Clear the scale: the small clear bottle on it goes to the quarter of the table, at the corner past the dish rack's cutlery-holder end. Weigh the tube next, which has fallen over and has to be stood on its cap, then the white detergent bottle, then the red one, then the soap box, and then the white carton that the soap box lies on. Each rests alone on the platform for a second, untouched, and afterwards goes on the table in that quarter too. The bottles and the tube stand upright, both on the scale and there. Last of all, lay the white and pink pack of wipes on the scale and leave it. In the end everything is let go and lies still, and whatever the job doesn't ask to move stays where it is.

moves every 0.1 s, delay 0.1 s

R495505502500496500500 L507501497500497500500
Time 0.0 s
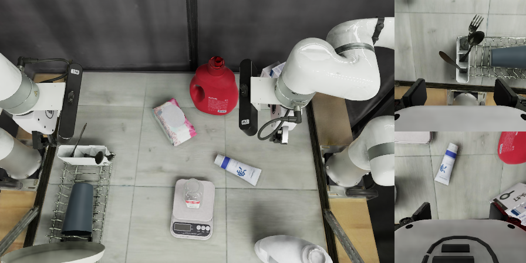C566 R551677336500600504494504400089e656610323 L413676334503600507501493600089e305618339

R489510504500492500500 L514502494500494500500
R484523512500479499500 L530504488500484500500
R479532519500466499500 L543505483499475500500
R483535520499462497500 L548507481499467501500
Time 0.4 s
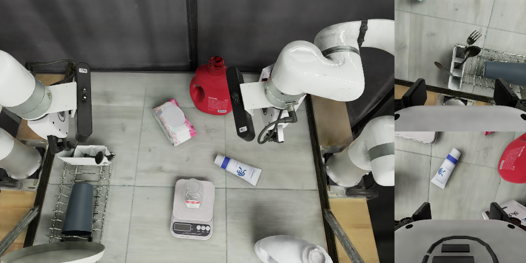C566 R545683340498600505521505402089e652608325 L422676330503600506481495598089e314613336

R484533519499460497500 L551507480499460500500
R485531517499460498500 L548507480499460499500
R487530515499458498500 L545506481499460500500
R488530511500458498500 L543505482499459500494
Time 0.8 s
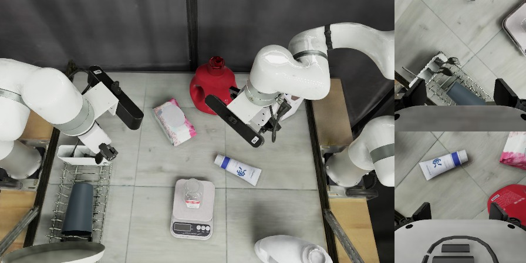C566 R537696347498600503577504436089e641605330 L442679322501600506427497568089e336604331

R489531508500459498500 L543505482499459499494
R492531498499459498500 L542505482499460499494
R494530492499460498500 L542505482498460499500
R499526482500459498500 L543506482498460499500
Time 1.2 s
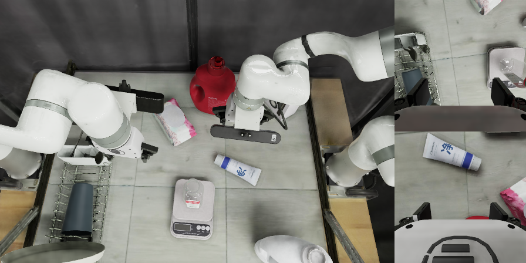C566 R532707349498600502599502489089e632603333 L457681316499600504401499517083e353602330

R504521474500459499500 L544506482499460499500
R505520469500458499500 L548505480498460499500
R506521468500458498500 L552506478498460499500
R504529469500461498500 L553506479499466499500
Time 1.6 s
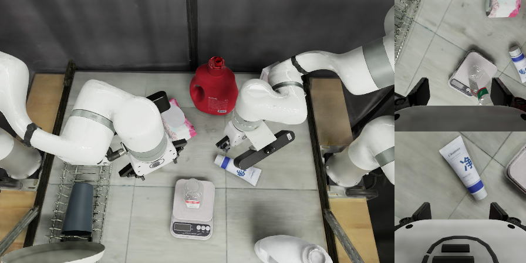C566 R532716339498600501585501553089e627603333 L476683308499600502412500452082e373605332

R502535472500464499500 L552506479498472499500
R503531484500477498500 L538504486498483499500
R502522494500489498500 L524503493499492499500
R500511499500495499500 L511501497500496499500
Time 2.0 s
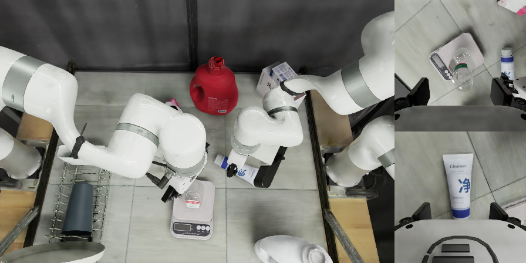C566 R532729327499600500546500589089e618603330 L496685300500600500441500420082e393614331

R501504500 L503500499
hold
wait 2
R499508500 L500508500
R499517500 L500516500
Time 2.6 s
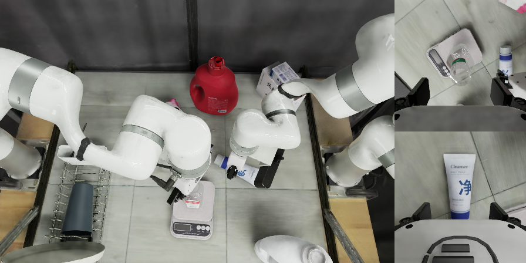C566 R532731327500600500543500590089e615603329 L497685299500600500442500418082e395616330

R502526500 L499525500
R503531501 L499529500
R504526501 L497524501
R503518500 L497517501
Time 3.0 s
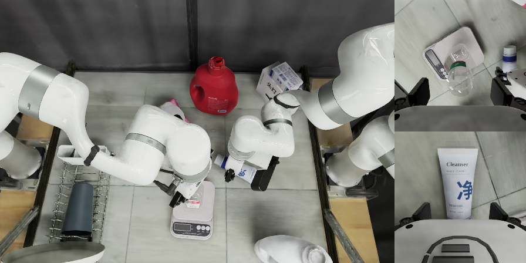C566 R532741327500600499543501590089e606604324 L498695299501600500442500418082e396616330

R501508500501500500460 L499508500500500501460
R501502500501500500460 L499503500500500501460
R501500500500500500460 L500501500500500500460
R500500500500500500460 L500500500500500500460
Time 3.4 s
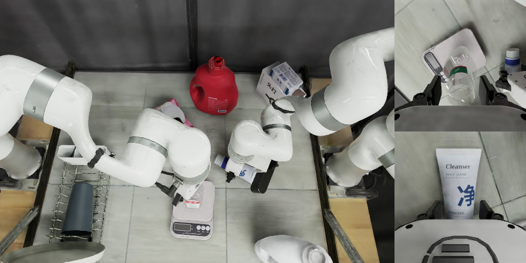C566 R532745327500600500543500590055e602605322 L497698299500600500442500418047e396617330

R500500500500500500460 L500500500500500500460
R500500500500500500460 L500500500500500500461
R500500500500500500460 L500500500500500500461
R500500500500500500460 L500500500500500500461
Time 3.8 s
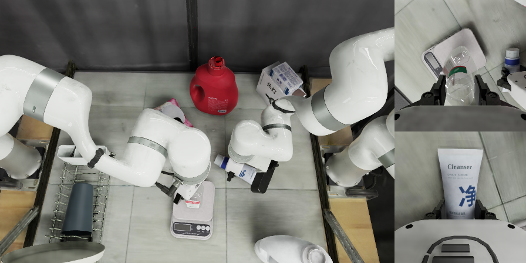C566 R532745327500600500544500590046e603605322 L497698299500600500442500418040e396617330

R500493500 L500493500
R500485500 L500486500
R495477496495504499490 L497480505
R492472493490507498490 L491478512
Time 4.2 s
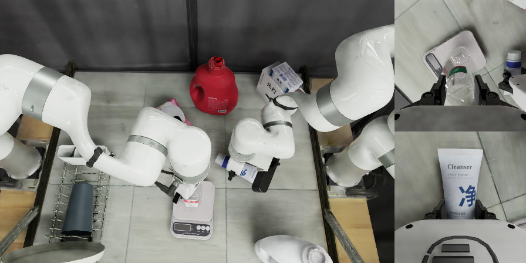C566 R533742327501600501543499590046e605604324 L497696299499600500442500418040e396617330

R482473484484512497490 L477483528500497499490
R476477476479516495490 L465490539500494499490
R476472476474519493490 L455496548501493500490
R478465478469524491490 L451499551501492500490
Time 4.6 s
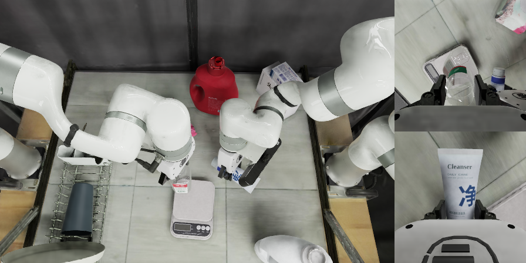C566 R527731318507595470563520575046e606604325 L486690312500600499446500416040e382609333

R478464482468525491490 L450502553501490500490
R480466483468525491490 L450503553501490500490
R480471484468525490490 L450503552500489500490
R479474484468524490490 L451503551500488500490
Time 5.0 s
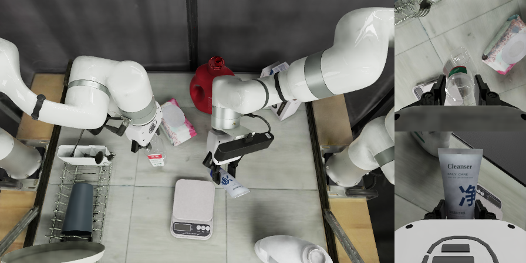C566 R519715308498567426588537530046e599606326 L466691334500600500458500409039e362603334

R476480482469524490490 L451503552500488500490
R473483480468524490490 L451503551500488500490
R475495477470521490490 L451503552500487500490
R476506477473519490490 L452503551500487500490
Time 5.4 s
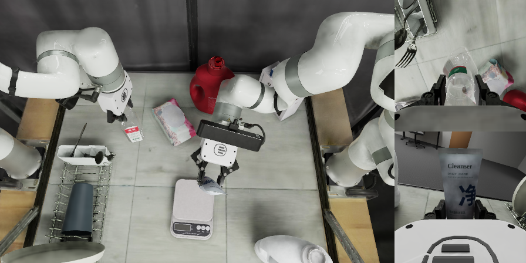C566 R506705300471525408594526478046e589610327 L446692356500600500474500403039e345602331

R482524479475517491490 L452503551500487499490
R488539482478516492490 L452503550500487499490
R496540489487509493490 L452503550500488500490
R503532494494502496490 L453503550500489500490
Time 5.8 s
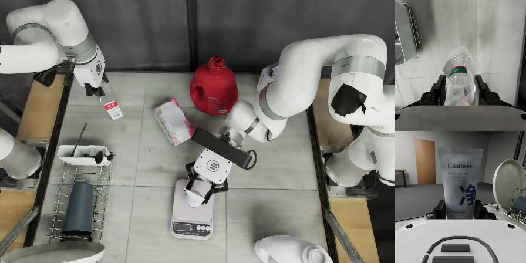C566 R498714292449498414586504449046e575620326 L426694378500600500492500400039e335604328

R499517501497502499490 L453503551500489499490
R500511499 L453503551500489499490
R499503499 L454505550500490500490
L454507550500492500490
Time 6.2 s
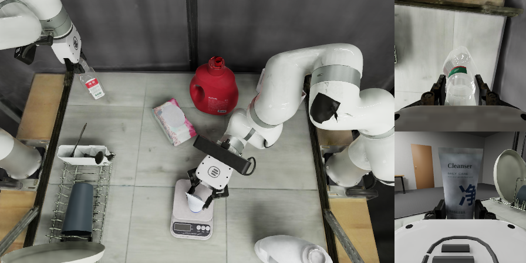C566 R498721292447495415585500447046e568626326 L406696400500600500506500400039e333605326

L462511541499494499490
L470514532500495499490
L484517518500497500490
L493519506
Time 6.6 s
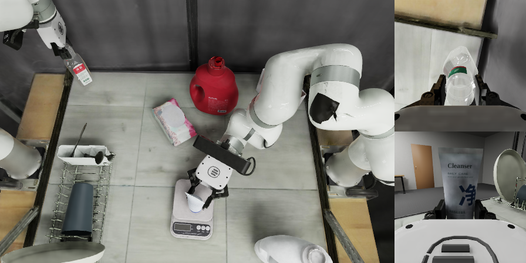C566 R498721292447495415585500447046e568626326 L393701415501600501513500401039e337604329

L498515500
L499509500
L500503501
hold
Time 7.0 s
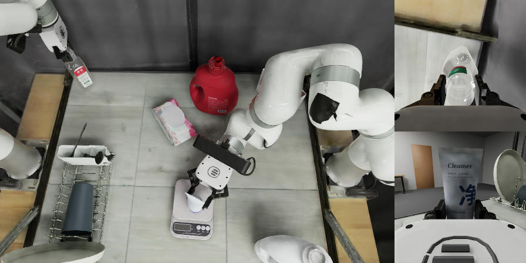C566 R498721292448495415585500447046e568626326 L391706416500600500514500401039e339603331

hold
hold
R500500500500500500533 L500499500500499500524
R500500500500500500533 L500499500500499500524
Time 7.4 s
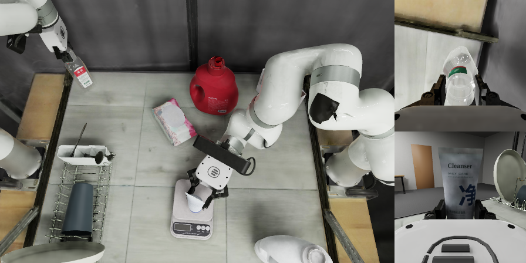C566 R498721292448495415585500447047e568626326 L391706416500600500514500401040e339603331

R500500500500500500529 L501499501500500500520
R501500500500500500512 L500501500500500500506
R501500500
hold
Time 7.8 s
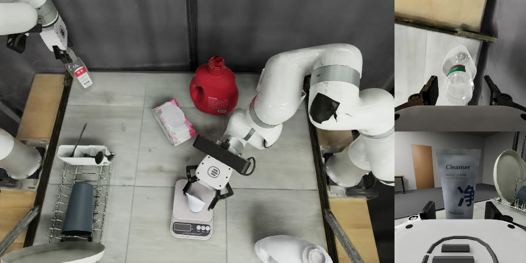C566 R498721292448495415585500447078e568626326 L392706417500600500515500401061e339603331

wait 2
L500499500
R500501501
R503501505 L500494500
R505501508 L500490500
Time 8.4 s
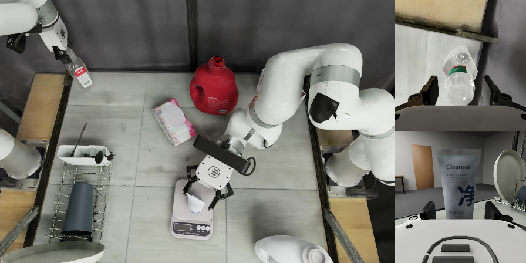C566 R499721292448495415585500448078e568626327 L391706416500600500515500401061e339603331

R509501518 L501480501
R514501525 L501472501
R515497524 L508472496501502499500
R515491517 L514477489501505500500
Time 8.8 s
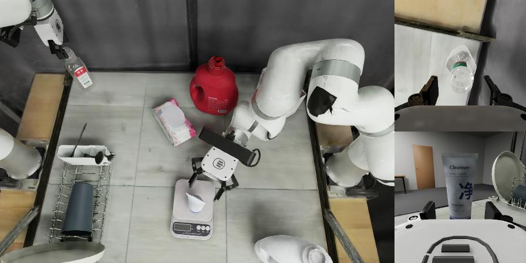C566 R503721299448495415585500448078e569625330 L392698415500600499514500401061e337604329

R519473505 L527485473501510500500
R522458497 L537490461501514499500
R524445487 L543495451500519500500
R525439483 L545497449500523500500
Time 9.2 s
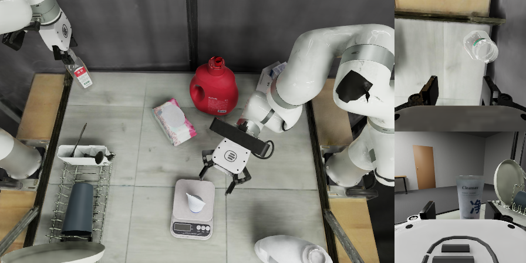C566 R512708300448496415585499448078e584615330 L404692403500600500498500400061e333605326

R526436478504500499500 L546500448500526500507
R526436475507499498500 L545501448500528500507
R525440470516498495500 L545501448500530501507
R524449467525497490500 L546501449500531501500
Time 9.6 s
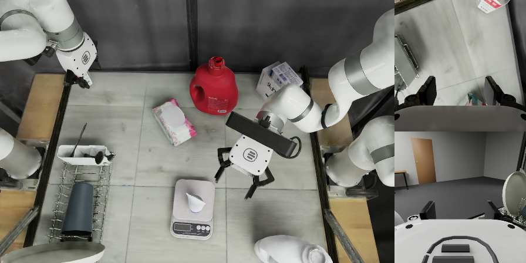C566 R522686292448509415585498447078e625603331 L423692381500600500459500409067e332605328

R520461463526496492500 L547501449500533500505
R515482463525496493500 L546501449500534500500
R519496466525496490506 L546501448500534500505
R524499470526496489506 L546502448500533500500
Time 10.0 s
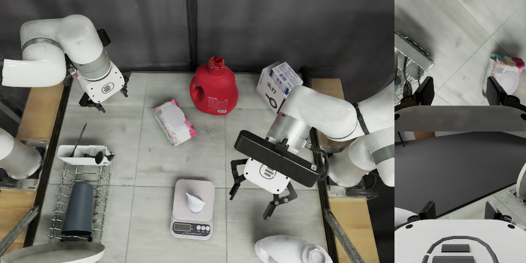C566 R530676278456550425587500450078e657610330 L442692359500600500420500440072e341603332

R535497477531496487507 L547501448500533500505
R544493483535496485500 L547501448500533500500
R546489478537495485500 L548501448500532500505
R546490469537495484500 L548501448500531500500
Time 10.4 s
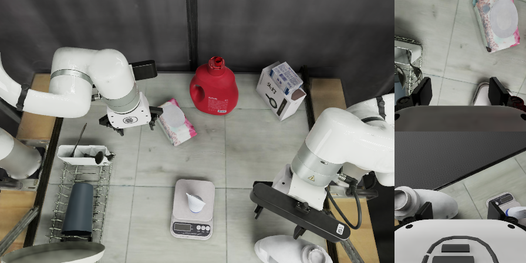C566 R544677271474584451589500454085e664615323 L459692339501600500402501481077e354602334

R542491462529495487500 L548501448500528500505
R538493462522496490500 L548501447500527500500
R526496473514497494500 L549501446500525500500
R515497481506497497500 L549501447500521500500
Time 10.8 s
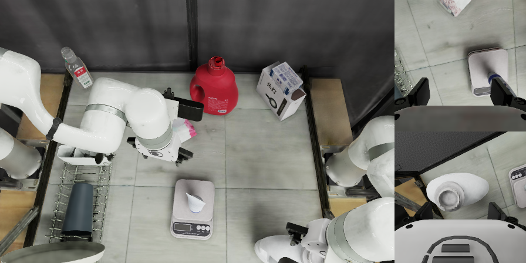C566 R564675257498600496590500457085e657611315 L480693315500600500405500530082e376607332

R507499492 L544500453499516500500
R501499497 L539500458499512499500
L528500472500508499500
L517500481499504500500
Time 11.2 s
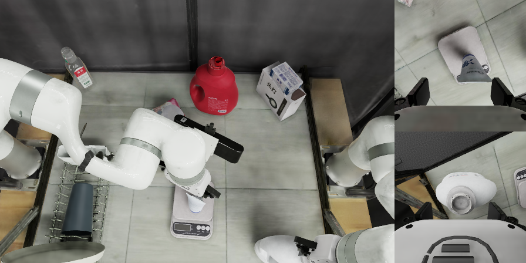C566 R567674254500600500591500459085e654610314 L496693297500600500414500551083e394615327

L508499493
L503500498
hold
hold
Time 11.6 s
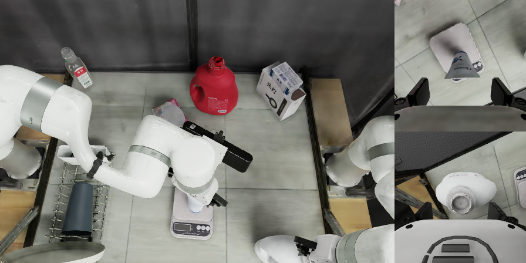C566 R567674254500600500591500459085e654610314 L499693294500600500415500552083e398618326

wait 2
R500507500 L499508498
R500515500 L499517498500501500500
R502523500 L498527499
R502527500 L498532500
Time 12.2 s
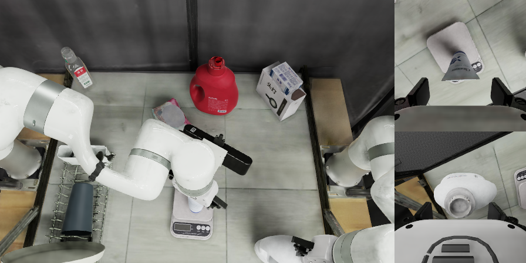C566 R566677254500600500591500458085e654610314 L500696293501600499415501553083e398619326

R502523501 L498527501
R502517501 L498518501
R502508500500500500460 L499508501501500500460
R502503500500500500460 L499503501501500500460
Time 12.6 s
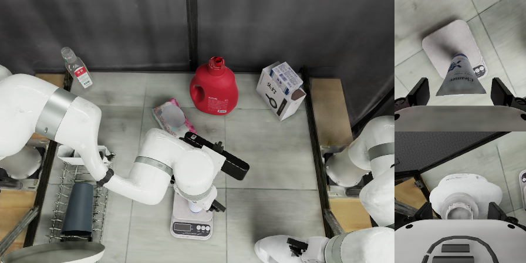C566 R566686254500600500591500458081e654610314 L499706293500600500415500553078e399620325

R501500500500499500460 L500500500500500500460
R501500500500500500460 L501500501500500500460
R501501500500500500460 L500500501500500500460
R501501500500500500460 L500500501500500500460
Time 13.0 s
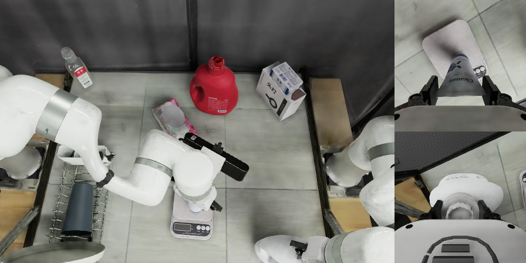C566 R567686254500600500591500459055e654610314 L499707293500600500416500553061e399620325

R501501500500500500460
R500496500 L500493500
R500492500 L500485500
R499481499 L497480506500501499490
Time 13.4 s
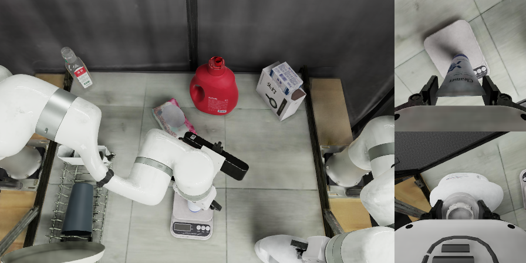C566 R567686255501600500591499459054e654610314 L499706293499600500415499553061e399619326

R497470498500502501490 L492479513500503499490
R488468501499508502490 L478486530500506500490
R481472505498512502490 L468492542499508500490
R471479514499520502490 L459498551500510500490
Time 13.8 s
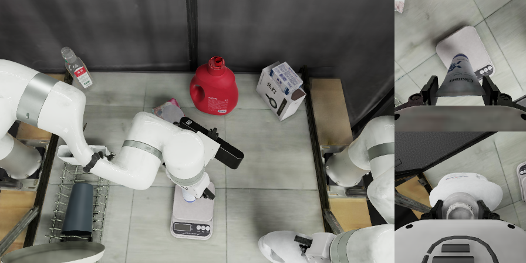C566 R567678256502600502589499454054e654610314 L495699299500600500419500559061e393615328

R464483518499527502490 L455501555501512500490
R463489521499530502490 L452504556501514501490
R466492522499530502490 L454505557500516501490
R468495523500530501490 L454505556500517501490
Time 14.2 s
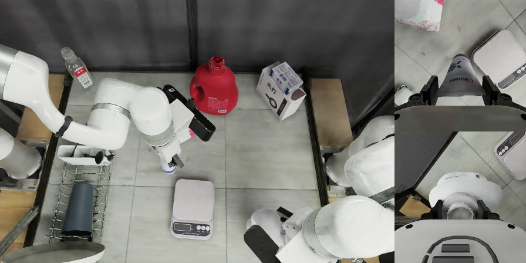C566 R553673265501600501560500420054e648608310 L476699325500600500435500576061e373605334

R469497523500530501490 L455505556501517500490
R468497523499530502490 L455505556500518500490
R466496524499530502490 L455505556500518501490
R456491524500528501490 L456504557500517500490
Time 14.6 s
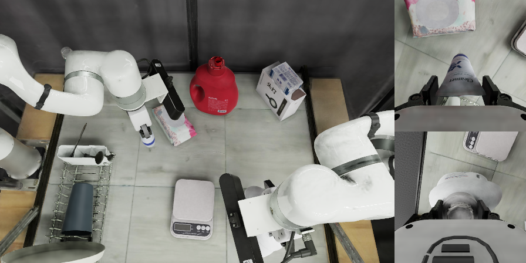C566 R540673276501600500516500401053e640606308 L458701349500600500461500592061e358602335

R448486524500525501490 L456504555500518500490
R443480520499513502490 L456504556500517500490
R440477517 L456504555500516500490
R443481517498499502490 L457504556500515500490
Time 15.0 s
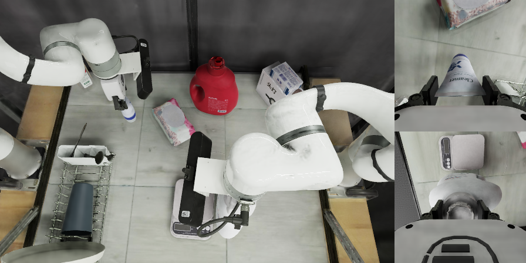C566 R520669288502600502488503401053e622603313 L440703373500600500491500600061e348602335

R447487518497499502490 L458505555499514500490
R460496515 L458507555499511500490
R469502511 L458509554500510500490
R482510505 L465512544500507500490
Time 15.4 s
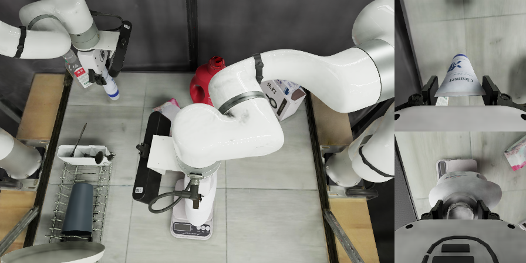C566 R501668296501600501488501401053e602605327 L423705397500600500514500599061e344602336

R490517503 L472515535499503500490
R497516501 L484519519
R499512500 L493520508500500500490
R498506499 L498515500
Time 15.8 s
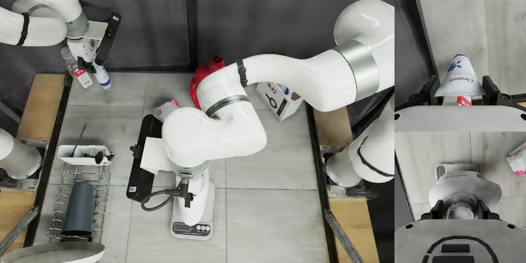C566 R498675297501600500488500401053e599606329 L414712410500600500520500598061e347602339

R498503499 L498510499
L500504499
hold
hold
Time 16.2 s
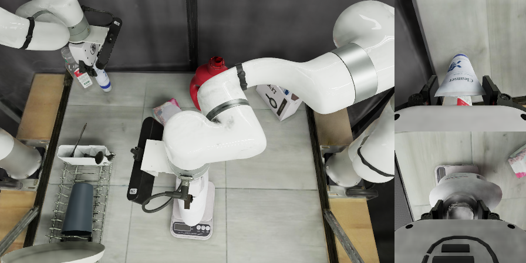C566 R497676297500600500489500401053e599606329 L413715410500600500520500598061e349602340

hold
R499500501500500500507 L501500500500500500518
R499500501 L501500500500500500518
R500499500 L500500500500500500516
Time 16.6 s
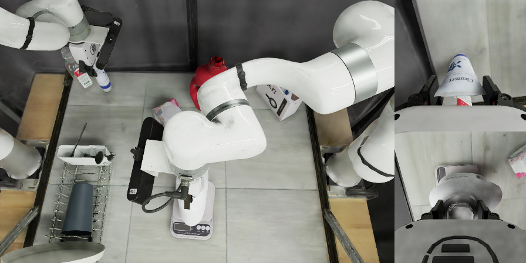C566 R497676297500600500489500401053e599606329 L413715410500600500520500598067e349602340

L500500500500500500506
hold
hold
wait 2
R500500500500500500527
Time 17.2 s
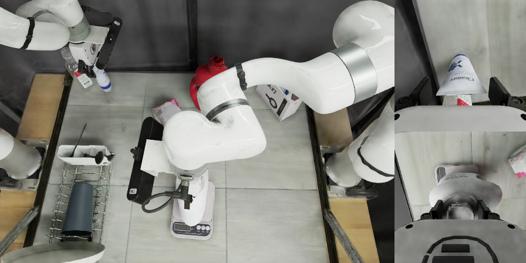C566 R497676297500600500489500401054e599606329 L413715410500600500520500598078e349602340

R500500500500500500527 L500499500
R500500500500500500520 L500495500
R500500500500500499506 L500491500
R500495500 L501479501
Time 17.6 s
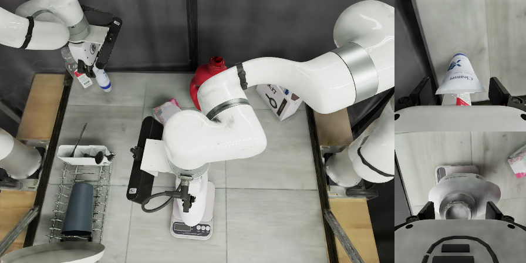C566 R497676297499600500488500401080e599606329 L413715410500600500520500598078e349602339

R499491500 L501470501
R500480500 L506466498
R500470500 L510468492
R500472512500500503500 L521471476
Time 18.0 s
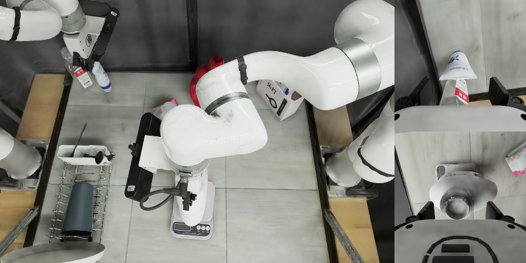C566 R498670297501600500488500401080e599606329 L414703408499600499519501598078e343603337

R501479524500501505500 L531473462
R507490546503503508500 L538476452501501500500
R511497560503503510500 L540478449
R516505572505506512500 L541479448501501499500
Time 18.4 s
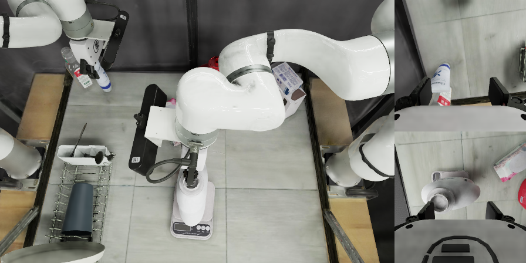C566 R497662307492600499489499401080e607604325 L424694394499600500518501598078e339603334

R517509574505507515500 L540479449500500499500
R523514574505507516505 L540478448500500500505
R526518572504507516505 L541478449501500500505
R530522569503507516506 L541478448501500499505
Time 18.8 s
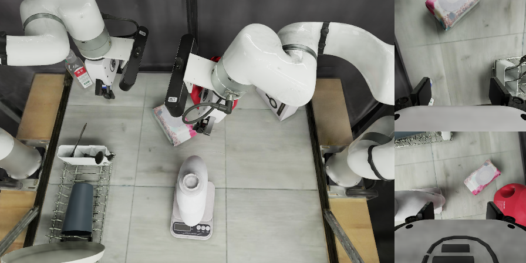C566 R504664340466594508482502402082e629604309 L443684369499600499516501599080e343603334

R532525568503506516500 L541479448
R535529564502506514500 L541479448500500500500
R536531562501506513500 L541478448
R533528555501504510500 L542479447
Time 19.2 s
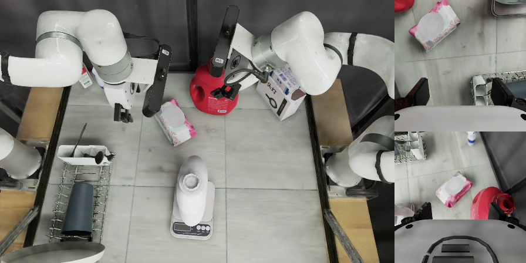C566 R515672369443581517474502403087e640607305 L459676347499600500514500599083e354602334

R530527548499504507500 L543481446500500499500
R520518532499503504500 L543484446
R513513520499502501500 L543485446500500499500
R504505508 L543488446500500499505
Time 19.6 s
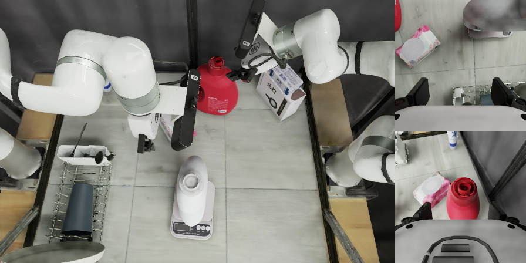C566 R526680386436574521470501405087e643606311 L475669324499600500512500599083e370605333

R501503502 L544491445500500499505
L540494450
L535496457
L525497472
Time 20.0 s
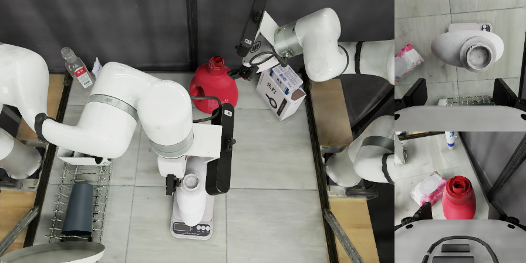C566 R526681387436574521470501405087e643606312 L489666304500600500511500599088e387611329

L516499482
L508499493
L503499498
hold
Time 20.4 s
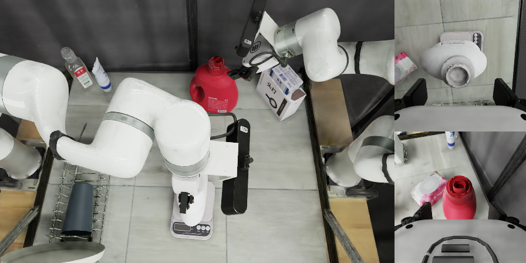C566 R526681387436574520470501405087e643606312 L496665295500600500512500599088e396617325

hold
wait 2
R497507501
R493515502
R486532504
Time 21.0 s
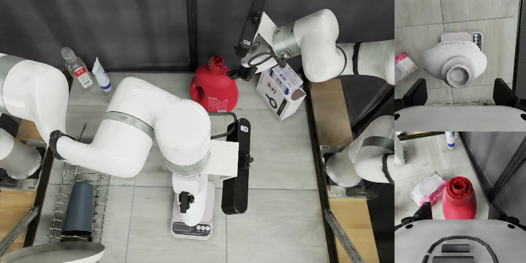C566 R526681387436574521470501405087e642606313 L497665295500600500512500599088e397618325

R480544506
R484542504 L500508500
R488531505 L500516500
R491520505 L498523501
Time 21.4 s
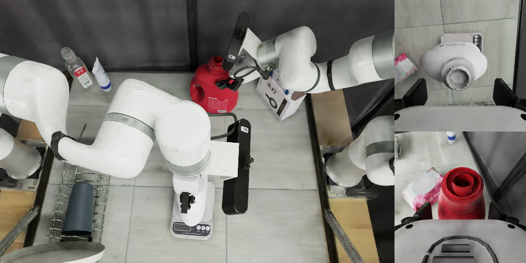C566 R518697389436574520471501404087e629602327 L497667295501600500512500599088e396617325

R494514506 L498526500
R495510504 L497521500
R495508503 L497516500
R497504502500500501460 L499506500500499501460
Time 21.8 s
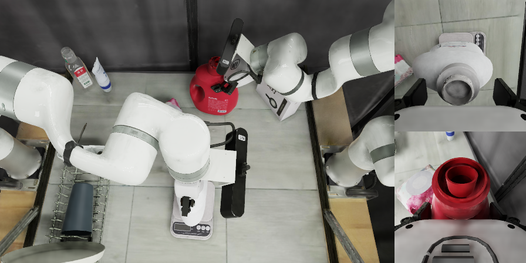C566 R515704390436574520470500405088e621602332 L497676295500600500512500599088e395616326

R499501502500500500460 L499502500500500501460
R499500501500500500460 L501500500500500500460
R500500500500500500460 L500500499500500500460
R500499500500500500460 L499500498500500500460
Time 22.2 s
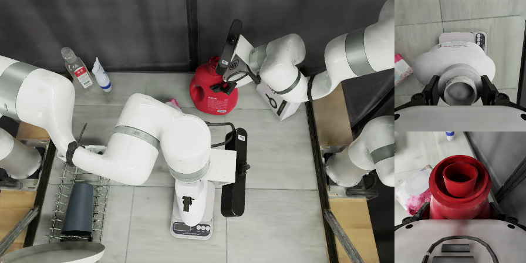C566 R515704391436574520470500405085e619603332 L497677296500600500511500599056e395616326

L499500499500500500460
L499500499500500500460
hold
hold
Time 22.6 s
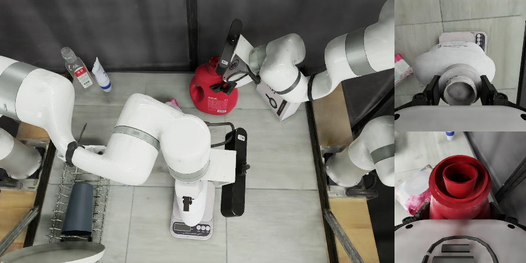C566 R515704391436574520470500404085e619602332 L497677296500600500511500599054e395616326

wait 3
R500495500 L500496499
R500491500 L500491499
R499478500 L501479500
R497465500500498501490 L502466500
R499455494501493502490 L501449503499500496490
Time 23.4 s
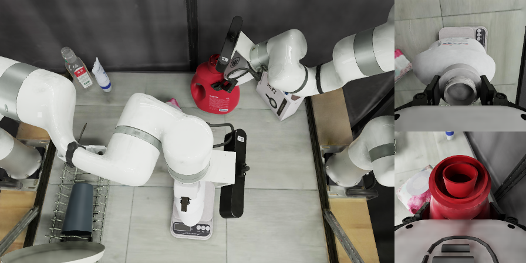C566 R516700390438576519470499404085e624602330 L495675296496600501511499599053e396617325

R499450489501489502490 L499441506499500496490
R499452483501488502490 L492441511499499496490
R500456480502488503490 L488443514499499496490
R502466470501485503490 L478445521499499497490
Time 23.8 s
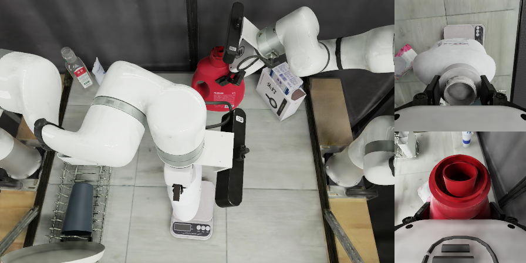C566 R517687385436577509484499401085e636603324 L492658298497600501512500599053e397618325

R503474464501484503490 L475447524499498496490
R505484454501480503490 L465451530500498496490
R507491447501476502490 L460456533499499497490
R504497441500473501490 L454459536
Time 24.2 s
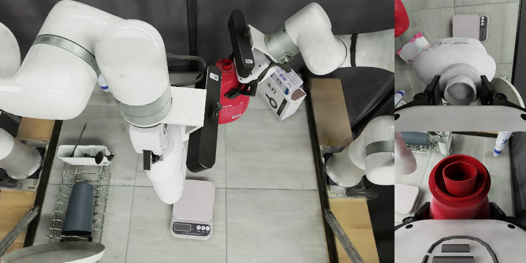C566 R519679365435576489516499401085e648607323 L479638309497600500511500599053e387611329

R499498438500471502490 L454462537500498497490
R491499438499470502490 L451465538500498497490
R485500439499470502490 L450468538500498498490
R476499443500472501490 L449473540501497498490
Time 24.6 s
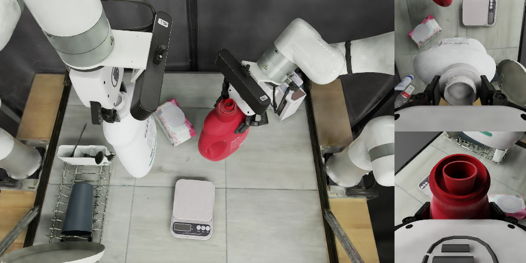C566 R518681336447575460559499419085e649607330 L459626325497600500510501599053e369604333

R470499444500473501490 L450476540500498497490
R465501447500476502490 L447480540500498498490
R463503450500478501490 L447484541500497498490
R468505459501484501490 L447489541500497498490
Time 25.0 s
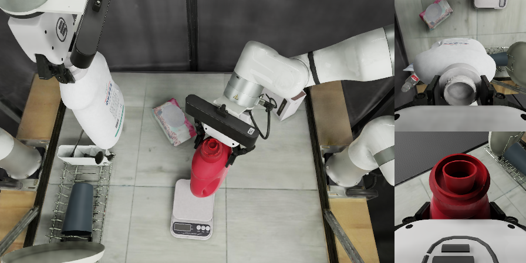C566 R508684311467574442586498449085e629603333 L438618341497600500509500600053e351602334

R471507466501490502490 L446492541500497498490
R481511479500494501490 L449498538500498498490
R489515487500496501490 L454502535500498498490
R493513496 L459508531
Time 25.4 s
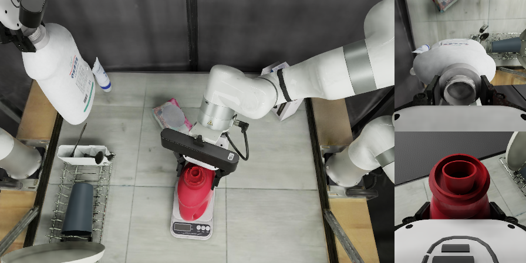C566 R499689299476575438593499462085e614603328 L419617356498600500507500600053e337603334

R496510499 L463513528
R497506500 L468520523500498498490
R498504499 L472525520
R498500499 L476532515
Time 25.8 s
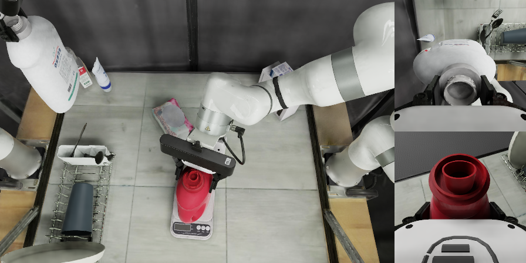C566 R498695299476575438593500463085e609603326 L403625369499600500505500600053e322608332

L480537513
R499498499 L486543508
R499498499 L490548506500498499490
L494556502
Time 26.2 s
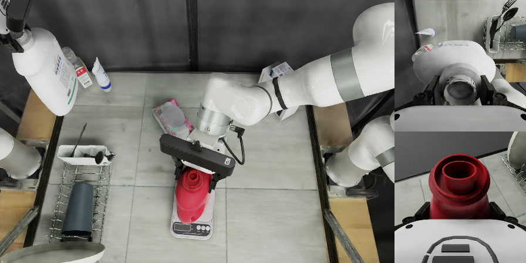C566 R497695299475574438593500463085e609603326 L397642374499600500504500600053e311614330

L496561500
L497562498
L497560499
L498549499
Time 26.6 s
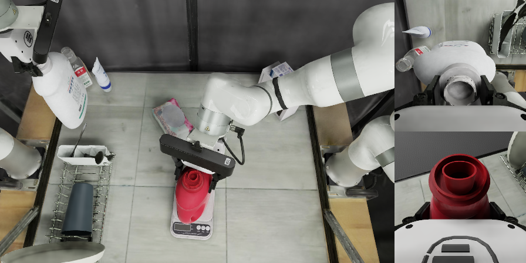C566 R497695299475574438593500463085e609603326 L396668375500600500504500600053e303620328

L498538500
L499524501
L500514501
L501507502
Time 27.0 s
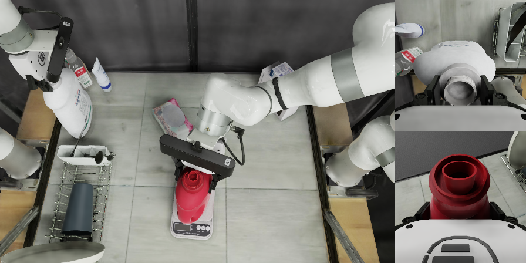C566 R497695298475574438593500463085e609603326 L395684374499600499504501600053e300623327

L501503502
L501500502
hold
hold
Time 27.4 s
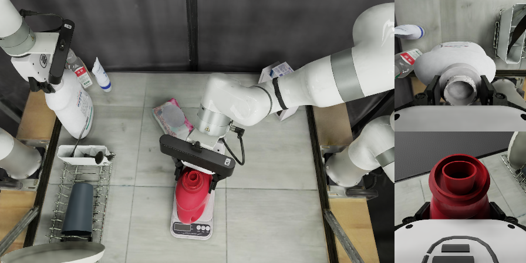C566 R497695298476574438593500463085e609603326 L395685374500600500504500600053e300623327

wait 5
R500501501500500500507 L500499502500499500507
R500502501
R500502500500500500514 L500499502500499500528
R500502501500500499505 L500499501500499500527
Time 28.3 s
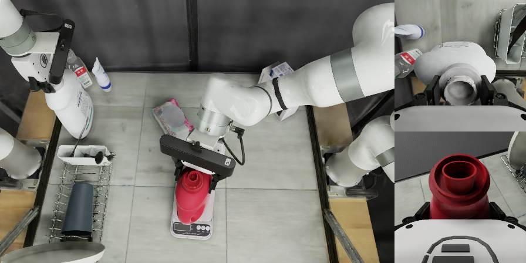C566 R497695298475574438593500463085e609603326 L395685374500600500504500600053e300623327

R500502501 L500499501500499499520
R502506500 L500499501500500499506
R503507500
R503506500
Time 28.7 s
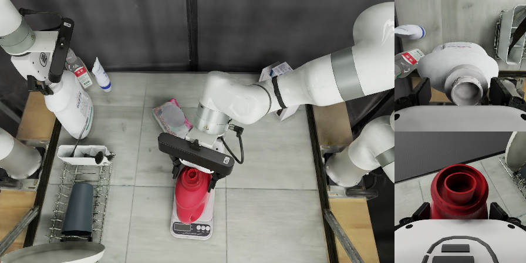C566 R496693299475574437593501463089e609603326 L395685375500600500503500600079e300623327

R503505500
R503505500 L500500500
R503504501 L500499500
R504500503 L500494500
R504494506 L500490500
R506484514 L501479500
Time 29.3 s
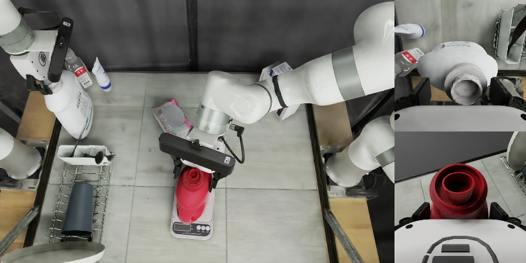C566 R497694299476574438593500463089e609603326 L395684375500600499503501600079e300623327

R507478522 L501470500
R509476527500502500500 L512471496500503499500
R512477528500504499500 L521476490499506498500
R523488536500512496500 L537486480496513497500
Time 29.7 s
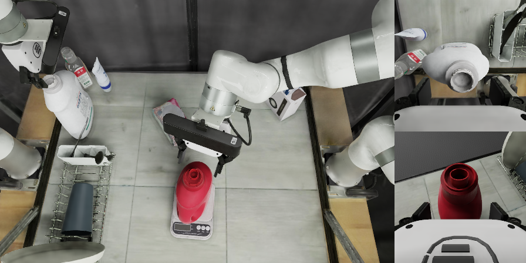C566 R501684308475575438593499462089e618603330 L398673373501600498506502600079e303621330

R533499544501518492500 L551493472493518495500
R543508548500526488500 L556499467491523495500
R546512550500533486500 L559501466490527493500
R548515547501536485500 L560503466488530493500
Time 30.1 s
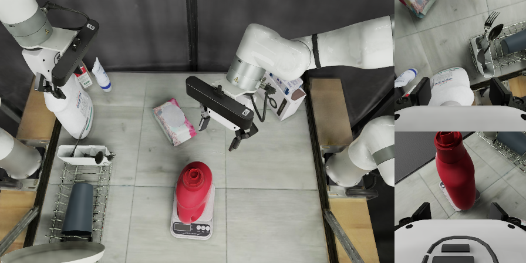C566 R515683328466579449573488433089e635604332 L420670360507599486537511592079e313613340

R546515545502537484500 L560504466487533493500
R544515543501537483500 L561504467487534492505
R541515542501538483500 L561504468487533492505
R541515542502539483500 L562505469487533492505
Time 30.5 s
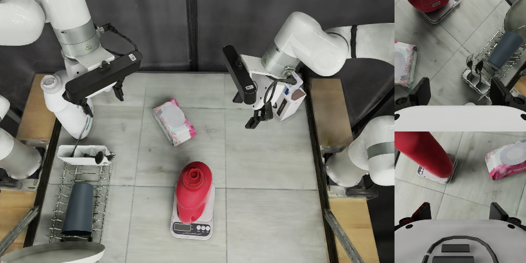C566 R532687346463588469526478406089e651608326 L442671345506593465576518562081e333606347

R541515542502537483500 L562507471488533492500
R543515544501538483500 L564510472489532492500
R543514546502538483500 L565512473491529492500
R545515548502536483500 L564516472492527493500
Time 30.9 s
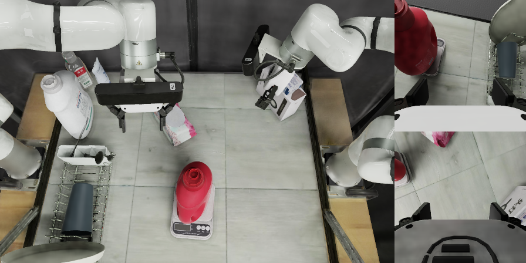C566 R552693368477597492455482413089e651609312 L470673327492581442599513504085e374607335

R546516550501534484500 L564518468493526494500
R541514545500526488500 L557519469495521495500
R536512539500519491500 L551518472496516495500
R526509527500513495500 L535512480497510497500
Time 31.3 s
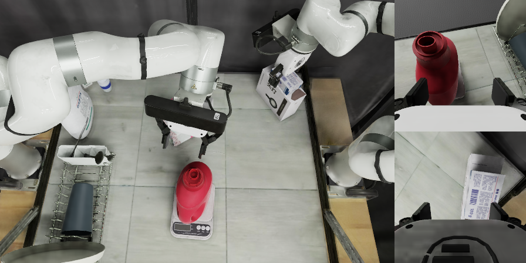C566 R570699388496600500419497441089e641606310 L494679314478575438595503470085e406625331

R516507516499506497500 L521508488499506498500
R508504507 L510502494500503498500
R503502501 L503501497
R502502499 L500499499
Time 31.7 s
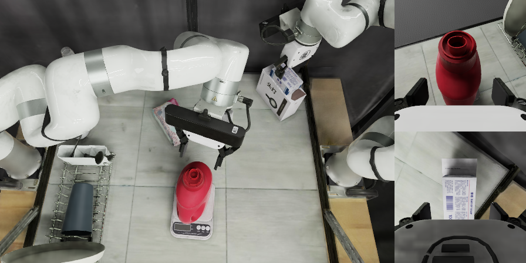C566 R576700394500600500414500449089e637605312 L501682310475575438593500463085e416638335

R502502499
R502502499
R502502499
R501502500
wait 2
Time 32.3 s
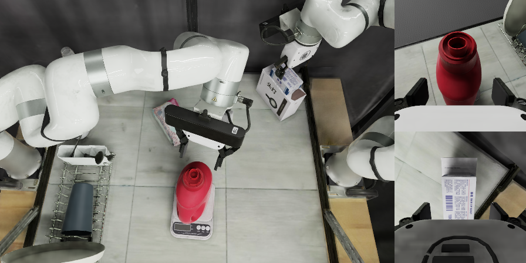C566 R576701394500600500414500449089e637605312 L501682310475575438593500463085e415637335

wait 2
L499505496500499500500
L498509492
L494518484499498501500
L493524481499497501500
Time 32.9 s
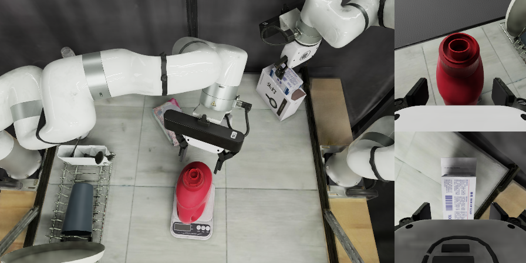C566 R576701394500600500414500449089e637605313 L501685307477575438593499464085e414635332

R500507500 L491521483
R500515500 L493515489
R501523498 L496511492
R501527498 L496509492
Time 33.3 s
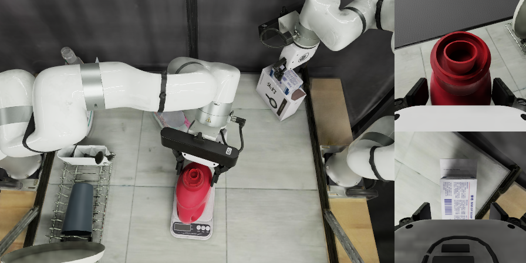C566 R576705394500600500414500449089e636604314 L499692301477574437594500466085e411631327

R502522497 L497509493
R502516497 L497508493
R500507499500500500460 L499504496500500500460
R500503499500500500460 L500501499500500500460
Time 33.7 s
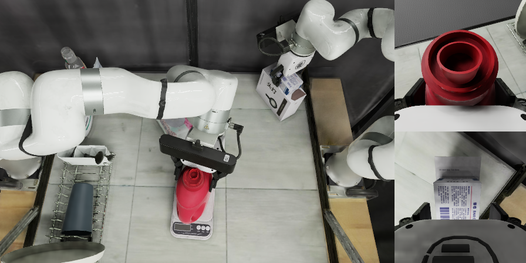C566 R576712394500600500414500449085e634603316 L498695299477574437594500466086e410630326

R500500500500500500460 L500500499500500500460
R500500499500500500460 L500500499500500500460
R500500499500500500460 L500501498500500500460
R500500500500500500460 L500501498
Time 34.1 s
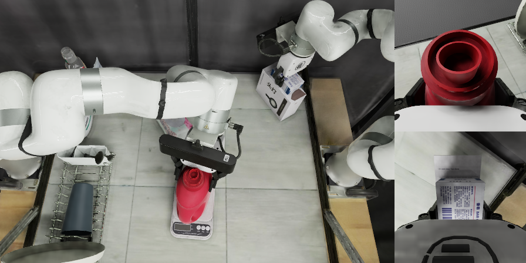C566 R576713394500600500414500449059e634603316 L498695299478574437594500466085e410630326

R500500500500500500460
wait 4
L500496499
L500491499
R500493500 L499481500
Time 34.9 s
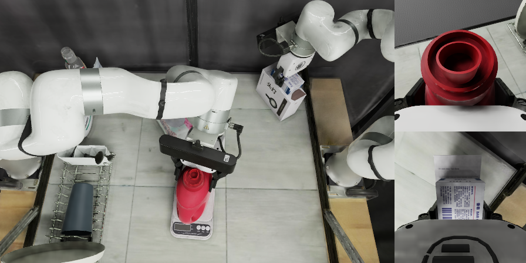C566 R576713394500600500414500449059e634603316 L498695299477574437594501467085e409630326

R500485500 L500471501500499499490
R494478496501498500490 L498465512500496498490
R489476491501497501490 L494466522499493497490
R477482476501494501490 L488467538499487498490
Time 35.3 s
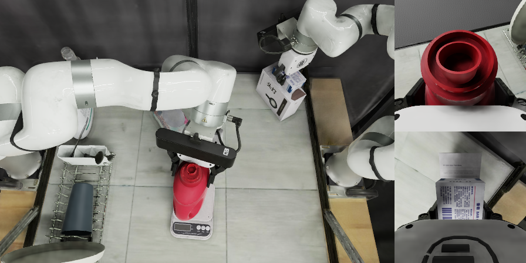C566 R575707392501600499414500448059e636604314 L496687302479574437595502470085e406626327

R468489464500492500490 L483466548500483499490
R461499453500487500490 L480465554500479498490
R458505448501485500490 L478466557499475498490
R459510446500483499490 L476470557498473499490
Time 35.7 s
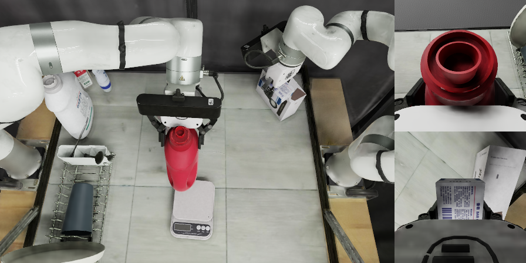C566 R561703376500600500422500437059e639605313 L489676322497575434600502497085e392614332

R458513447500481500490 L476473558499471498490
R458515448500480500490 L476477559499469498490
R459515448500479499490 L475479559498469498490
R459516447500479499490 L475485558499469498490
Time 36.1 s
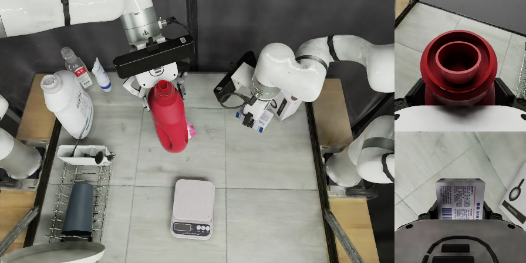C566 R543709354500600500443500418059e634603317 L480668348526576440591502542085e369605339

R458517447500479500490 L476489557499469497490
R458517447500479500490 L475494557499469497490
R458517447500479499490 L475499558499469498490
R458517447500481499490 L476505554499471498490
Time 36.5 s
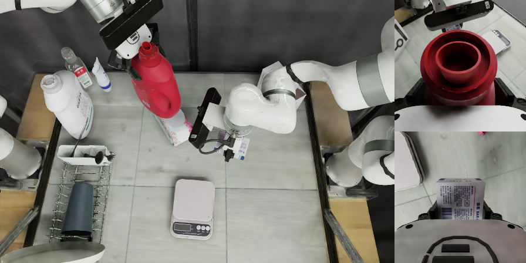C566 R525716332500600501471500404059e618603323 L471667374552576460560501580085e348603344

R457518447499482500490 L478509553500473498490
R457520447499484500490 L480514547500477499490
R458521448499486500490 L483518543500479499490
R465524457499490500490 L486524536500482499490
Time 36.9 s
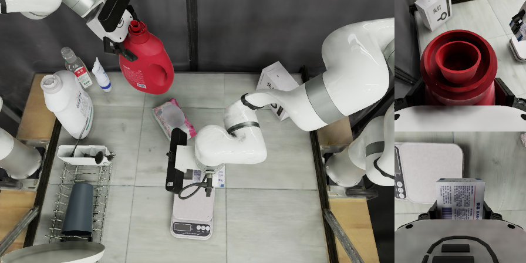C566 R507724311500600501497501400059e598607326 L462674397564575483525500597085e339604344

R473526468499494500490 L488528531500484499490
R485525484500496500490 L491536524500486500490
R494523495 L493540518500488500490
R499516500 L496539509500491500490
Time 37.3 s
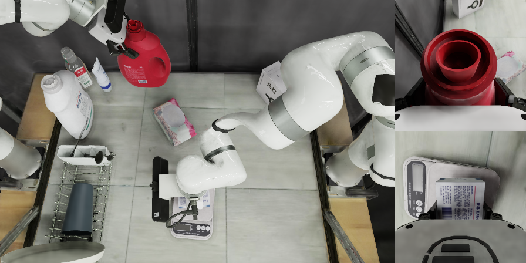C566 R498733299500600500506500400059e584613326 L458685408567575497504500600085e342603344

R501509500 L498535505500494500490
R500503500 L500524503
L500514504
L501506505
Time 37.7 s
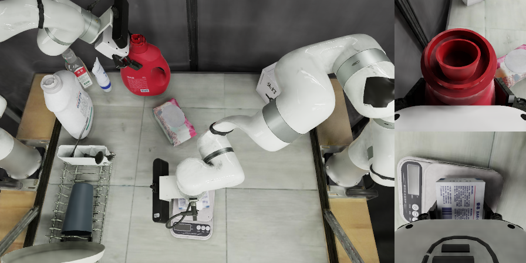C566 R497737299500600500506500400059e581615326 L456702409566575503495501600085e351603345

L502502504
L502498504
L502497503
L502497502
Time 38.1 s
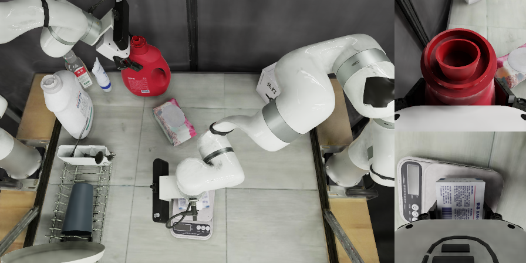C566 R497737299500600500506500400059e581615326 L456704410566575503495501600085e354603344

L501497502
L501497502
L501497502
L501498502
L501498502
L501498501
L501498501
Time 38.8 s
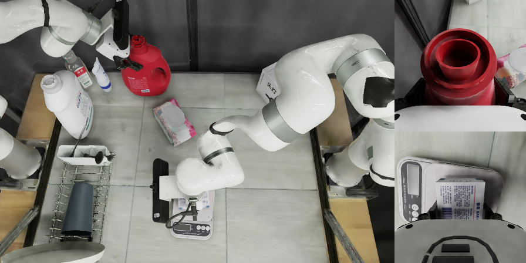C566 R497737299500600500506500400059e581615326 L456704411566575503494500600085e354603344

L501498501
hold
hold
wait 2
R500500500500500500517 L500501500500500500507
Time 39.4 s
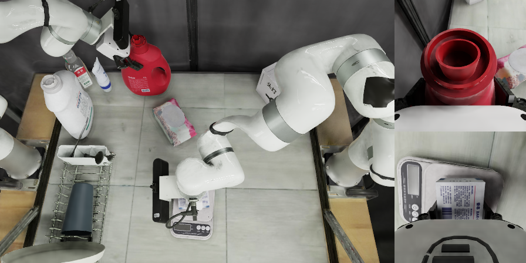C566 R497737299500600500506500400059e581615326 L456704411566575504494500600085e354603344

R500500500500500500517 L500502500
R500500500500500500514 L500502500500500500514
R500499500500500500505
R500500500
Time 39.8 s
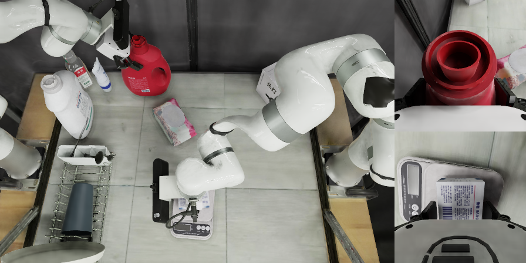C566 R497737299500600500506500400074e581615326 L457703411567574504494500600087e355603344

L500500500
hold
L499502499
L497505498
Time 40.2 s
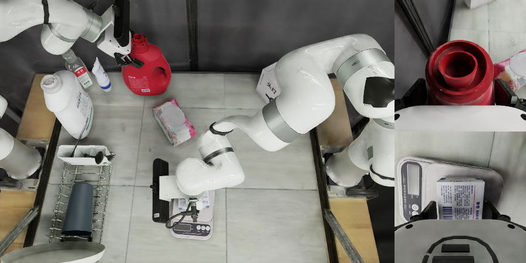C566 R497737299500600500506500400074e581615326 L458701412568574504494500600089e354603344

L497506497
R500493500 L494502497
R500486500 L491499497
R500473500 L489493497
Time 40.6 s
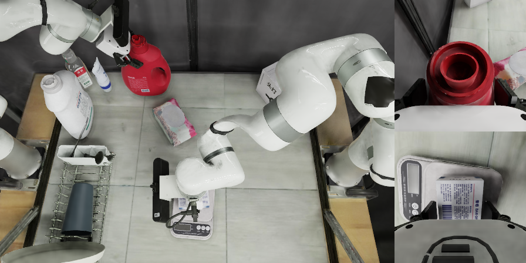C566 R498736300500600501506500400074e582614326 L457701412567574504494500600089e352603345

R501466501 L486490497
R507471512500503501500 L479483496
R516480522500505501500 L474477494
R531490537500509500500 L482474486
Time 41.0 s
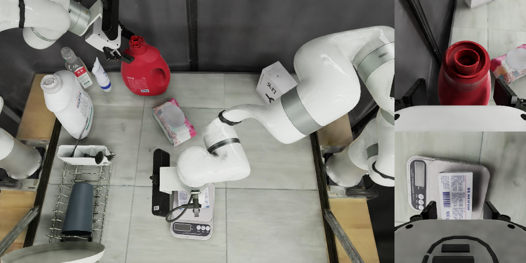C566 R499725301500600500504500400074e589610326 L451695412567574504494499600089e341604345

R540495547500513500500 L492475479500501501500
R545496555501516499505 L506473465500502504500
R546494554501517499505 L515469457500501506500
R545491553500519500505 L521476451500502507500
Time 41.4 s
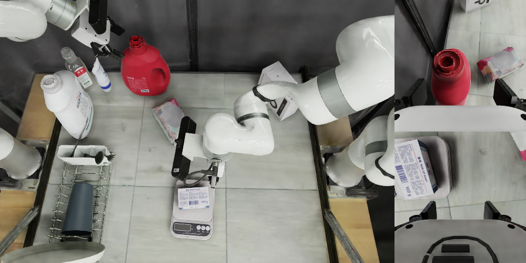C566 R516721322500600500483500401076e607604325 L448681403564577504492501600089e329606336

R545490553500521500500 L523485452500502507500
R544489553501521500500 L525500448500502509500
R544488553500522500500 L527510444500502510500
R544488552500522500505 L527524441500503512500
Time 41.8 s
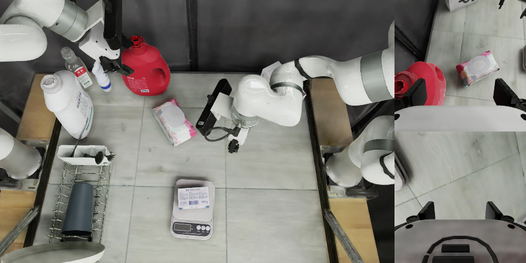C566 R535717345500600500454500411079e625602322 L458675382556583504492501600089e331605330

R543488552500522500505 L527530442500502513500
R542490552500520501506 L525536443499502514500
R543491553500520501500 L525538444499502514500
R543493552500518500500 L525540446499502514500
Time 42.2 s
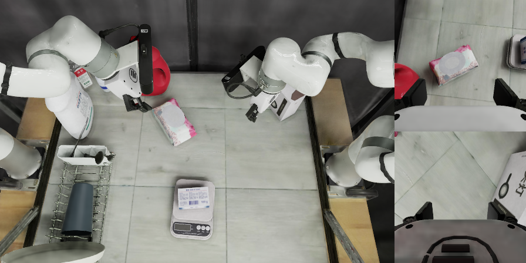C566 R554712367500600500429500430085e636604317 L469685358540592503493500600089e343603331

R542494553500516500500 L525539445499502514500
R538496547500513500500 L525540445499501514500
R532497541500510501500 L525540446498502513500
R522499527499506501500 L525540447498502512500
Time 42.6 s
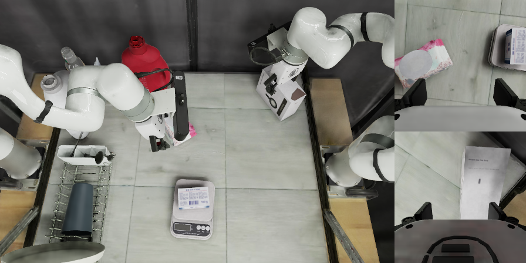C566 R569710386501600501417501445086e637604315 L478698339524597502493499600089e361603334

R514499517500503500500 L524541447499501512500
R506499508 L524542446499501511500
R501500502 L525542448498501509500
L521539456498501507500
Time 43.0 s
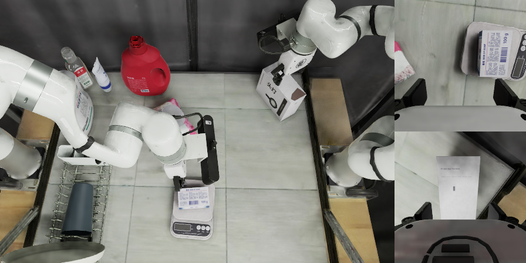C566 R576710394500600500414500450086e635604316 L490714314507600501493500600089e387611335

L518534462499501506500
L511525475500500504500
L506517485
L501510496
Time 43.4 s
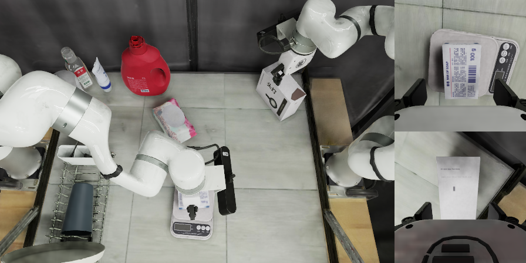C566 R576710394500600500414500450086e635604316 L497725299501600499494501600089e401621331

L498507499
L497505501
L496505501
L496506501
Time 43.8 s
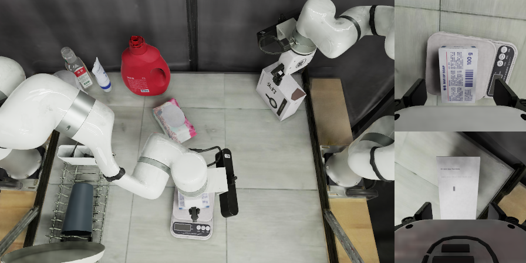C566 R576710394500600500414500450086e635604316 L498726298501600499494501600089e402622331

L496506501
L497504501
L498502500
hold
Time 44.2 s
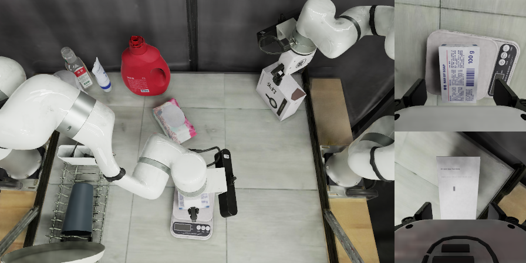C566 R576710394500600500414500450086e635604316 L497727299500600500494500600089e403622331

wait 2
R500509500 L500508500
R500518500 L500515500
R502528498 L499524501
R502533499 L499527500
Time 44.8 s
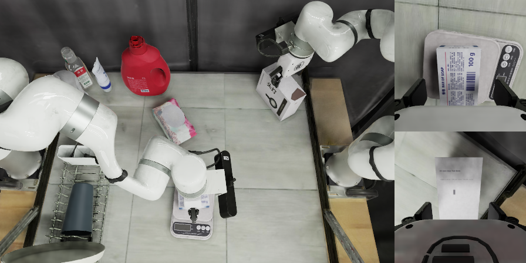C566 R576713394500600501414500450086e634603317 L497730299501600500494501600089e403623331

R503527498 L498522500
R502518497 L498515500
R501508499499500500460 L500507501500500501460
R501503499499500500460 L499503501500500501460
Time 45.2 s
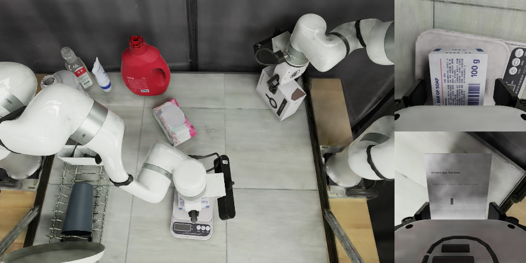C566 R576724394500600500414500449082e629602323 L497739299500600500494500600084e406626330

R500500500500501500460 L501500500500500500460
R500500500500501500460 L501499500500500500460
R500500500500500500460 L501499500500500500460
R500500500500500500460 L500499500500500499460
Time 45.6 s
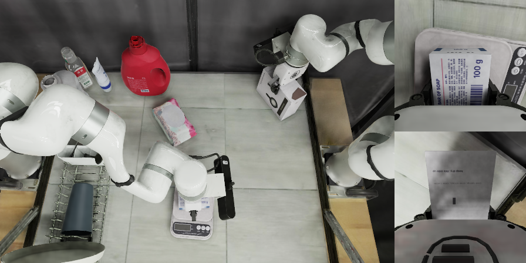C566 R576724394500600500413500450067e628602323 L497739299499600500494500600059e407626330

L500500500500500500460
R500493500 L500492500
R500486500 L501485499
R494480497 L497474503
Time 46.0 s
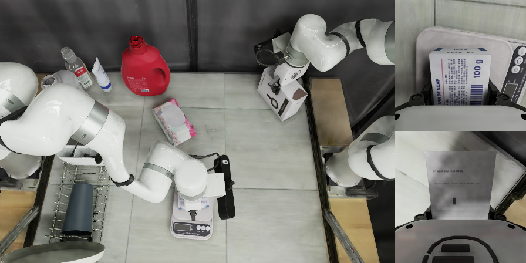C566 R576724393501600499413500450066e629602323 L496739299499600500494500600059e407626330

R489477491 L493468508
R477480476501498501490 L480468522
R466483464501497501490 L466472532
R461488454501495500490 L450482535
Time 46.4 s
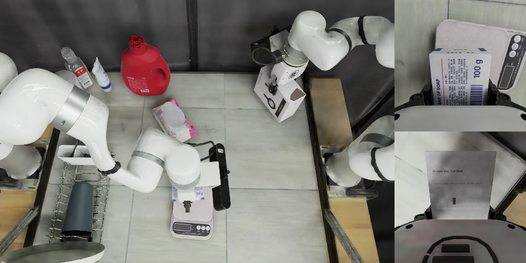C566 R570715386500600499413500450066e634603317 L491726305499600499494501600059e397618332

R459491450501495500490 L441490532
R458493448500495500490 L443500533
R457493449500495500490 L451506537501501500490
R456494449501494501490 L461515547501507500490
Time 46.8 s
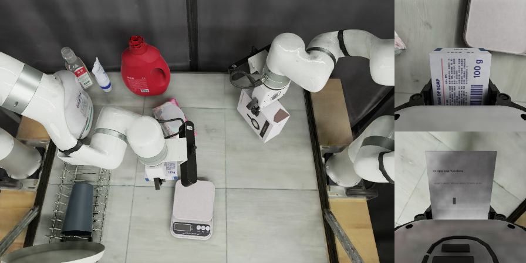C566 R552712364501600499416500446066e635604316 L470722320500600499495501600059e378607335

R456494449501494501490 L469521556500512501490
R457494448500494500490 L468527556500514501490
R457494448500494500490 L465530552500516501490
R456494448500494500490 L467533538500513502490
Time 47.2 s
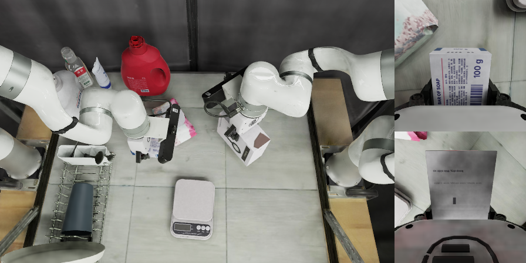C566 R534710343501600500420500440066e628603319 L458731342501600500517500598059e372605337

R455493447500494501490 L473535527500508501490
R455494447500495501490 L483531511500504501490
R454494446500495500490 L491527504
R456496448499496500490 L497517500
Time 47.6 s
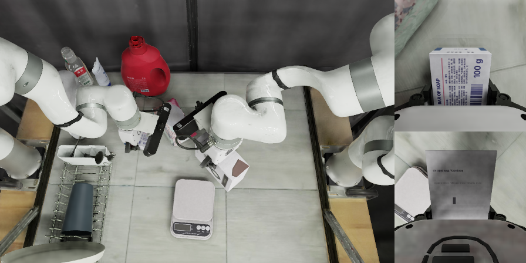C566 R516708321501600501424501435066e614603323 L450744352500600500528500596059e375606341

R456498448499496501490 L497510500
R465503459499497501490 L499504499
R473507468 L499502499
R485513485
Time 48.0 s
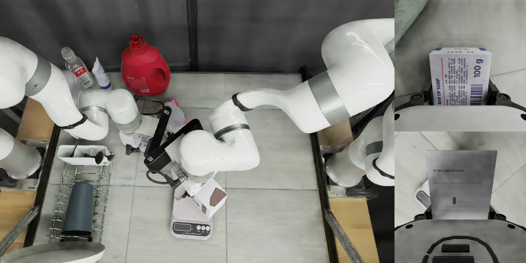C566 R502709303501600500427501432066e599606326 L449747352500600500528500596059e379607342

R493517493
R499513499
R500507501
R499502501
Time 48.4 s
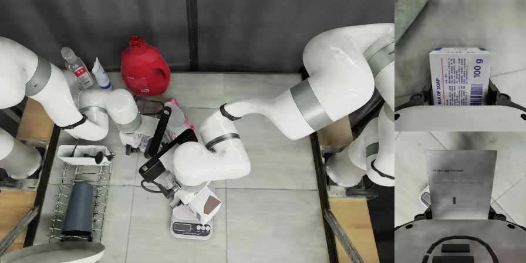C566 R498715299500600500427500431066e592609326 L449747352500600500528500596059e379607342

hold
hold
hold
L500500500500501500516
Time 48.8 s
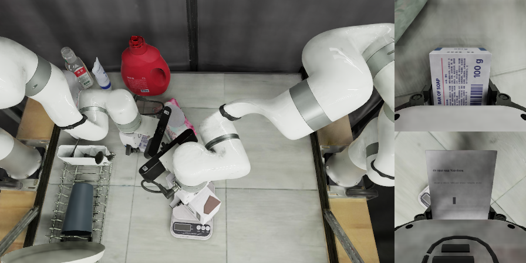C566 R498715299500600500427500431066e592609326 L449747352500600500528500596059e379607342

L500500500500501500516
L500500500500500500514
L500500500500500500505
hold
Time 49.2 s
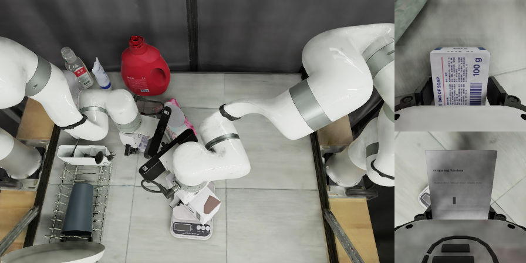C566 R498715299500600500427500431066e592609326 L449747352500600500528500596073e379607342

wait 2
L500499500
hold
L500494500
L500490500
R500500500500500500519 L502477501
R500500500500500500519 L501466500
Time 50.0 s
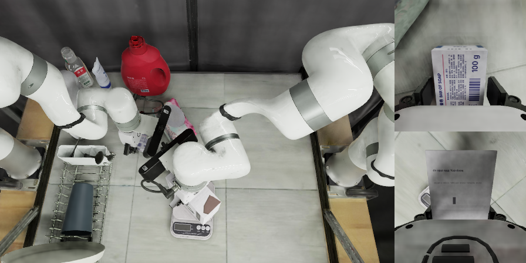C566 R498715299500600500427500432067e592609326 L448744351499600500528501596073e375606340

R500500500500500500517 L504446501
R501500500500500500506 L504433501
R501496500 L507425498501500497505
R501492500 L505424494501500497505
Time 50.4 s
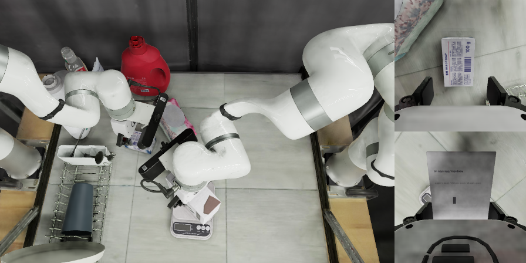C566 R498715299500600500427500432084e592609326 L448722351497600499528501596074e360603335

R500481500 L502426486501500498507
R499472500 L500428480
R496467503 L498433469500501497506
R496468506 L496436462
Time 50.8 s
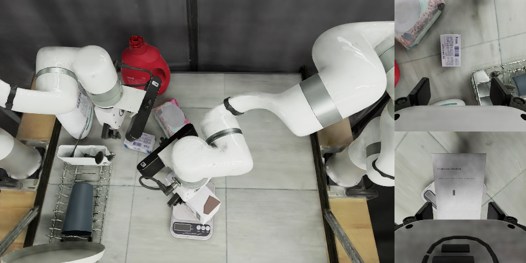C566 R498706300501600500427500431084e595607326 L446693344498600500528501596081e345603329

R493478519500501501500 L493443454501501498505
R490487531500502501500 L492448449
R487498549500505500500 L491456451
R484504558500506500500 L492462455
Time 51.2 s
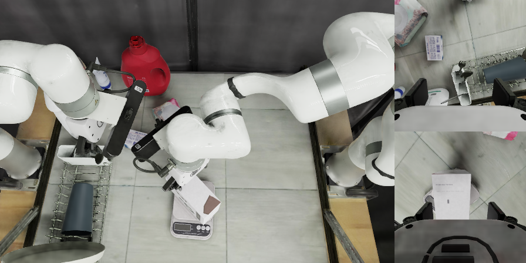C566 R495698310500600500426500432084e597607327 L442671325499600500528500596086e336604327

R483509564500507499500 L495474468
R482510563500507500500 L498484480
R482515562500507500500 L499493491
R483520561500507500500 L500498497
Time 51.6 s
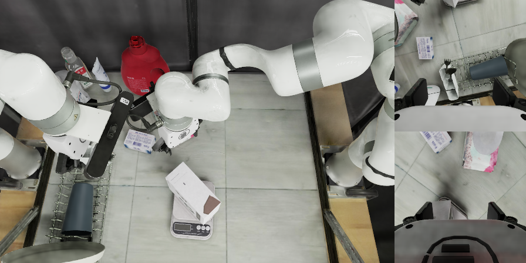C566 R488702336500600500420500439084e591610333 L439662313500600500528500596087e334604326

R484529558500507500500
R486536555500506499500
R490537544500505499505
R491535536500504500505
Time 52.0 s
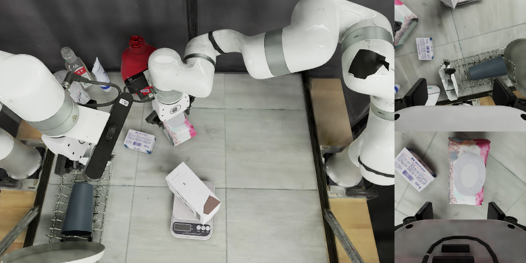C566 R482714359500600500415500447085e582616340 L439662313500600500529500596087e334604326

R494524522
R497516513
R497506505
R500503502
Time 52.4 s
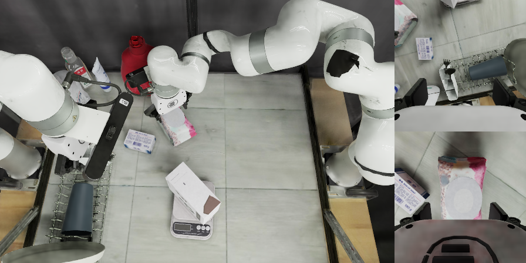C566 R479723367500600500414500448089e577621344 L439662313500600500529500596087e334604326

hold
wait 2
R501508501 L505504499499502499500
R501515501 L511508499498504498500
R502521500 L523518499496515494500
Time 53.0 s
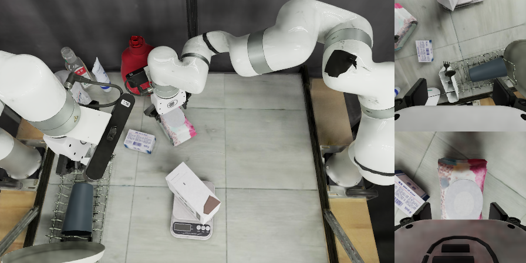C566 R479725368499600500414500449089e576622344 L441662312502600499531500595087e335604327

R501522499 L534526498494525490500
R501520499 L540535497492529489500
R502516499 L545539496491531488500
R501513500 L546543496495516494500
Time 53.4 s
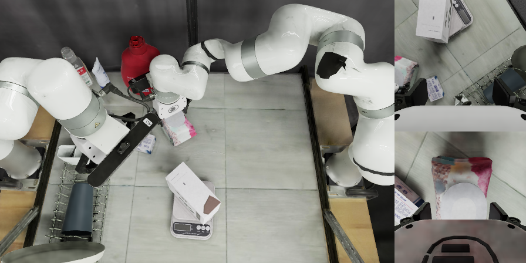C566 R479733368500600500414500449089e574624345 L458673310516598485567500574087e342603330

R501512499 L548545494499502500500
R501507499500500499460 L551544487
R501502499500500500460 L553542485
R500500500500500500460 L546537486
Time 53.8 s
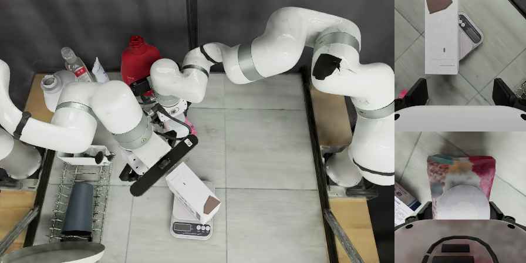C566 R479736368500600500414500449079e572626345 L479690307518597481573500569087e363603332

R501502500500500499460 L540532486
R501502500500500500460 L527521489
R501501500499500500460 L516513493
R501502499 L509505497
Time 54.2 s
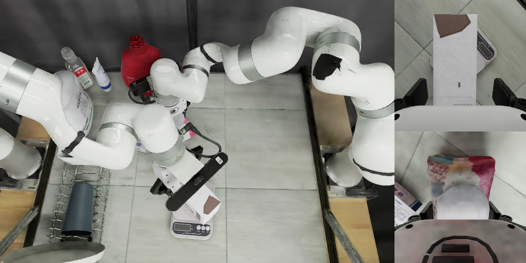C566 R479736368500600500414500449076e572626345 L493702302517597481573501569087e381608333

L503501499
hold
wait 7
L502509498
L503518497
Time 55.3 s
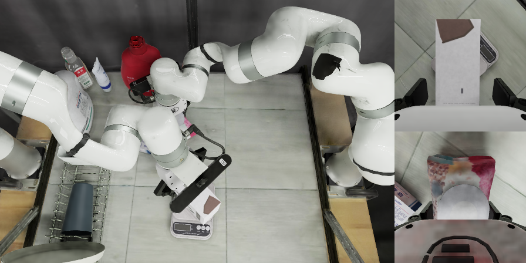C566 R479736368500600500414500449076e572626346 L494703301517597481573500569087e383609333

L503529495
L504534494
L502528495
L500519498
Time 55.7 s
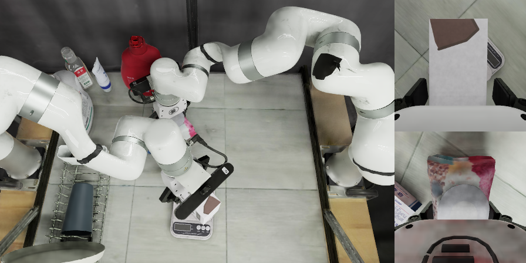C566 R479736368500600500414500449076e572626346 L497712299518596481573500568087e388611332

L501508499500500500460
L500504500500500500460
L500501500500500500460
L499502500500500501460
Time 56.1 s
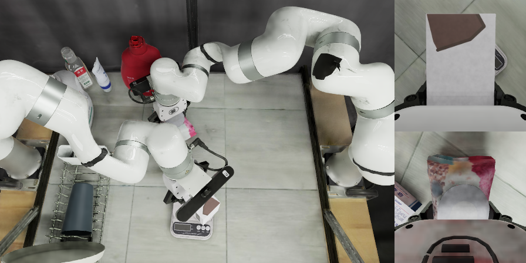C566 R479736368500600500414500449076e572626346 L497716299518597481573500568067e390613332

L499502500500500501460
L499501500500500500460
R501494499
R501487499
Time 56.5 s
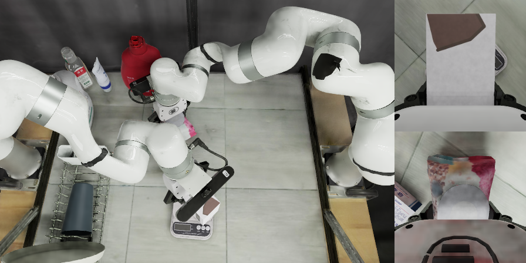C566 R479736368500600500414500449076e573625345 L497716299518597481573500569067e390613332

R507481497
R513476496500501501490
R533480491 L499494500
R548485486500502500490 L499486500
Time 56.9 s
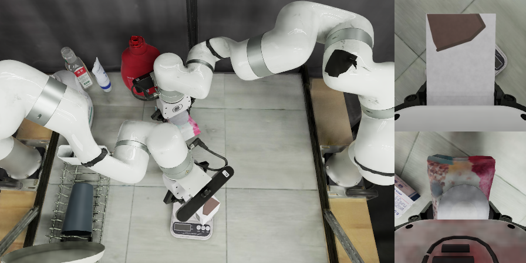C566 R485729367500600500414500450076e579620343 L497716299517597481573500568067e390612332

R562491482500503499490 L496478507
R567493481 L492473515500498499490
R570494481500503500490 L478476531500495499490
R570496480500504500490 L466480544500494498490
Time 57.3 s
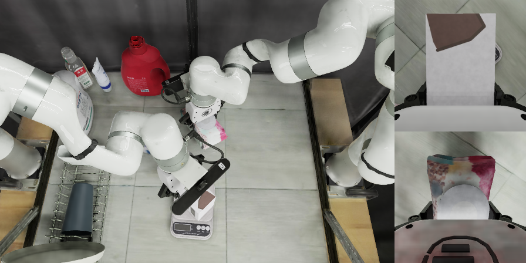C566 R509725360500600500412500453076e597608335 L492709303516597481572501570067e383609333

R560496478500503499490 L458485553501492499490
R551496476500503499490 L455488555500491500490
R534495470500502500490 L454490556500489499490
R522495466500502500490 L455490557501488499490
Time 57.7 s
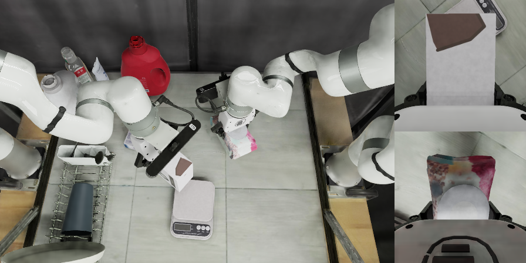C566 R532723350500600500409500458076e616602325 L475704325519597483563501577067e364603334

R503495462501502500490 L455491555500488499490
R490494460501502500490 L455490556500487499490
R473494455500501501490 L455491556500488499490
R461494454500502501490 L456492555500488499490
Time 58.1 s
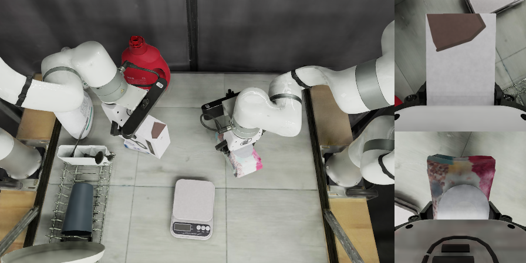C566 R533721336501600500408501462076e622602322 L458702346521597487551501586067e347602332

R453495452500501501490 L458499552500489499490
R448494450499501501490 L462505549500491499490
R449496450499502501490 L468517540500492500490
R449498451 L473525533500493499490
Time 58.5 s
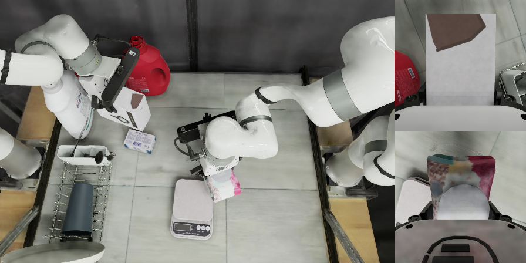C566 R513720314501600501406501467076e605604325 L440703370523597490537501593067e336604330

R459503461499500501490 L480537521500494500490
R467507470 L487545514500494500490
R481513484 L492541505
R492516493 L494532501
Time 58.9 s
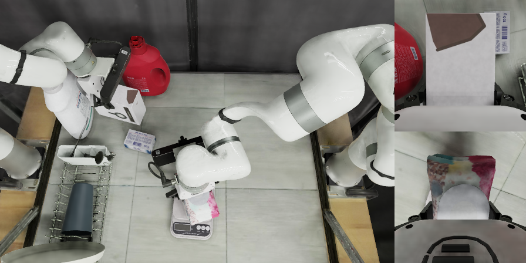C566 R498722300500600500405500468076e590610327 L433718378525596493529499596067e341603332

R498513500 L498518501
R500508500 L499509501
R500502499 L502502501
hold
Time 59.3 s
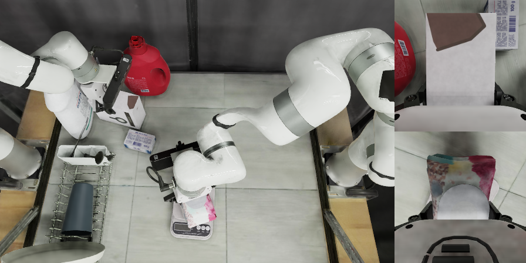C566 R497727299500600500405500468076e586612327 L432725378524597492529500596067e346602335

hold
hold
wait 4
R499500500500501500514 L501499501500500500518
R499500500500501500514 L501499501500500500518
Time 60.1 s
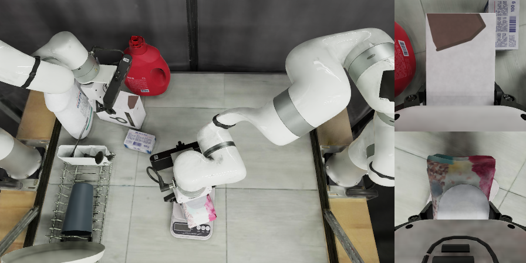C566 R497727299500600500405500468077e586612327 L432725378524597492529500596067e346602335

R499500500500500500512 L501499501500499500516
L501499501500499500506
hold
hold
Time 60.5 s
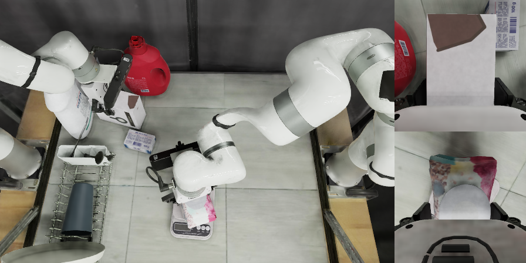C566 R497727299500600500405500468089e586612327 L432725379524597492528500596084e346602335

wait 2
R500499500 L499499500
hold
R500494500 L499495501
R500490500 L498492501
R499477500 L496480502
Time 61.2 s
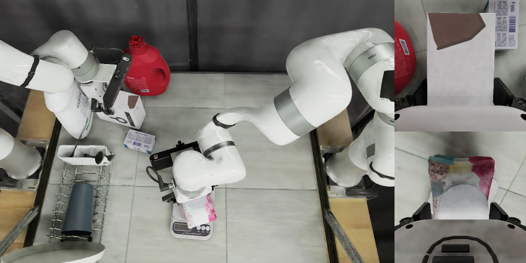C566 R497726299500600500405500468089e587611327 L432724379524597492528501596084e344602334

R500467500 L494471502
R510464502 L489458500
R522466505 L483449497
R543467510 L478442492
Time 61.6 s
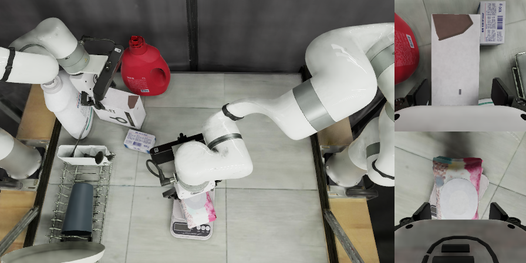C566 R500713300500600500405500468089e596608325 L426711378522597491528502596084e332605328

R558467513 L474439488
R559471514 L472438485502500497500
R555476514 L471438484502500497500
R538484511 L470440484
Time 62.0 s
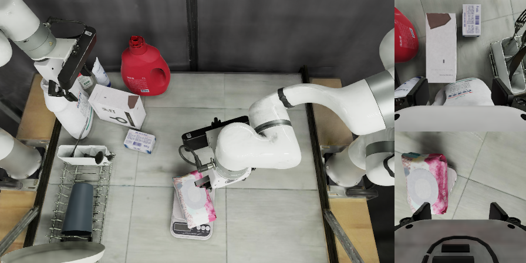C566 R522700304500600499405500468089e621602320 L414688371523597491528502596084e313616315

R523490507 L469440484
R511496503 L473447486501500498505
R503499501 L478453489502500498505
L485468492
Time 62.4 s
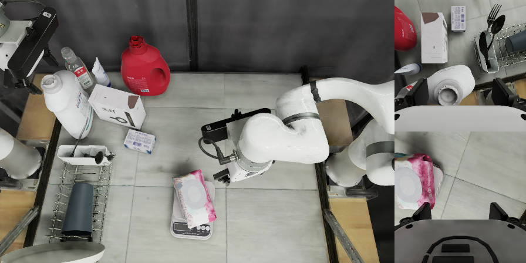C566 R531696306500600500405500468089e633603318 L401666364523597491529502596086e303626309

L491479496
L495491498
L499497500
hold
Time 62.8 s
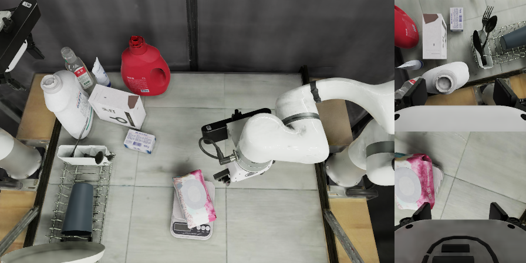C566 R531697306500600500405500468089e633603318 L398658363525597493529500596088e301629308

hold
hold
hold
hold
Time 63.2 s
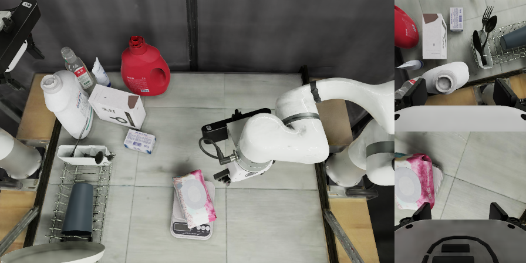C566 R531697306500600500405500468089e633603318 L398658363525597493529500596088e301629308

hold
hold
hold
hold
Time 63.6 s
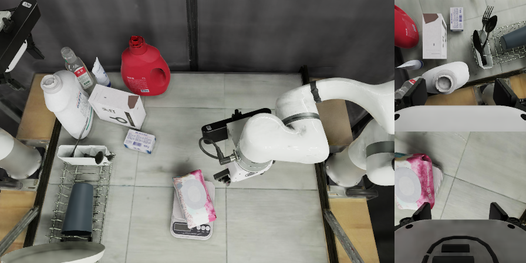C566 R531697306500600500405500468089e633603318 L398658363525597493529500596088e301629308

hold
hold
hold
hold
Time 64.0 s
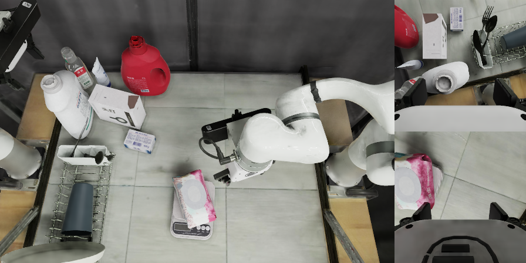C566 R531697306500600500405500468089e633603318 L398658363525597493529500596088e301629308

done
